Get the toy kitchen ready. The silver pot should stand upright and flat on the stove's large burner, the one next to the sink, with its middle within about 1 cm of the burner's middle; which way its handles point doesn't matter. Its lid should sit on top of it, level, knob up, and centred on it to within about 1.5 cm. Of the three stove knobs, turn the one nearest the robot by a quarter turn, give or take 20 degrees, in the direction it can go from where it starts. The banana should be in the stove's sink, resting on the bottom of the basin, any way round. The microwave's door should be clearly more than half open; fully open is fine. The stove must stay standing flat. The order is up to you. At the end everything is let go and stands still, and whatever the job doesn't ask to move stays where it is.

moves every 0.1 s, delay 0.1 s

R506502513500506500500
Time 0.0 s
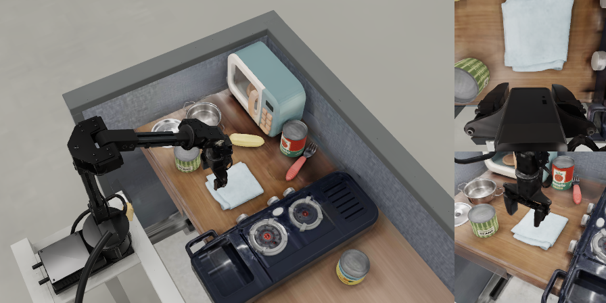C558 R493762399495600505452493588050

R513504525499513499500
R514504526499511499500
R511506528499510501500
R514506530499513500500
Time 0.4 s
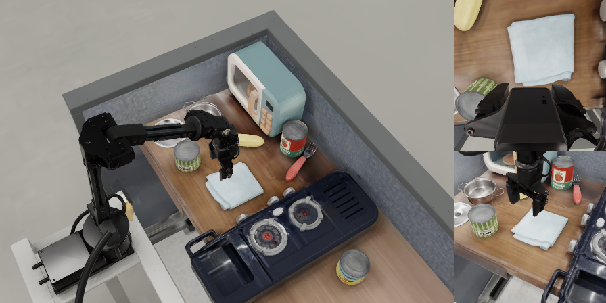C558 R498762407498600506465494594050

R512506526498510500500
R511506526498510501500
R514506529499513500500
R513506525499511500500
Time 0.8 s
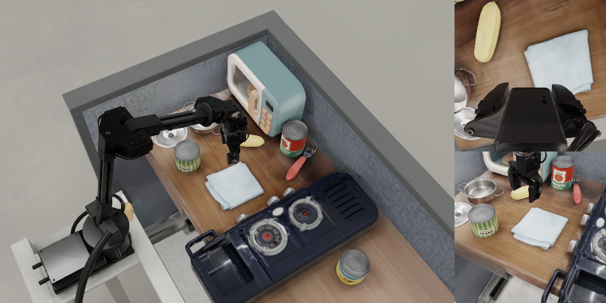C558 R503763418500600505481495598050

R511507524498510501500
R511506523498511500500
R511506522499510500500
R507505516499507501500
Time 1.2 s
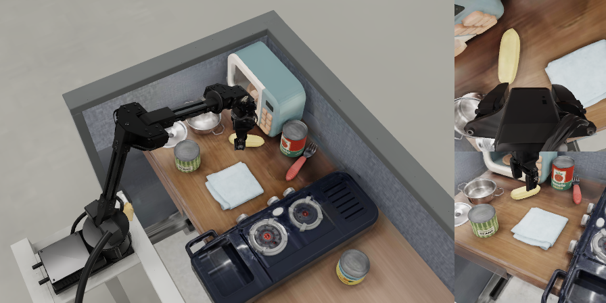C558 R508764428502600504495496600050

R506508511499507500500
R505510507499507500500
R504510506499506501500
R504508505499506500500
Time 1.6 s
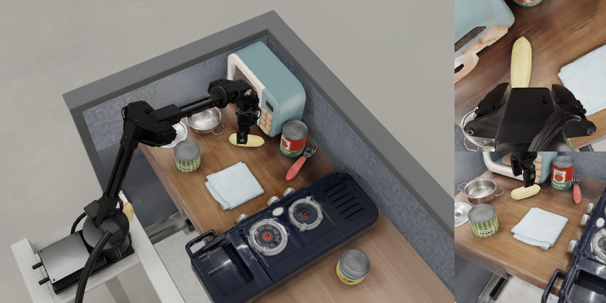C558 R510766433502600503503497600050

R503508504499506500500
R502507504499505501500
R503508503499505501500
R503507503499505500500
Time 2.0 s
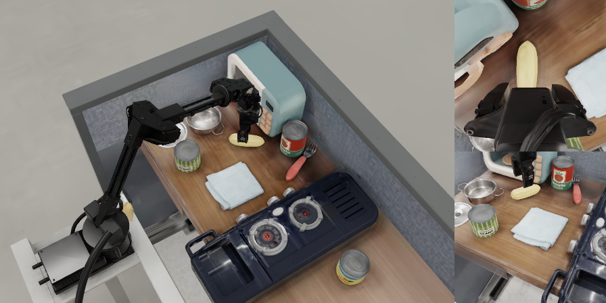C558 R511768436503600502508498600050

R502505501499503500500
R501503499
R501502498
R501501498
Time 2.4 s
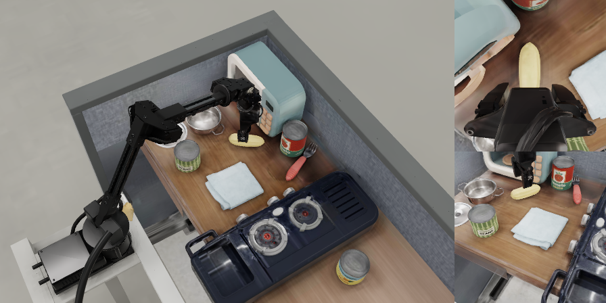C558 R512769437503600501510498599050

R501501498
R501501498
R501501498
R501501499
R501501499
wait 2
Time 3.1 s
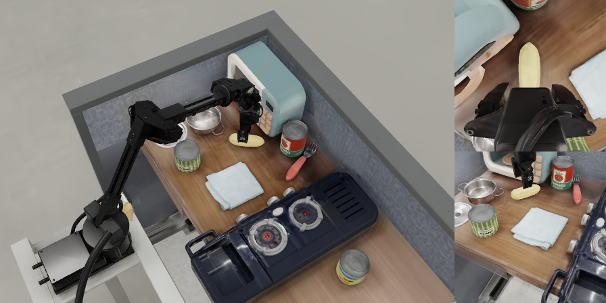C558 R512769437503600501511498599050

hold
R499512500500499500500
R498522500501498500500
R498526500
R497525498
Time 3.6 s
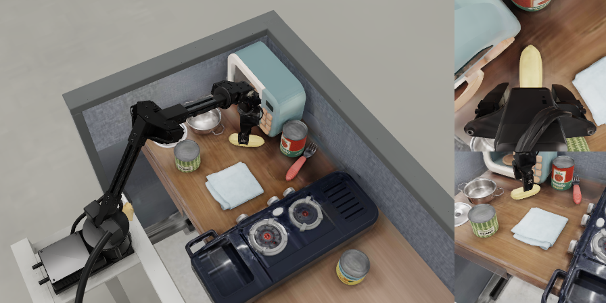C558 R512774437504600502511498599050

R498518499
R498513500
R498508500500499501460
R498504500500499501460
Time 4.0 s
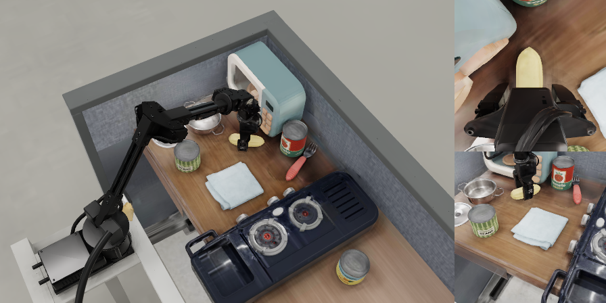C558 R512780437503600501511498599044

R499502500500500501463
R498502500500500501471
R499502500500499500471
R499502500500499500471
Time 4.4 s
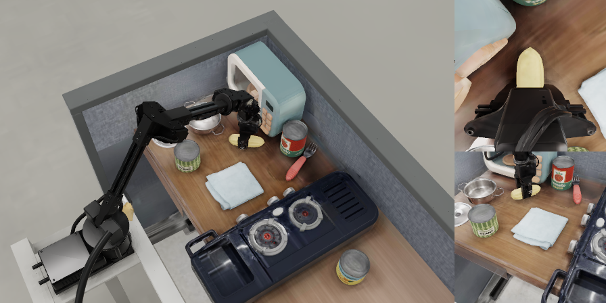C558 R512780437503600501511499599030

R500486496
R502471493
R503460492
R504450495
R503466498
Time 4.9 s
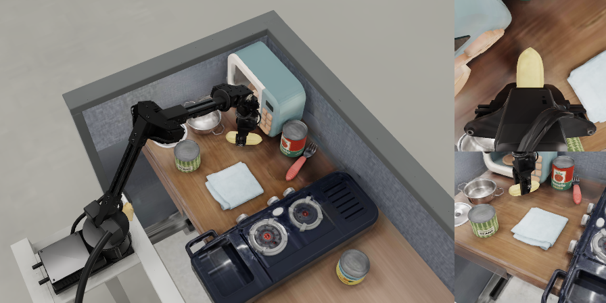C558 R510772435500600498508502600030

R504484500502501498490
R503494499
R502496499
R502496499
R502496500
R501496500
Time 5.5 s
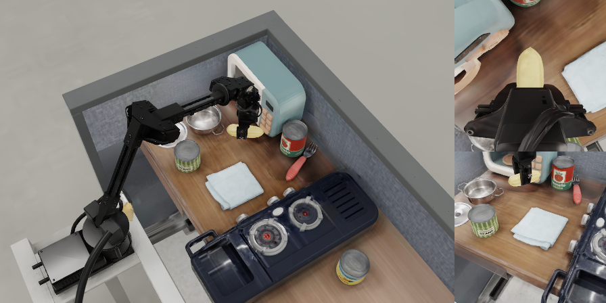C558 R511767435501600500509500600030

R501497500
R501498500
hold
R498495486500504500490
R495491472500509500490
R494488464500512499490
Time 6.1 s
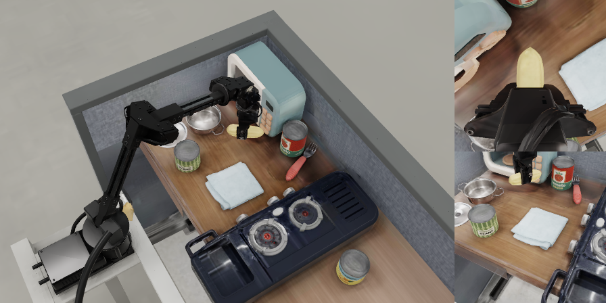C558 R510765432501600500511500599030

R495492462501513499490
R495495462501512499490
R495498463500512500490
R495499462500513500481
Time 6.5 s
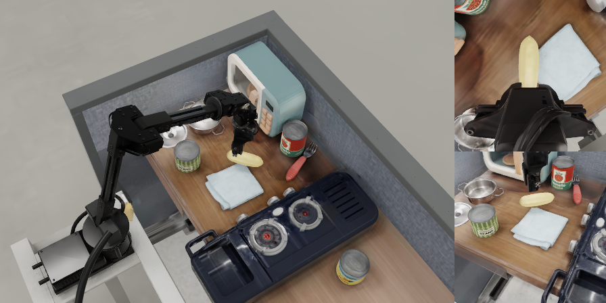C558 R508762418501600500526500597009

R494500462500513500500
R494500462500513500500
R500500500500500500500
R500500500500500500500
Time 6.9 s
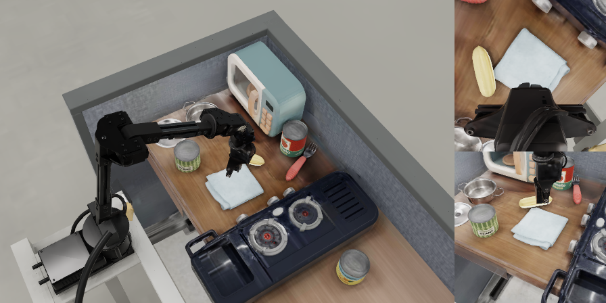C558 R507761404502600500540500592000

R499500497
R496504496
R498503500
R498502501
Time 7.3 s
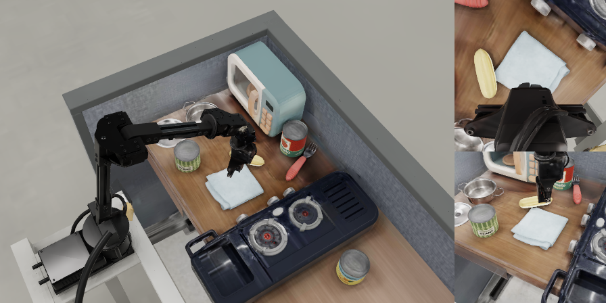C558 R508761405502600500540499592000

R502506511498498502540
R507511521496497502540
R511513527495496502535
R509517529494494503515
R507518526495495503500
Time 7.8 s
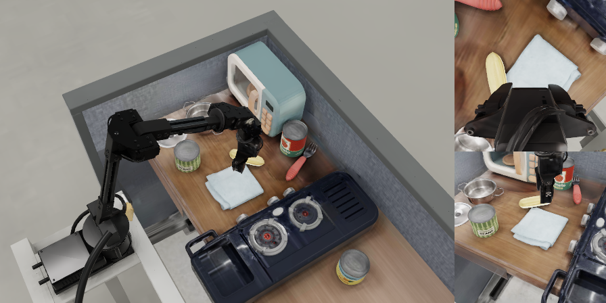C558 R511763411501600497538503592043

R506517521495496502500
R505514517496497502500
R502510511497498501500
R502509508497498501500
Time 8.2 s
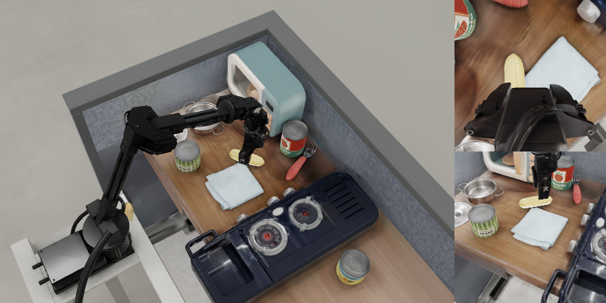C558 R514767418499600492534508594045

R502508508498498501500
R502508509498499501500
R501509508497498501500
R501508507498498501500
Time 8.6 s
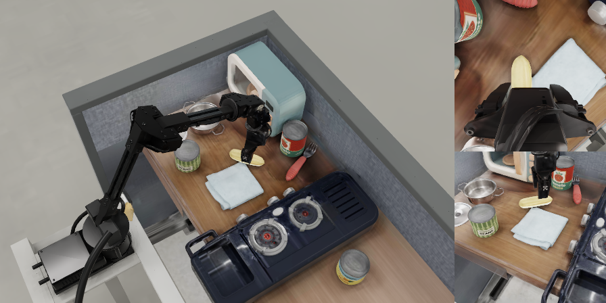C558 R516769420499600490533510594045

R501508507
R501508507498499501500
R500506506
R499505504
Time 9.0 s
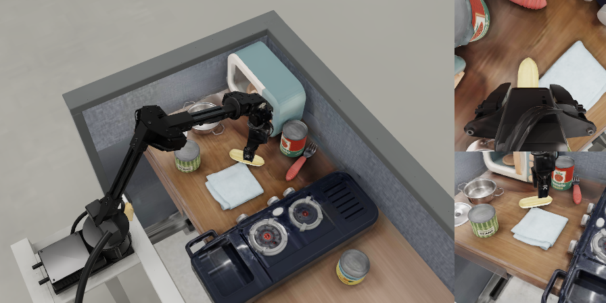C558 R517771422498599489531511594045

R498503502
R499503501
R499503501
R499503501
R499502501
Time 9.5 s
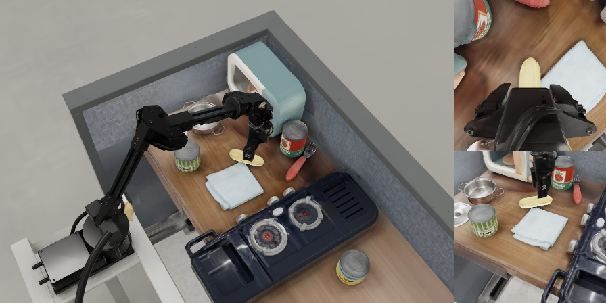C558 R517771423498599488531512594045

hold
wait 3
R499511498499502500500
R499519495500504500500
R499522494
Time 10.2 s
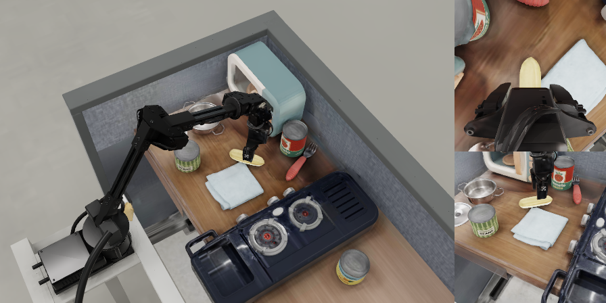C558 R516773423498599488533512594045

R498520493
R499515495
R499512496
R500507497500501501460
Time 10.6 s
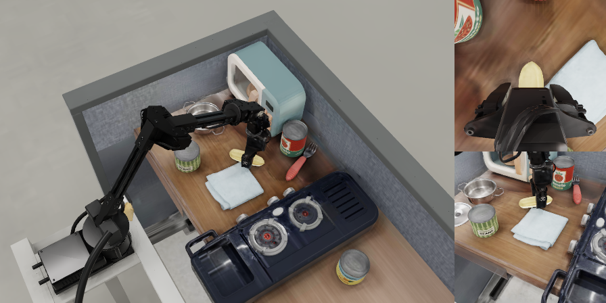C558 R516780423498599488532512594045

R499504498500501501460
R499502499500501500469
R500501499500501500471
R500501498500501500472
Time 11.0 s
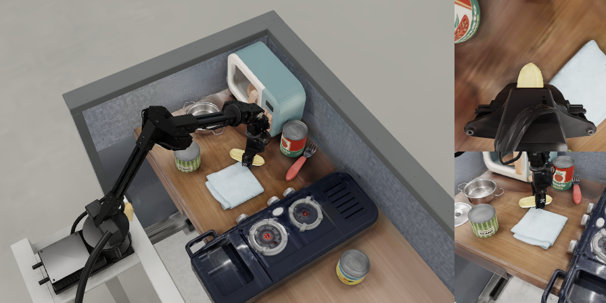C558 R516781422498599487533513594029

R500502498500500500472
R500486497
R500470495
R500459494
R503450496
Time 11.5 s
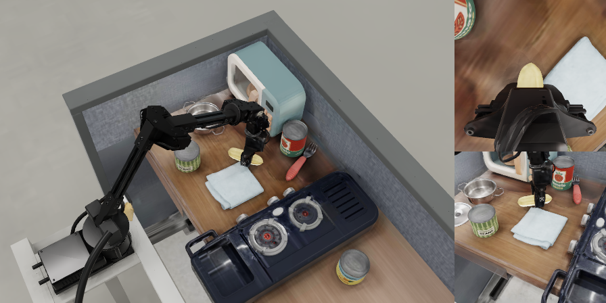C558 R514777421495599485533515593029

R504466498
R504484500
R502494499
R502495499
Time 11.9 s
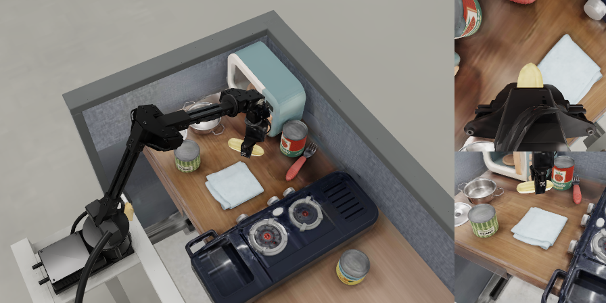C558 R514767421496599486533514593029

R502496498
R502495499
R502496499
R501498500
R501498500
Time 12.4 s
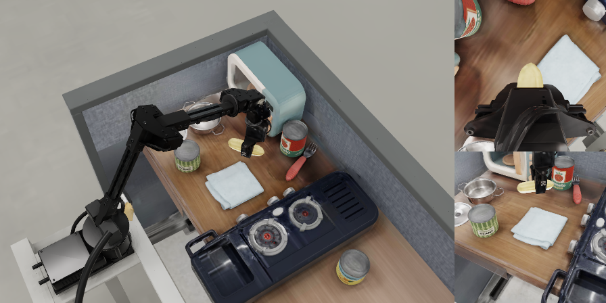C558 R515767421496599486533514593029

hold
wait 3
R496496486501504500490
R493491472502508499490
R491488464502511499490
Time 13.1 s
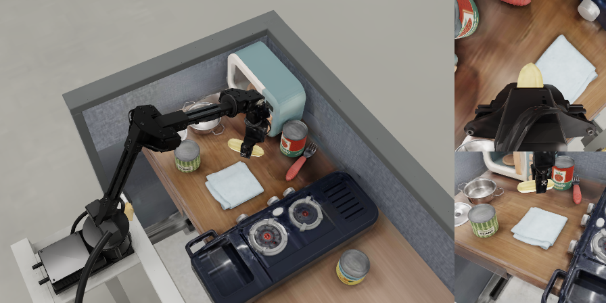C558 R514765418496599487535514593029

R492492462502511499490
R492496463502511499490
R491498464502511499490
R492499463502511498490
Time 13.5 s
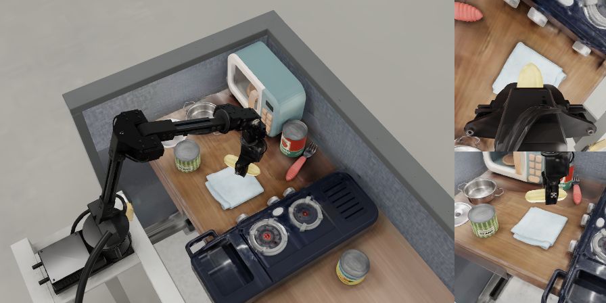C558 R512762403497599488546512588029

R492500463502511498490
R492500463502512499490
R491501463502512499490
R491500463503511499490
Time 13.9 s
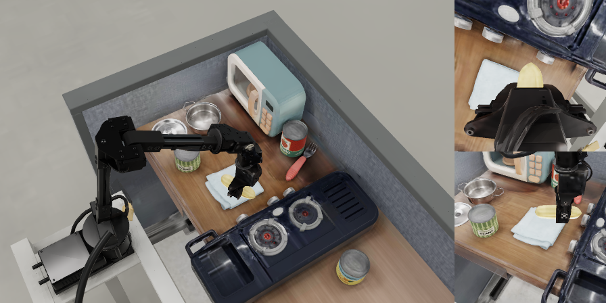C558 R509762388498599490558509581029

R491501463503511499490
R492501463502512499490
R492501463502511499490
R491501464503511499490
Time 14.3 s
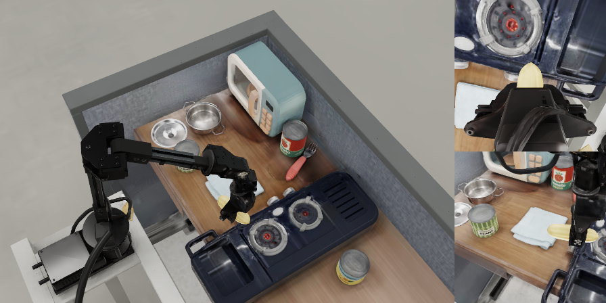C558 R507762374498600493569506572029

R491502463503512499490
R491502462502512499490
R491502463502512499490
R491508465503512498490
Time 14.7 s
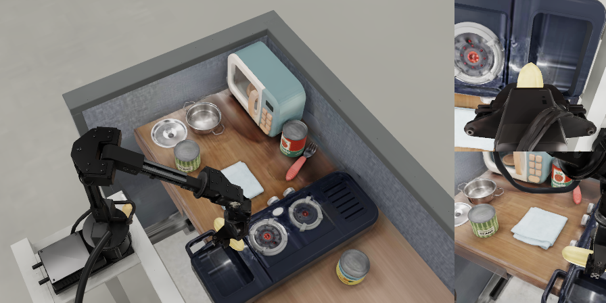C558 R504762359499600495578504563029

R492513468503511498490
R492512477502509500490
R495517489501505501490
R497521497
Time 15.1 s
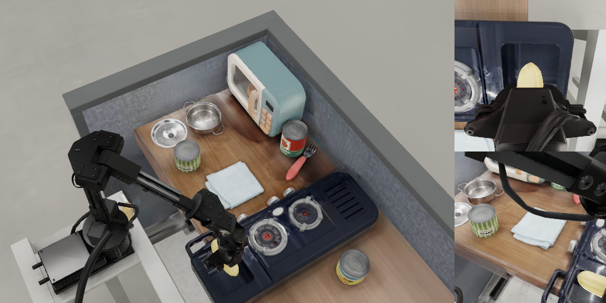C558 R502764348503600496585499553029

R496523500
R496516501
R497513501
R498513502
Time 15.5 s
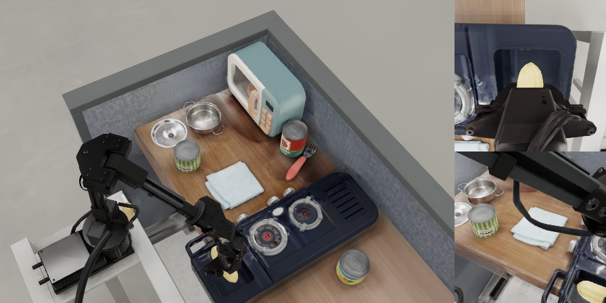C558 R502769347503600496585500553029

R497514502
R497513503
R497512503
R497513502
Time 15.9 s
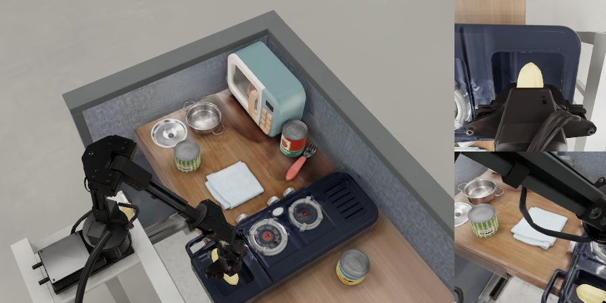C558 R502772347503600496584500554029

R497513503
R497509503
R497506502502501501514
R498504502502501501512
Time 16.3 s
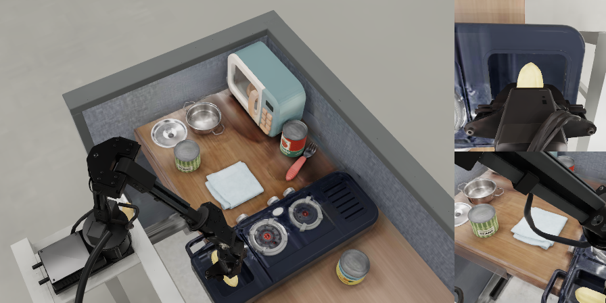C558 R502775347503600497584500554029

R498504502501501501510
R498505502
R497505503
R497504502
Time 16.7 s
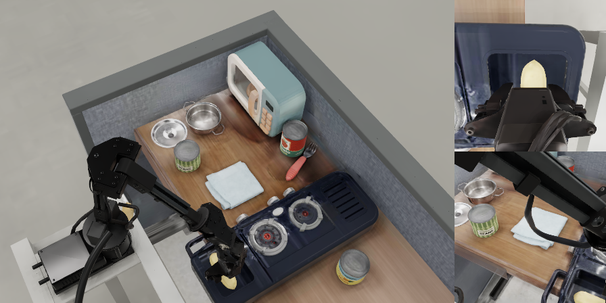C558 R502775347502600497584500554040

hold
hold
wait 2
R502483500
R504465498
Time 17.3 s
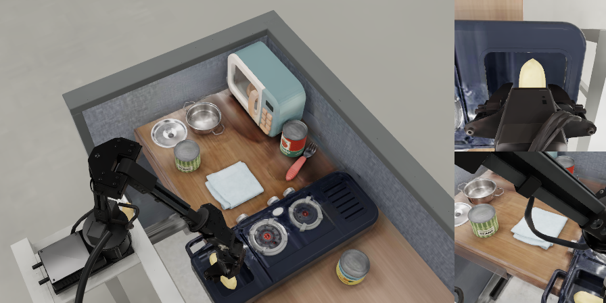C558 R501776347501600498585501553040

R508464511495499505500
R513467523489498508500
R512481533487496511500
R514491539488494511500
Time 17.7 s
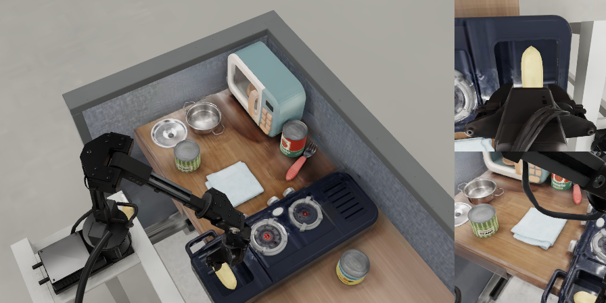C558 R502765351490599491586513549040

R510496526492495507500
R508500525493496507500
R509499530490498509500
R510500526491497508500
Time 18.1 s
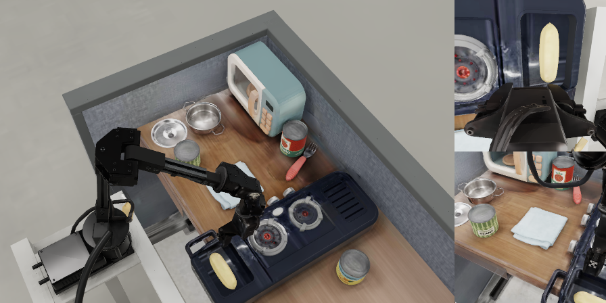C558 R506763362478595479582529548040

R510501531492495509500
R510500533490497510500
R509501527491498508500
R508505528492496508500
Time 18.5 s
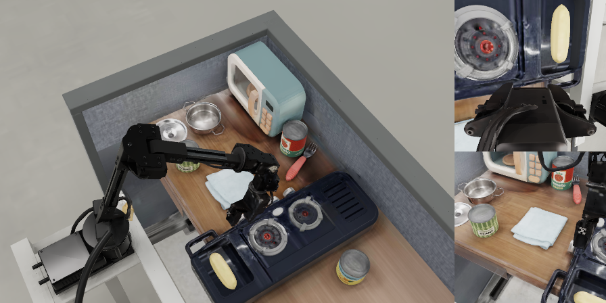C558 R509763374466589468576545546040

R508506525491497508500
R508507523491498508500
R504505515495498505500
R503508506496498503500
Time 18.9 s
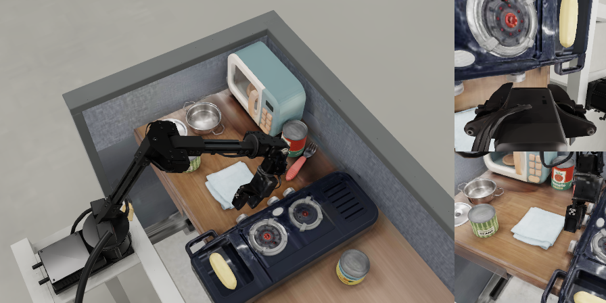C558 R511766383457581459569558543040

R502510501495499503500
R502511501495499504500
R501509501496499503500
R501507501496499502500
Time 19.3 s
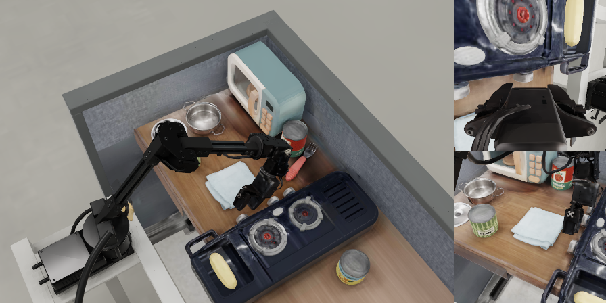C558 R512770383454577455565564541040

R502505502496499502500
R502505502496499502500
R501506501497499502500
R501504501497499501500
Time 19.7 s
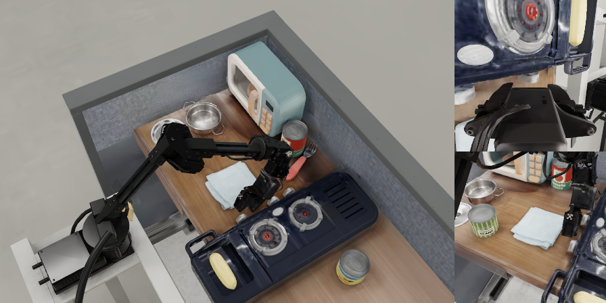C558 R512773384451573452563567539040

R502501501
R502499501
R502498500
R501498500
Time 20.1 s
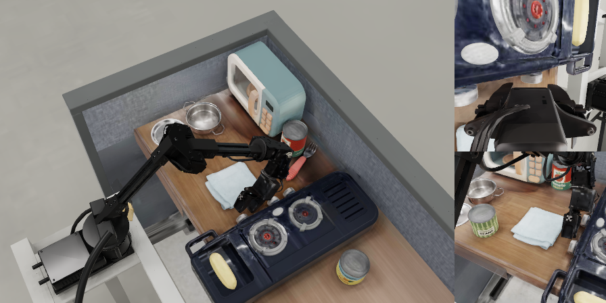C558 R512774384450572451562569539040

R501498500
R501498501
hold
hold
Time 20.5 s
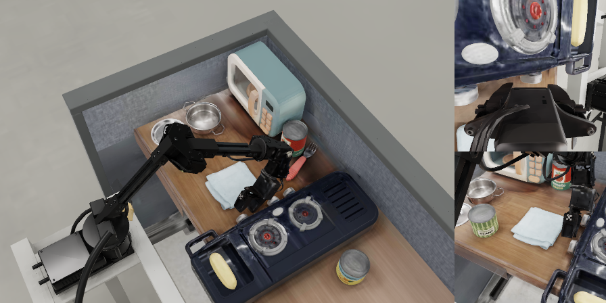C558 R512774384451572451562569538040

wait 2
R497502495
R494504490500501500500
R493504490
R493505491
R495504493
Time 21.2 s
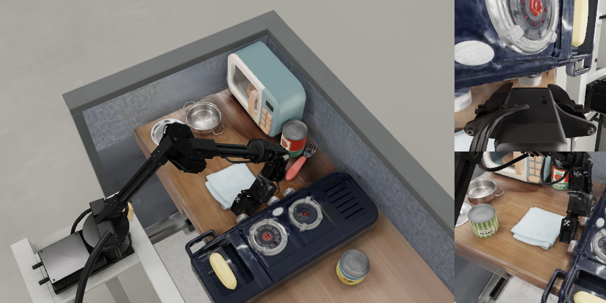C558 R509776383450570449560570538040

R495504495
R499504498501501499480
R502504500501501500480
R502503500501501500469
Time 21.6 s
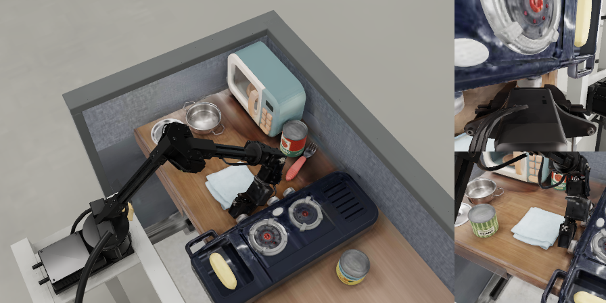C558 R508778382451570449560570538030

R501501499501501500473
R502500499501500499473
R502500499501500499473
hold
R500499500505501493490
R499499500509501486490
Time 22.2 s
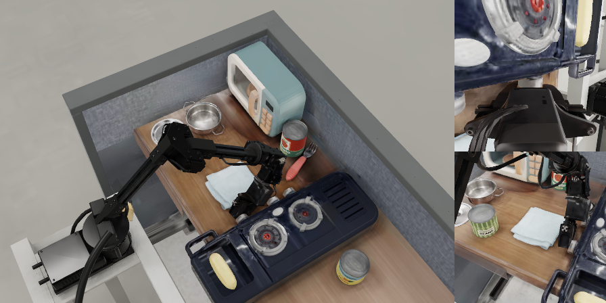C558 R508778382451571449561569539028

R500500500510500482490
R500499499510500482490
R500499500511500483490
R500499499511500483490
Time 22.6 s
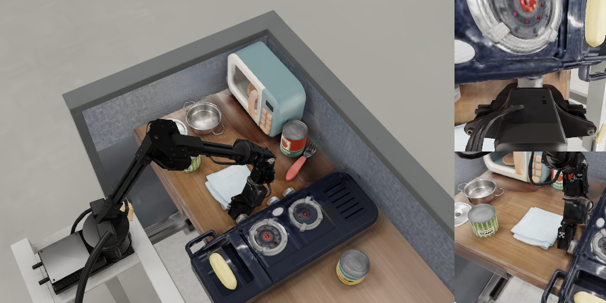C558 R508778382469587460574548547028

R500499499510500483490
R500499499510501483490
R500499500511500483490
R499500499511500483490
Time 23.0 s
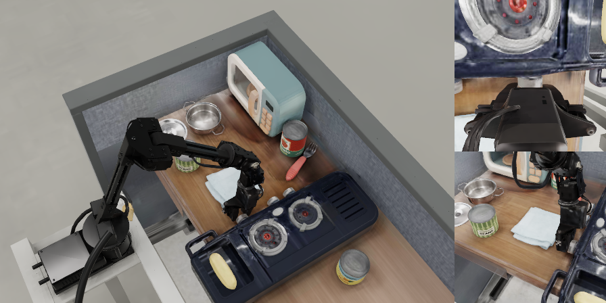C558 R509778382491596474583522552028

R500499499510500483490
R499499499510501483490
R499499498510501483490
R499499498510500483490
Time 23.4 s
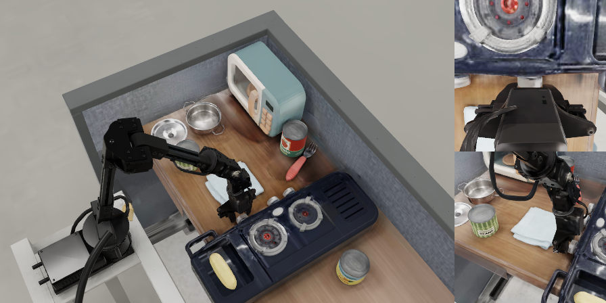C558 R509778383515598488585493553028

R499499499510500483490
R499500498510500484490
R498500498510500484490
R498501498510501484490
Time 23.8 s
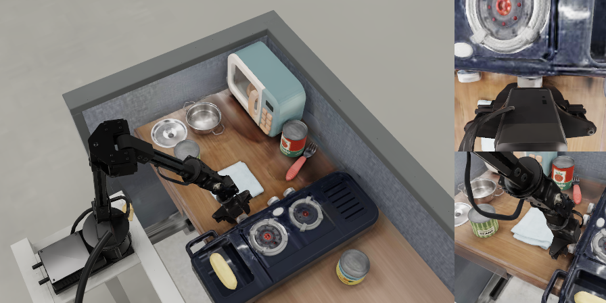C558 R510778383539592503579465550028

R497501498510500484490
R497502498509500484490
R496503498509500484490
R496503498509501485490
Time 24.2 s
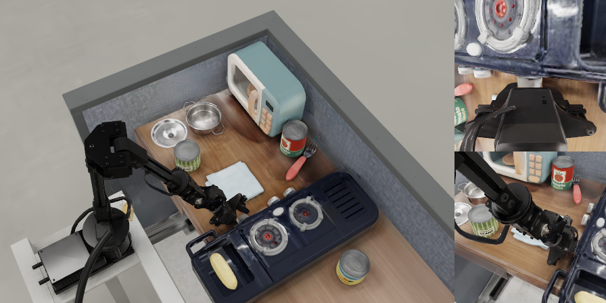C558 R510777383560578517567439542028

R497502497506501492514
R497502497501500499512
R498501498499500500510
R497502499
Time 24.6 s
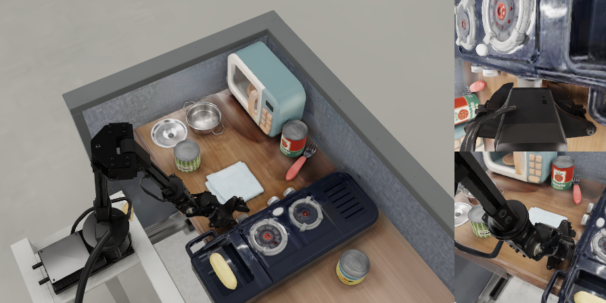C558 R510777383568570522560430538039

R497502499
R497501499
R498501499
R498501499
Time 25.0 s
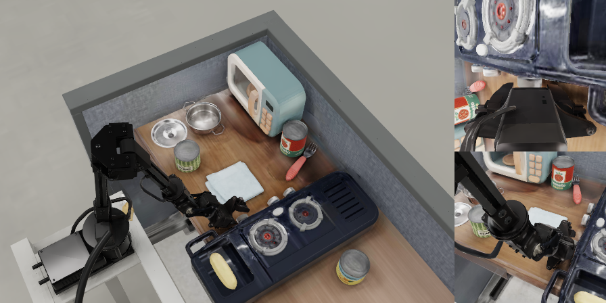C558 R510777383569569522559429538039

R498501499
hold
hold
hold
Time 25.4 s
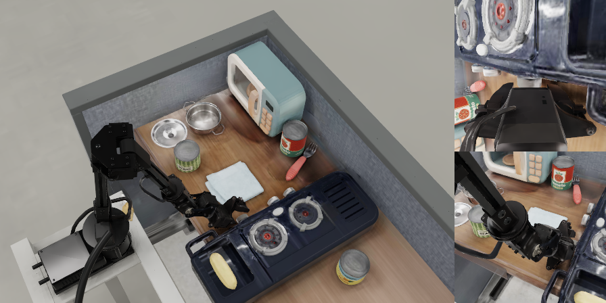C558 R510777383569569522559429538039

R495493498500500500510
R490485496500500500510
R489473509499497500506
R495461523498494497500
R503463533498491497500
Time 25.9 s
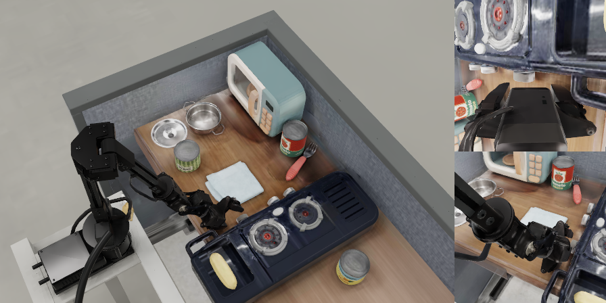C558 R505773382566573519563433540048

R507471541499488500500
R508478539500489502500
R502485539499489504495
R497491541497489507495
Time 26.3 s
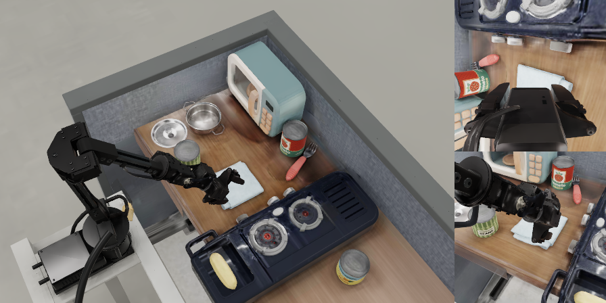C558 R506764394560576524560437550047

R496494534497491506500
R495495535497490505500
R494499537495490508500
R495498534496491507500
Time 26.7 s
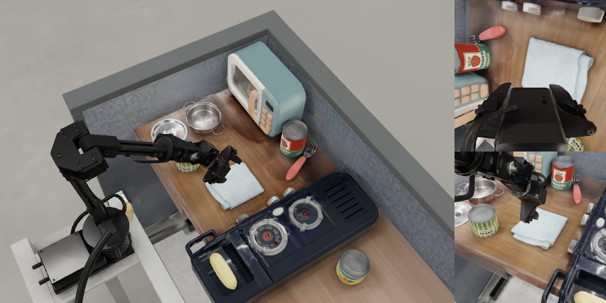C558 R504762407549583527559446560044

R494499535496491506495
R493499538495492508495
R493499538495492507500
R492499539495492507500
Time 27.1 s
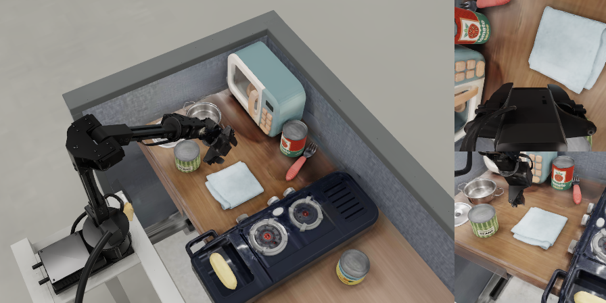C558 R501762419537590525557457570039

R491500539494492507500
R492500541495492507500
R491500541495493507494
R491500541494494507494
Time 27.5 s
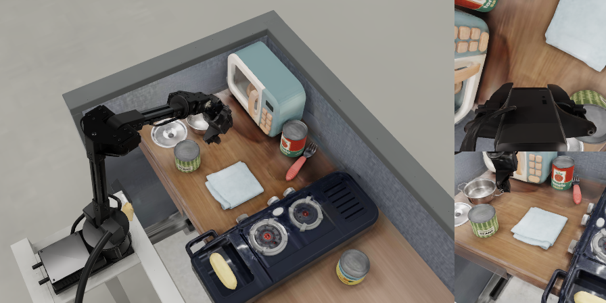C558 R499762433525595520554469578038

R491500541494494507500
R490501541494494506500
R490502540494495506500
R491502537495496505500
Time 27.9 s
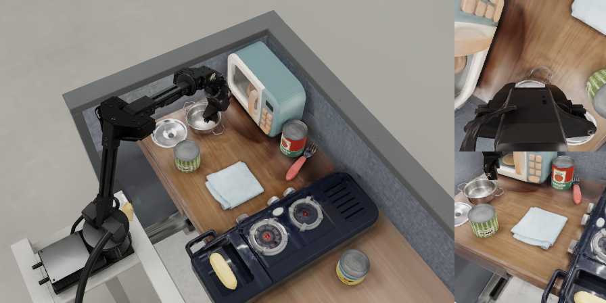C558 R496762447514598512551483584034

R493502527497497503500
R494507519498498503500
R495510516497499504500
R496510514497500503500
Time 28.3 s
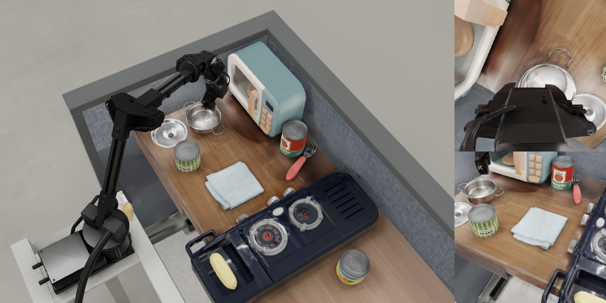C558 R494763456508599507548490587034

R495509513497500502500
R495507511498500502500
R495505510499499502500
R496504509
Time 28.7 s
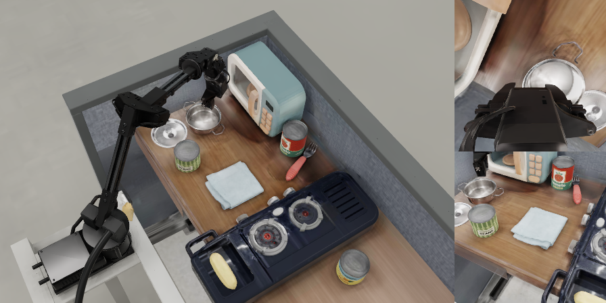C558 R493767459505600503548495588034

R497504509499500501500
R496504509498499501500
R496504508
R497502505
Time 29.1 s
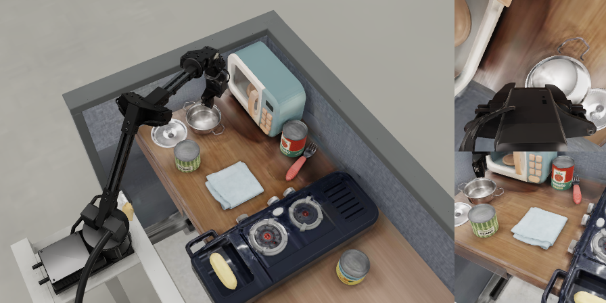C558 R492769461503600500547498588034

R498499504
R499498503
R499498503
R499498503
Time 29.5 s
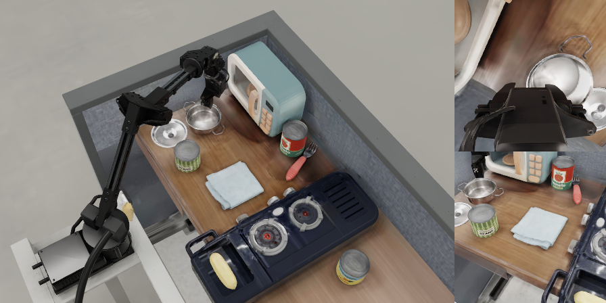C558 R492769462503600500547499588034

R499499502
hold
hold
hold
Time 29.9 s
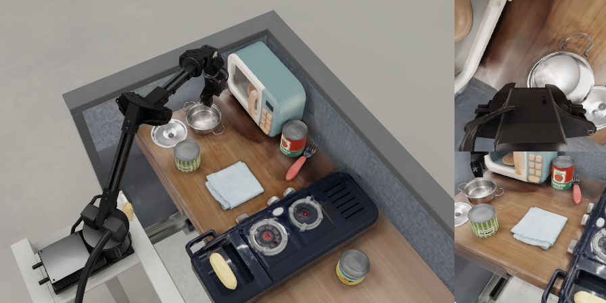C558 R491769462503600500547498588034

hold
R500511498
R500522497
R500526497
R500526496
R500518497
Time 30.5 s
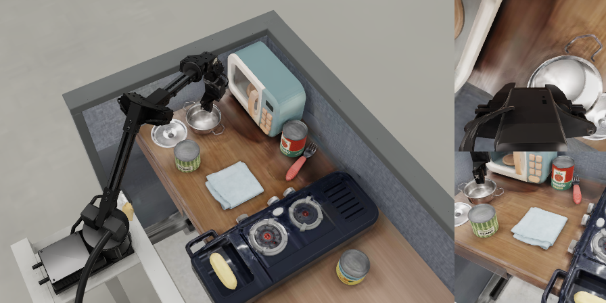C558 R491775462503600501547498588034

R500513498
R501508498500501501466
R500504498500501501466
R500502498500501501480
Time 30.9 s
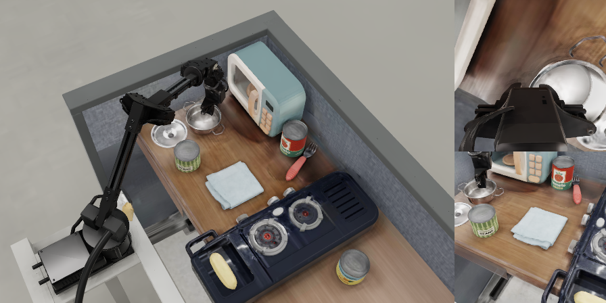C558 R491779462503600500547498588014

R500502499500500500492
R501502498500500500492
R501502498500500500492
R504485493
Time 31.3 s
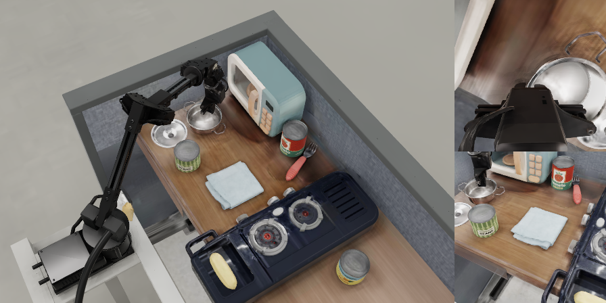C558 R491779462503600500547498588009

R506467488
R509452487
R509444489
R510459494
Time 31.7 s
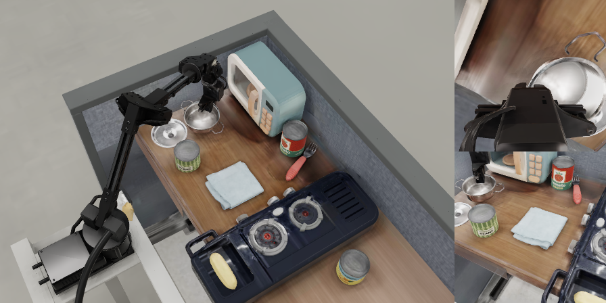C558 R490771458500600496546503589008

R508479499503501498493
R503492500
R501494500
R501494500
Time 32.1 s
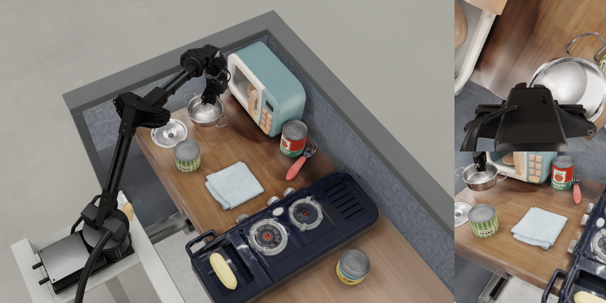C558 R492764457501600499548500588008

R502494500
R501495500
R502496500
R501497500
hold
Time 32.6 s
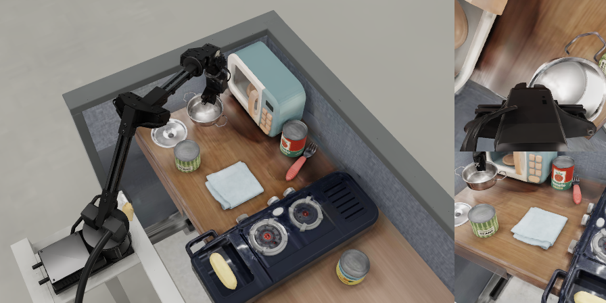C558 R492764457501600499547500588008

hold
hold
hold
R506496487499499500493
R511492473
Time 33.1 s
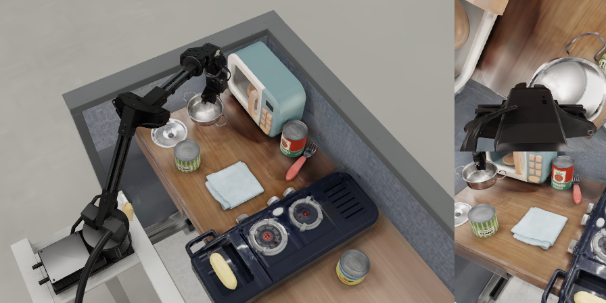C558 R492763457502600499547500589008

R515489465
R512493475
R512497476500500500493
R512500471
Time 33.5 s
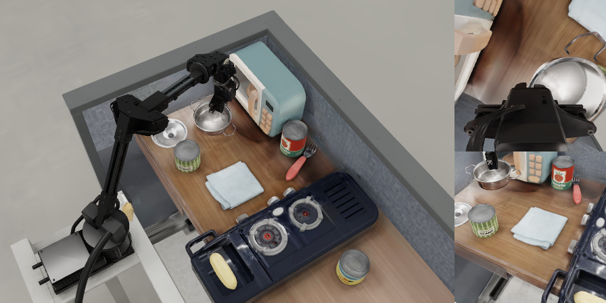C558 R498759446501600498547501588008

R514500465
R511499476
R512500475499501500493
R513501470
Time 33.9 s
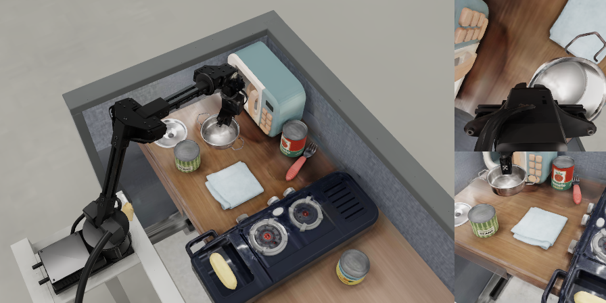C558 R502758436501600498546502589008

R514502465
R511501476
R512501474499501500493
R513502470
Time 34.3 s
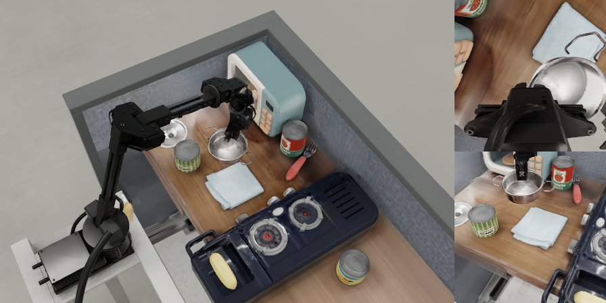C558 R507758425500600497545502589008

R515502464499500501493
R511502474
R511502474
R512502470499499500493
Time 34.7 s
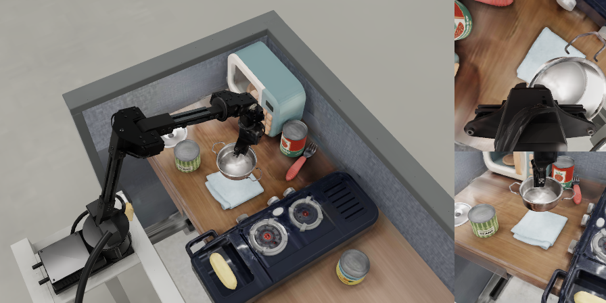C558 R512759414499600497544503590008

R514502465
R510502475
R511502473
R513502469499499500493
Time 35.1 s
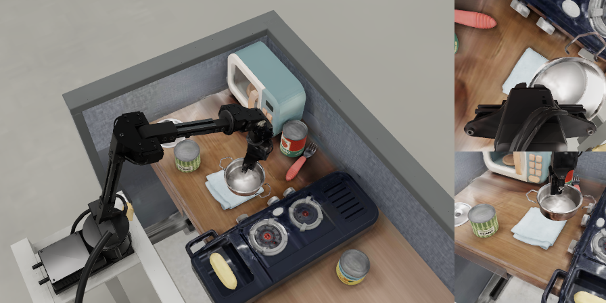C558 R516759404499600497543504590008

R515502463
R510502473
R511502473499501500493
R513503470
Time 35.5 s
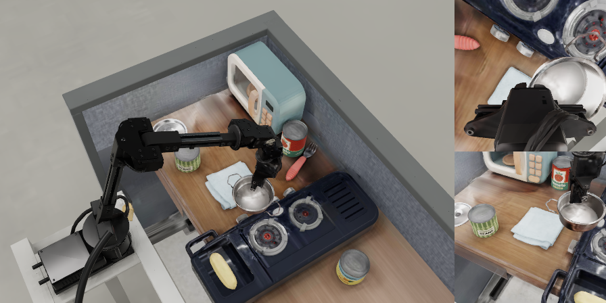C558 R521759393498600496542504591008

R515503465498500501493
R511503475
R510507477
R508511479
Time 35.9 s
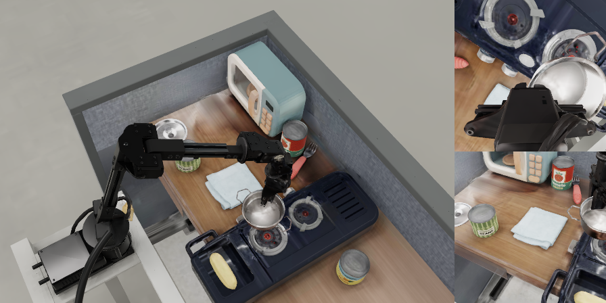C558 R525758383501600496541504591008

R508512479499499501493
R506511482
R504512489
R501513495
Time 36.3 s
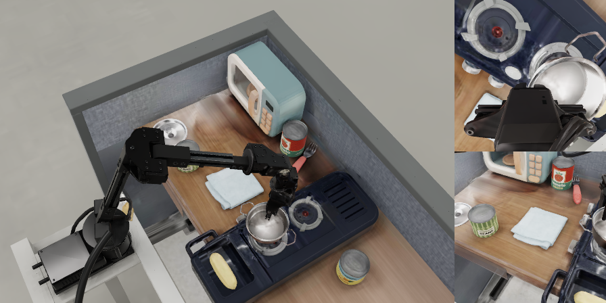C558 R527760377499600495540505592008

R499514498
R498513498
R497514498
R497513498
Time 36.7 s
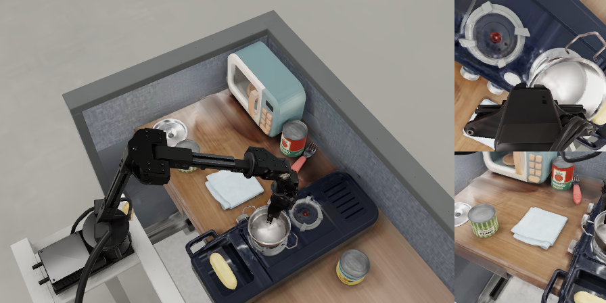C558 R528763377501600495540504592008

R497513498
R497511498
R498508498499500501525
R499506498499500501525
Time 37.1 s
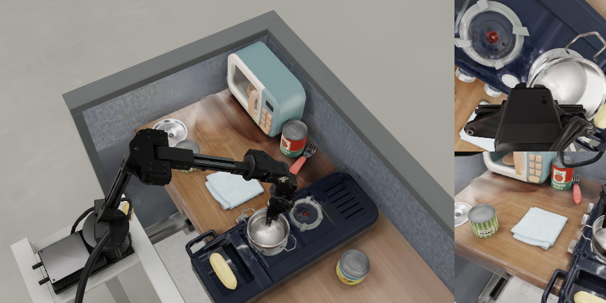C558 R528765376501600495540504592010

R499506499499500501519
R498506499
R498505499
R498505499
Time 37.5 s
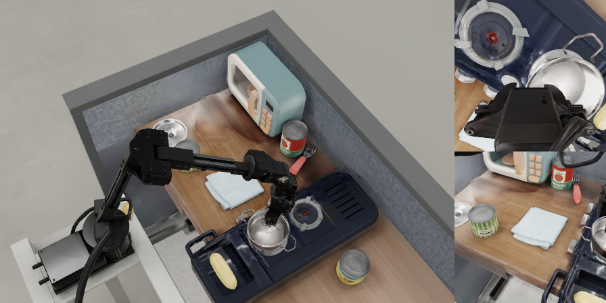C558 R528766376501600495539504592031

R499503500
hold
hold
hold
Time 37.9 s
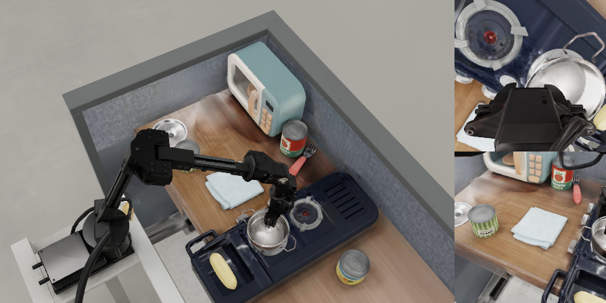C558 R528766376500600494539505592031

hold
R502481502
R503461504
R494465515
R484477524
R477484528
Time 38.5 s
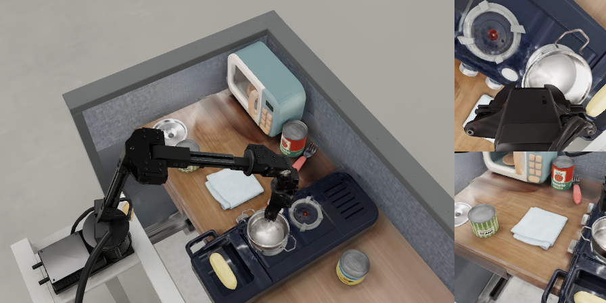C558 R526759377499600494541506591031

R483491522
R484495522502498499500
R479498525
R473499529
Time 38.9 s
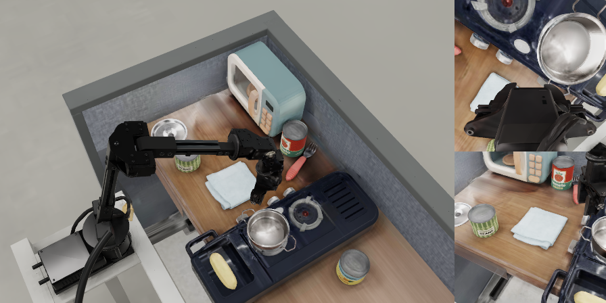C558 R519757385498600494541506591031

R483497522
R483497523
R479498526
R474499528
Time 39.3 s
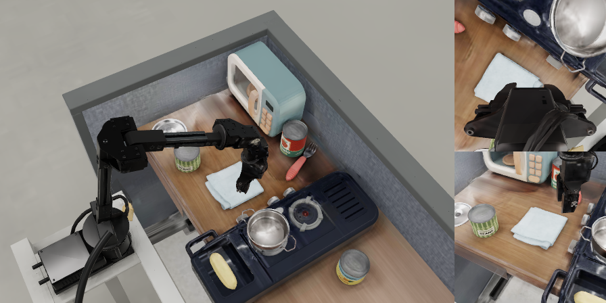C558 R511758393498600494541506591031

R482498523502497499500
R483498522502498499500
R478499525
R474499528
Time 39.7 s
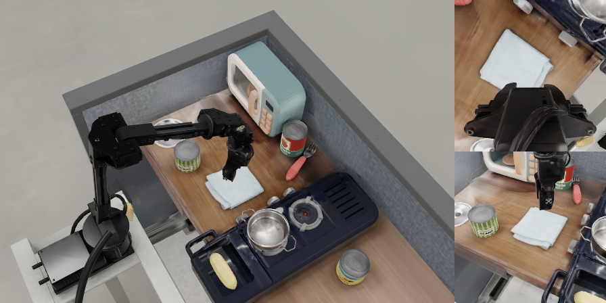C558 R504758401499600494541506591031

R481498523502497499500
R482499522502498499500
R477499526
R474499529502500499500
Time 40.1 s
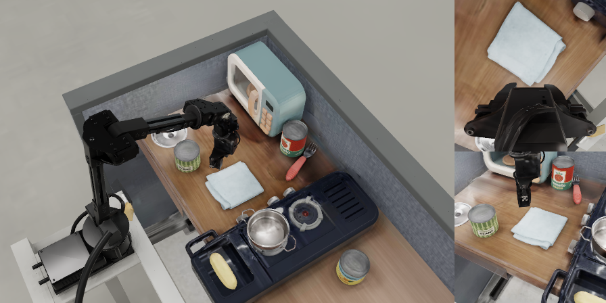C558 R497759409500600494541506591031

R480499523503497499500
R481499522502498500500
R477499525
R472500530
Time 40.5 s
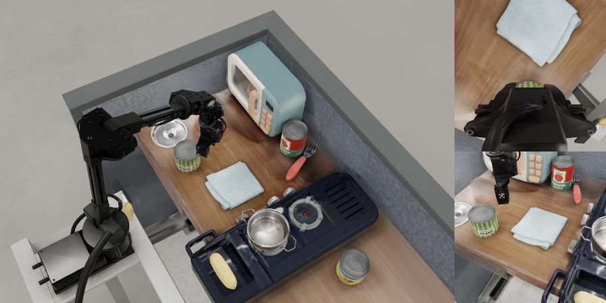C558 R489760418501600495541504591031

R479500522502498500500
R480500521502498500500
R478501526
R475503530
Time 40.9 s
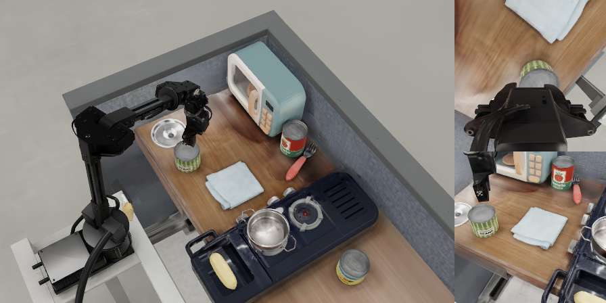C558 R481760426502600496541503591031

R480501523502498500500
R480504521
R477506524
R477508526
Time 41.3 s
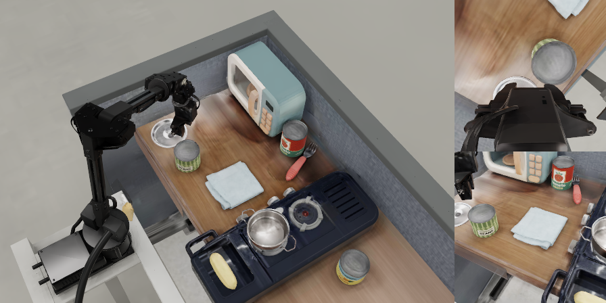C558 R474762434502600497541502591031

R479506521
R485508515502499501500
R488511512
R490511510
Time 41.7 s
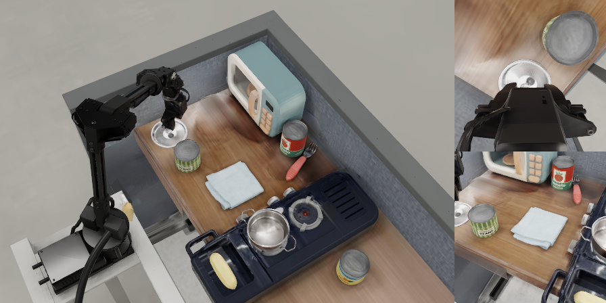C558 R468765441503600498540500592031

R491510508
R492507508
R493505507
R494504507
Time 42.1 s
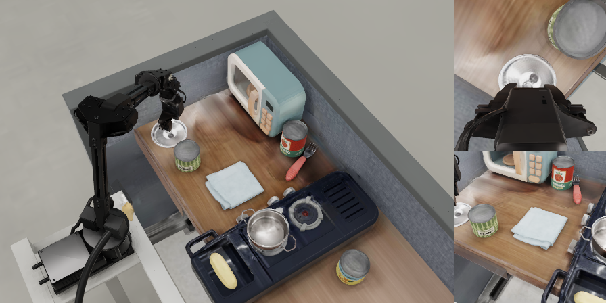C558 R466769443502600498539501592031

R494504507
R494505507
R494503507
R496501505
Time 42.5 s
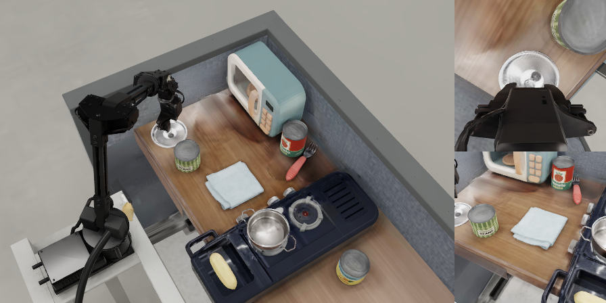C558 R464772444502600498539501592031

R497499504
R497498504
R497498504
R497498504
R498499502
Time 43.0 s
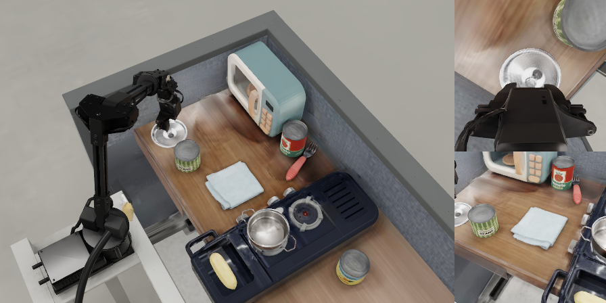C558 R464772445502600499539501592031

hold
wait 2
R501512496
R502523493
R501524492
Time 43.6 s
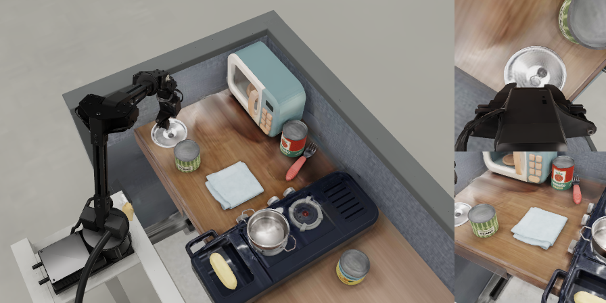C558 R464773446503600502539497592031

R500520493
R500511496499500500469
R501505496499500500469
R501502496499500500482
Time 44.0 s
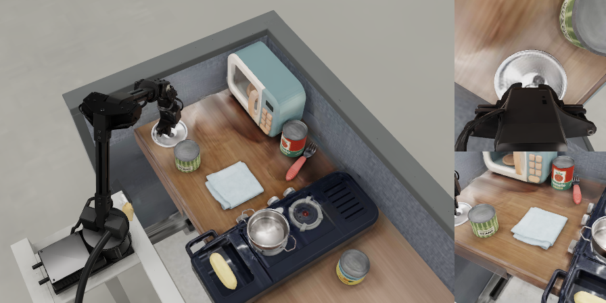C558 R463779445502600501539498592017

R500502496499500500485
R500502496499500500485
R501502496499500500485
R505482494
R510463493
R512449491
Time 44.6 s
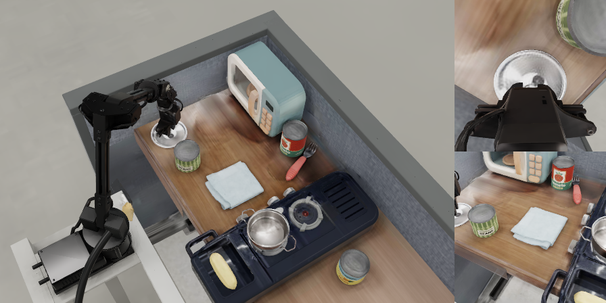C558 R463778443501600498539501592016

R515439492
R512458497504500499490
R506481501503500499490
R502494501
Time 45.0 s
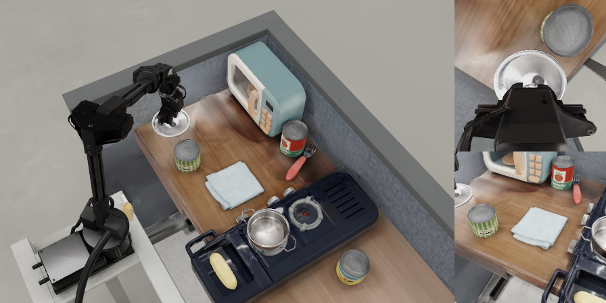C558 R466761440501600499539500592016

R501497501
R502497501
R502496501
R501497501
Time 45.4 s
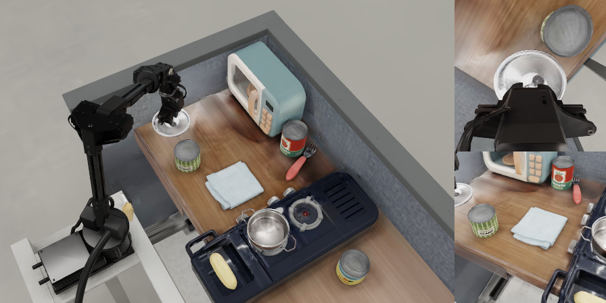C558 R466761440501600499539500592016

hold
hold
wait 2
R508493489501497500490
R515487478501494500490
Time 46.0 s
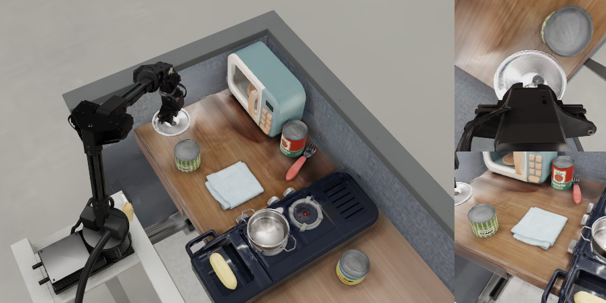C558 R467760440501600499537500593016

R520483471500495499490
R515489478500498500490
R515492478500497500490
R518493473500494500490
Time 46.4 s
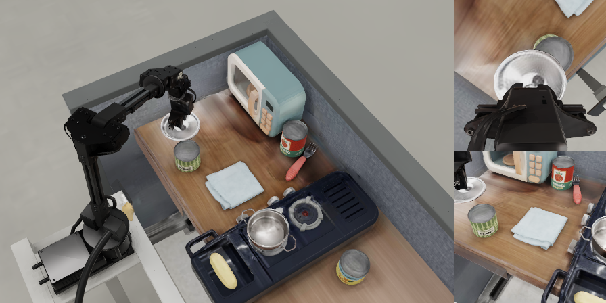C558 R473755432502600501529499596016

R522491468500494500490
R517493476
R517497477500498500490
R519499473499494500490
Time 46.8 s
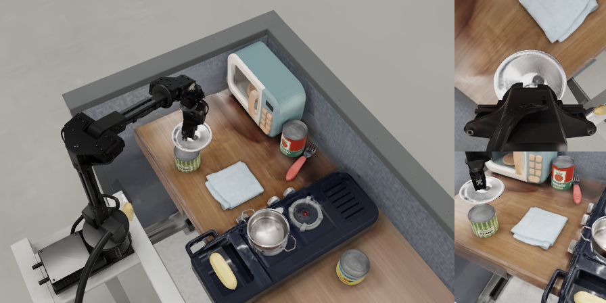C558 R481752423502600501520499598016

R523499468499494500490
R517500476
R516501476500498501490
R519501473500494500490
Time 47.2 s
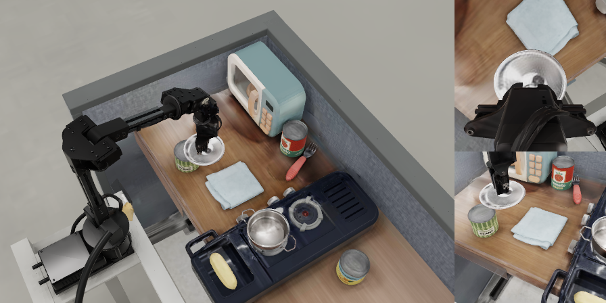C558 R488752413502600500511500599016

R523501469500495500490
R517501477
R517501477501498500490
R520501474501494500490
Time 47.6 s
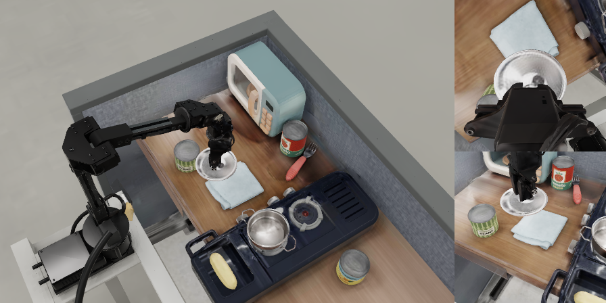C558 R495752403501600499502501600016

R523501469500495501490
R518501478
R517502479500498500490
R520503475500494501490
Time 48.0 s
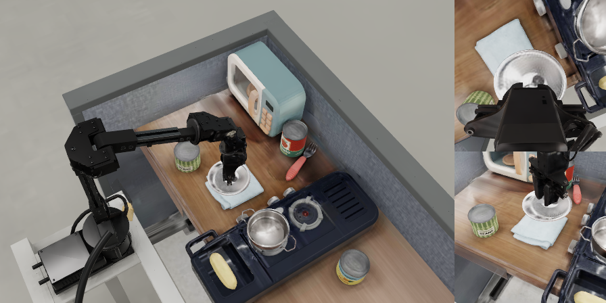C558 R503751393503600500494501600016

R524502470501495501490
R517503478501498501490
R516503478500498501490
R520503475500495501490
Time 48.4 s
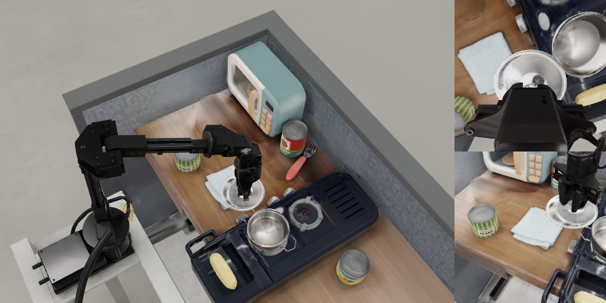C558 R510751384503600500485500599016

R524503471500494501490
R516504477
R514506480501498501490
R514508481501495501490
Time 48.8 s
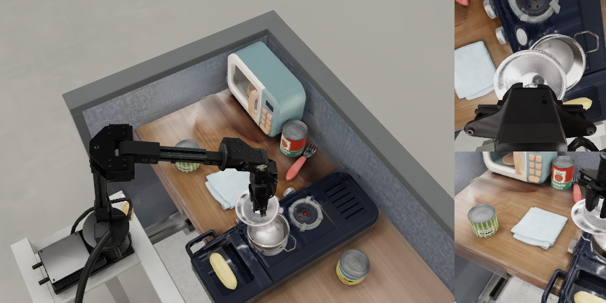C558 R518751375503600500477501597016

R515508481500496501490
R512508483500498501490
R507506490
R502509496
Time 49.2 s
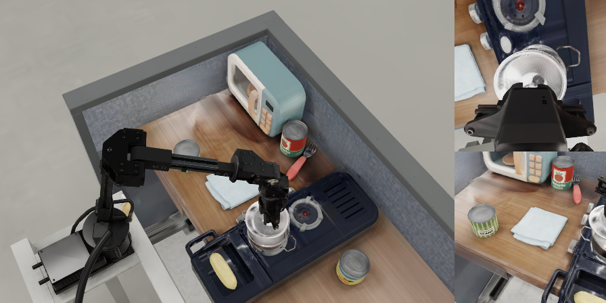C558 R523753369502600499471501596016

R500511498
R500512499
R500512499
R499512499
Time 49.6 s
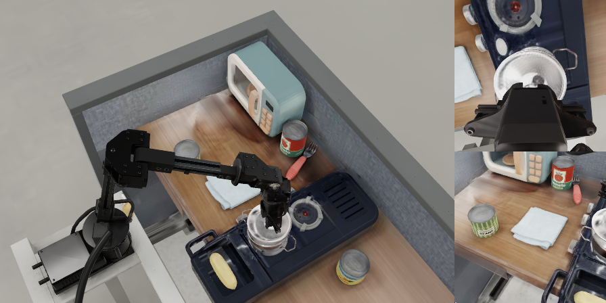C558 R524755368502600499470501596016

R498513499
R499512499
R498510499
R499507500501500501517
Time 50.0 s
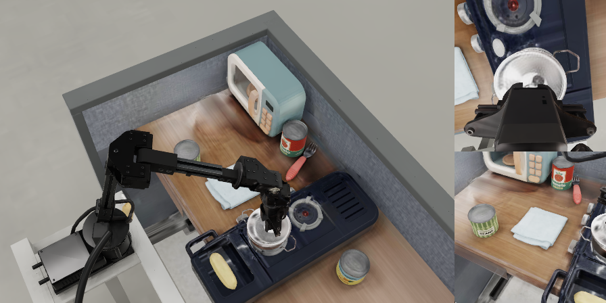C558 R524758367502600499470501596016

R499505500501500501517
R499504500500501501514
R499504500
R499504501
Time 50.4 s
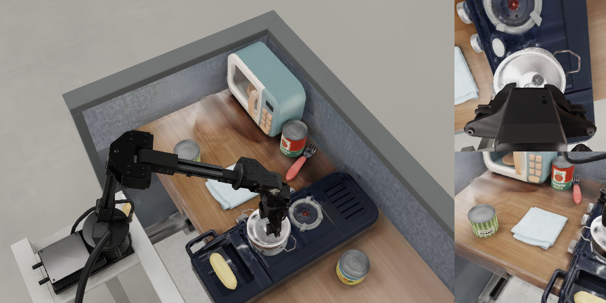C558 R524758367502600500470501595032

R499504500
R499503500
hold
hold
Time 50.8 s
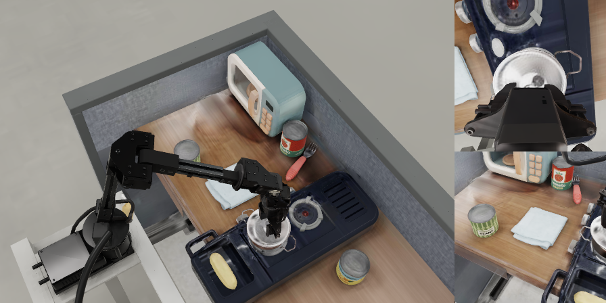C558 R523759367501600500470501595032

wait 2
R501486500
R503471500
R498473514500498499500
R494482528500497498500
R489486536500496498500
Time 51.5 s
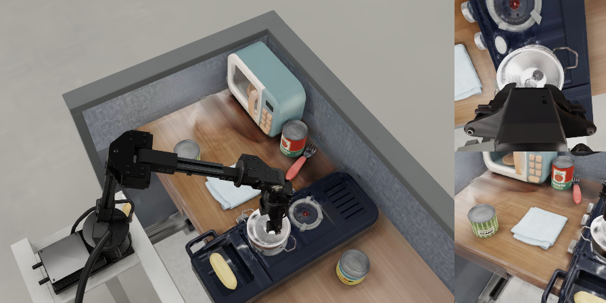C558 R523754368500600500471500596032

R491490530500495499500
R491495530500496499500
R490498533500497499500
R489499537500496499500
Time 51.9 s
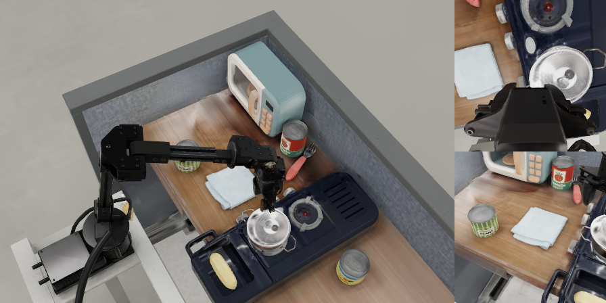C558 R520752380500600501469499595032

R492497531500495499500
R492498530501495498500
R491499533501496498500
R490499537500496499500
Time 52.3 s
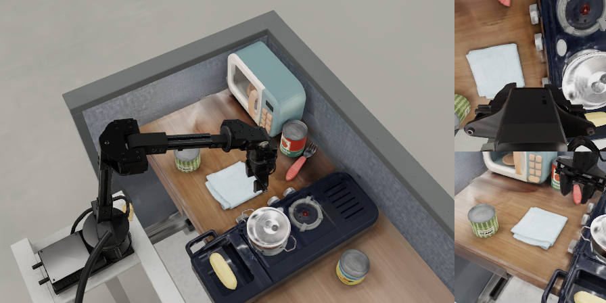C558 R516753391500600501465499594032

R492498531500496499500
R492500530500496499506
R492500533500496498506
R492501537500496499500
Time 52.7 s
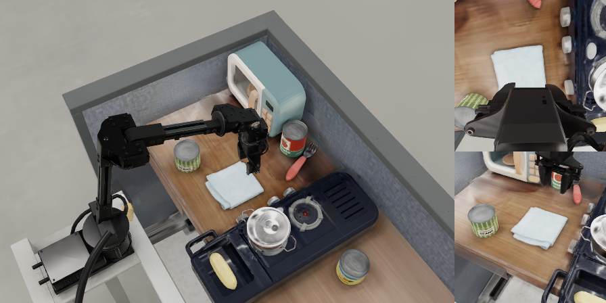C558 R513753403500600502462499592036

R493501531500495499500
R493501530500496499500
R491501533500497499500
R491501538500495499500
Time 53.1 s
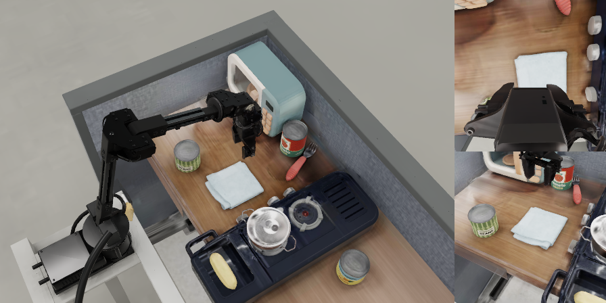C558 R510754415501600502459498591037

R492500530499495499500
R494501530499496499500
R496501534500496499500
R496502537500496499500
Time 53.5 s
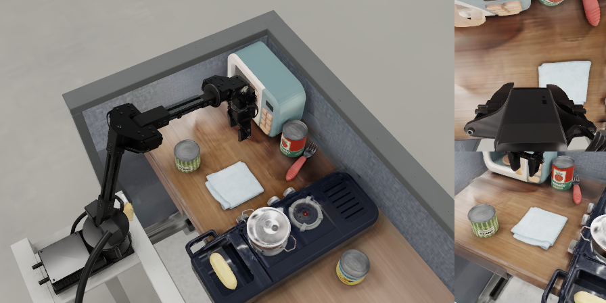C558 R508755427502600503454498589037

R494502530500496500500
R499502525500496500500
R503500522
R504501519499499499500
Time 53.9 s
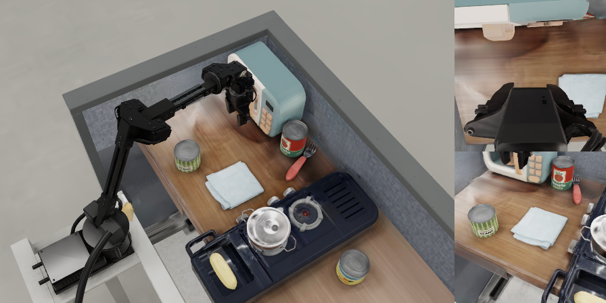C558 R507756438502600503451498587037

R501501516
R501500514500498499500
R501499512
R501500509
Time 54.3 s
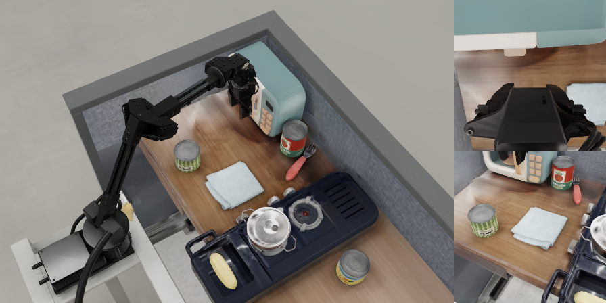C558 R509756444502600503450498586037

R501500509
R501499509499499500500
R500498510
R500499507
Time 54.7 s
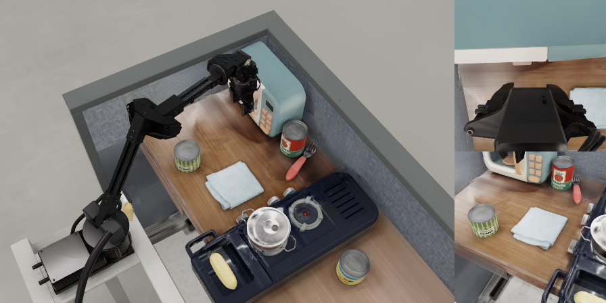C558 R510757446502600503449498586037

R499499504
R499498502
R499497501
R499497501
R499497502
R499498502
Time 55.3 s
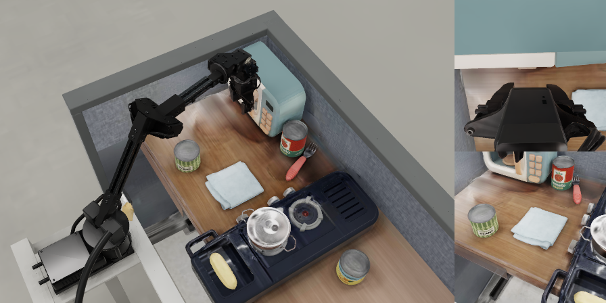C558 R510757448502600503449499586037

R500499501
hold
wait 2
R508500501
R516499503
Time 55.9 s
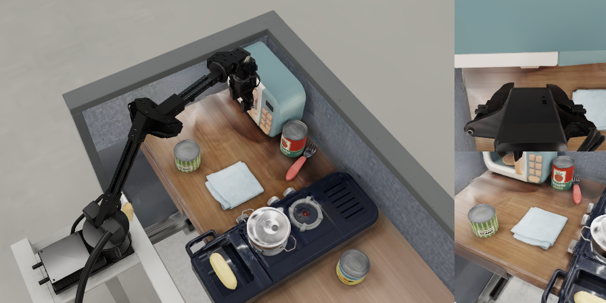C558 R510756448502600503448499586037

R517501503
R514503503
R512503503
R512502502
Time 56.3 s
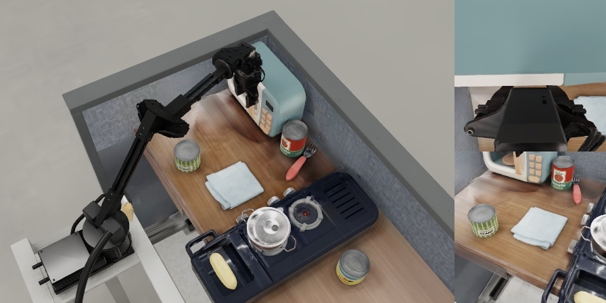C558 R513756452502600503448499585037

R509502500500500500463
R506502498500500500463
R503501498501499500477
R501501499501499500483
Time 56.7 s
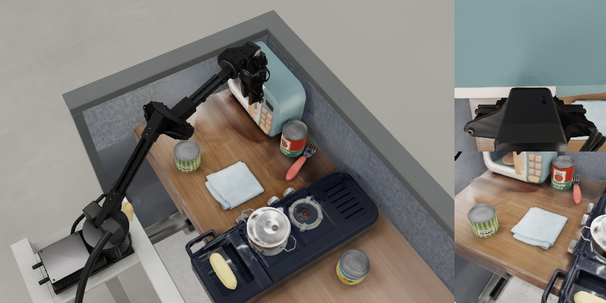C558 R515756452502600502448499585019

R501501498500500500482
R501500499500499500482
R495499500500503500490
R488498499500507500490
R483498498500511500490
R482498497500513500490
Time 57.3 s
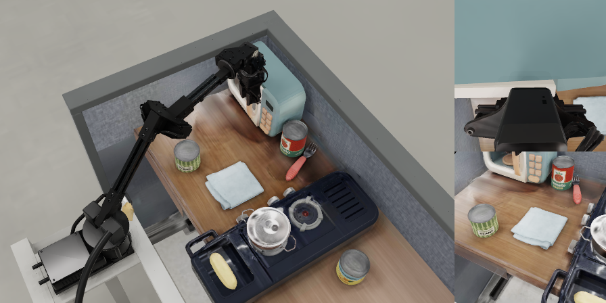C558 R513756451502600502453499588019

R480498496500515500490
R477498495500518500490
R476498496500519500490
R476498497500518500490
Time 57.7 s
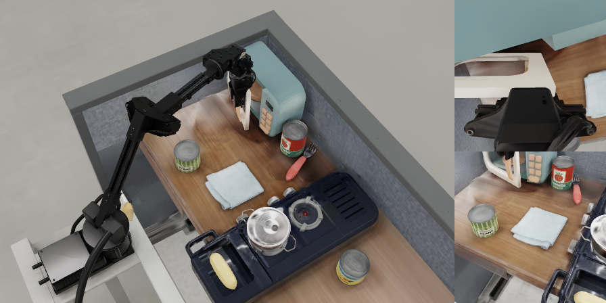C558 R506756450503600502474499597019

R477499499499518500490
R476499500499518500490
R477499501500518500490
R476500502499518500490
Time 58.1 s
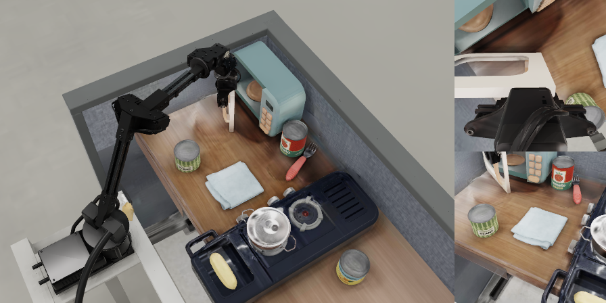C558 R497756450503600501501499600019

R477500504499518500490
R477500505499518500490
R478500507500518500490
R478501508500518500490
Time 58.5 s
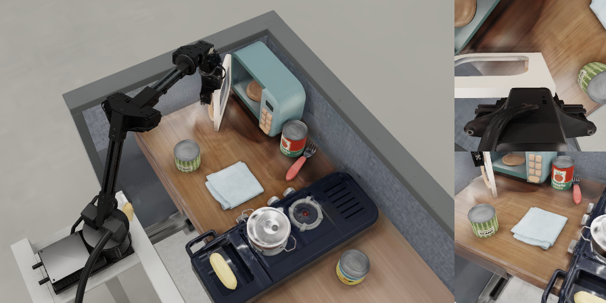C558 R488756453503600500527499596019

R480501509499516500490
R483501509499514500490
R487502508500512500490
R493500504500506500490
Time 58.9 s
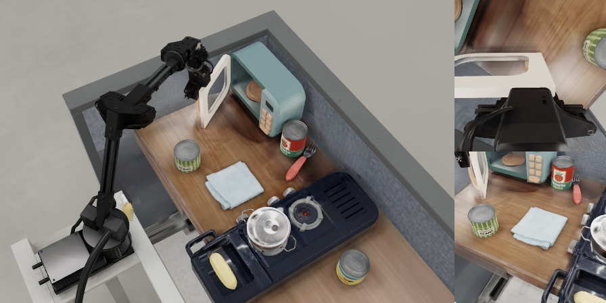C558 R482756456504600500547498588019

R495500504499505500490
R494500505500507500490
R494500505500508500490
R495500505500507500490
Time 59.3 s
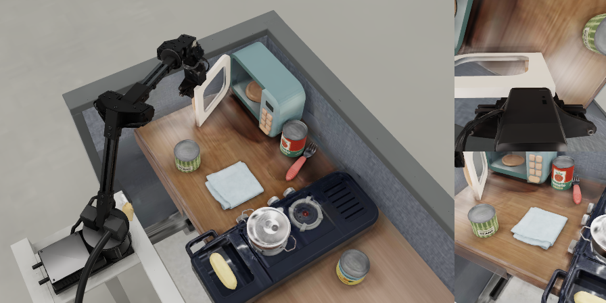C558 R480756458503600500554498584019

R494500506500508500490
R494500505500507500490
R497500503500504500490
hold
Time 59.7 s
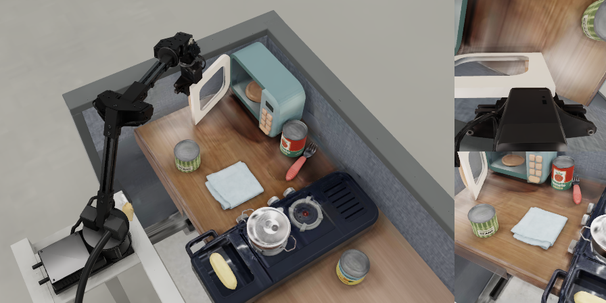C558 R478756459503600500560498580019

hold
hold
R500500500500502500514
R500500500500502500514
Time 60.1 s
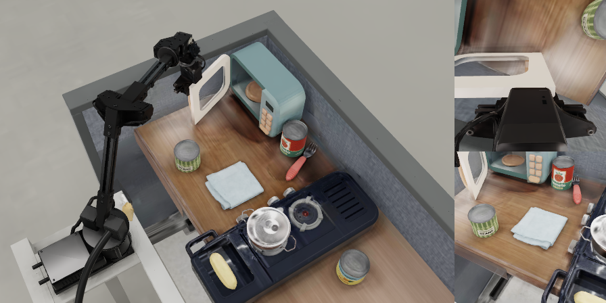C558 R478756460503600500561498579019

R500500500500501500512
hold
hold
hold
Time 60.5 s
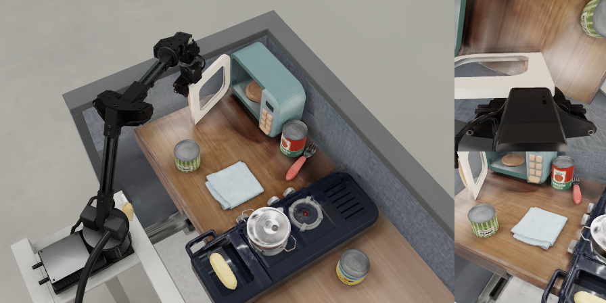C558 R478756460503600500562498578031

hold
R499478499
R498457497
R497450486
R495451475
R497467481
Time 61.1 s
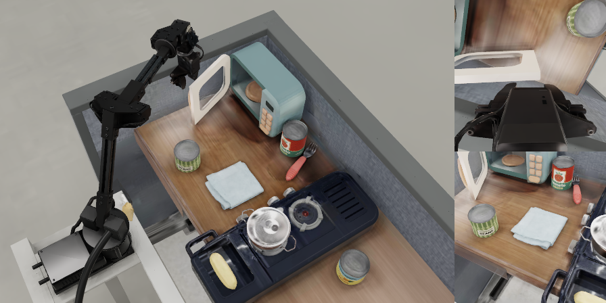C558 R476743456502600498563501578031

R499487492
R500498498
R500501498
R500500498
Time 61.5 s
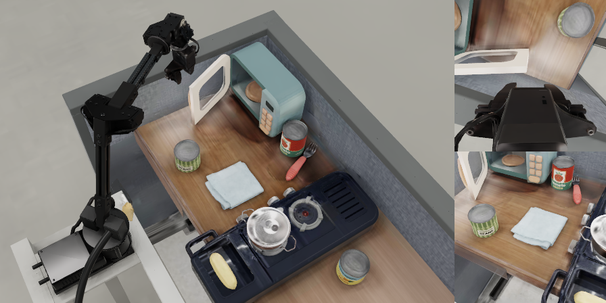C558 R475736454503600501563497578031

R501500498
hold
hold
hold
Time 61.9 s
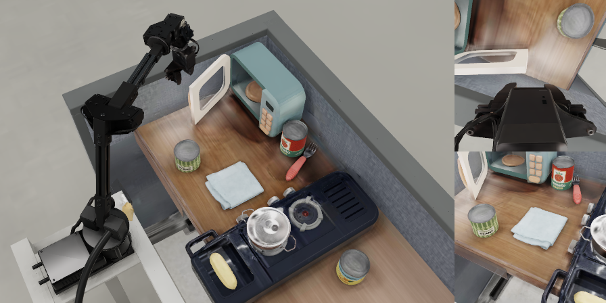C558 R475737453503600500562498578031

hold
hold
hold
hold
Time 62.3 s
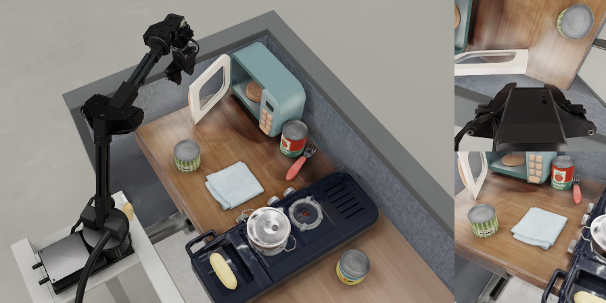C558 R475737453503600500562498578031

hold
hold
hold
hold
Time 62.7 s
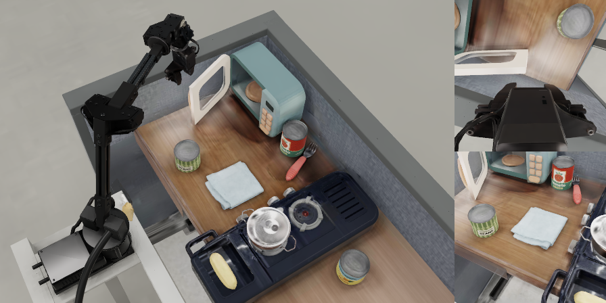C558 R475737453503600500562498578031

hold
hold
hold
hold
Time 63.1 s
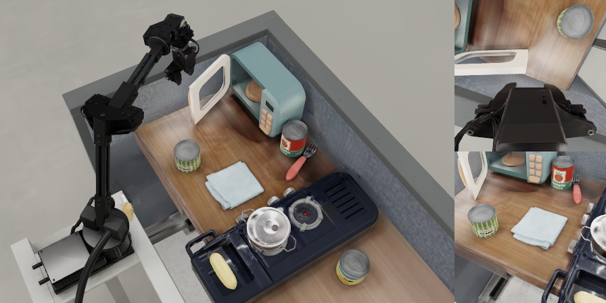C558 R475737453503600500562498578031

done
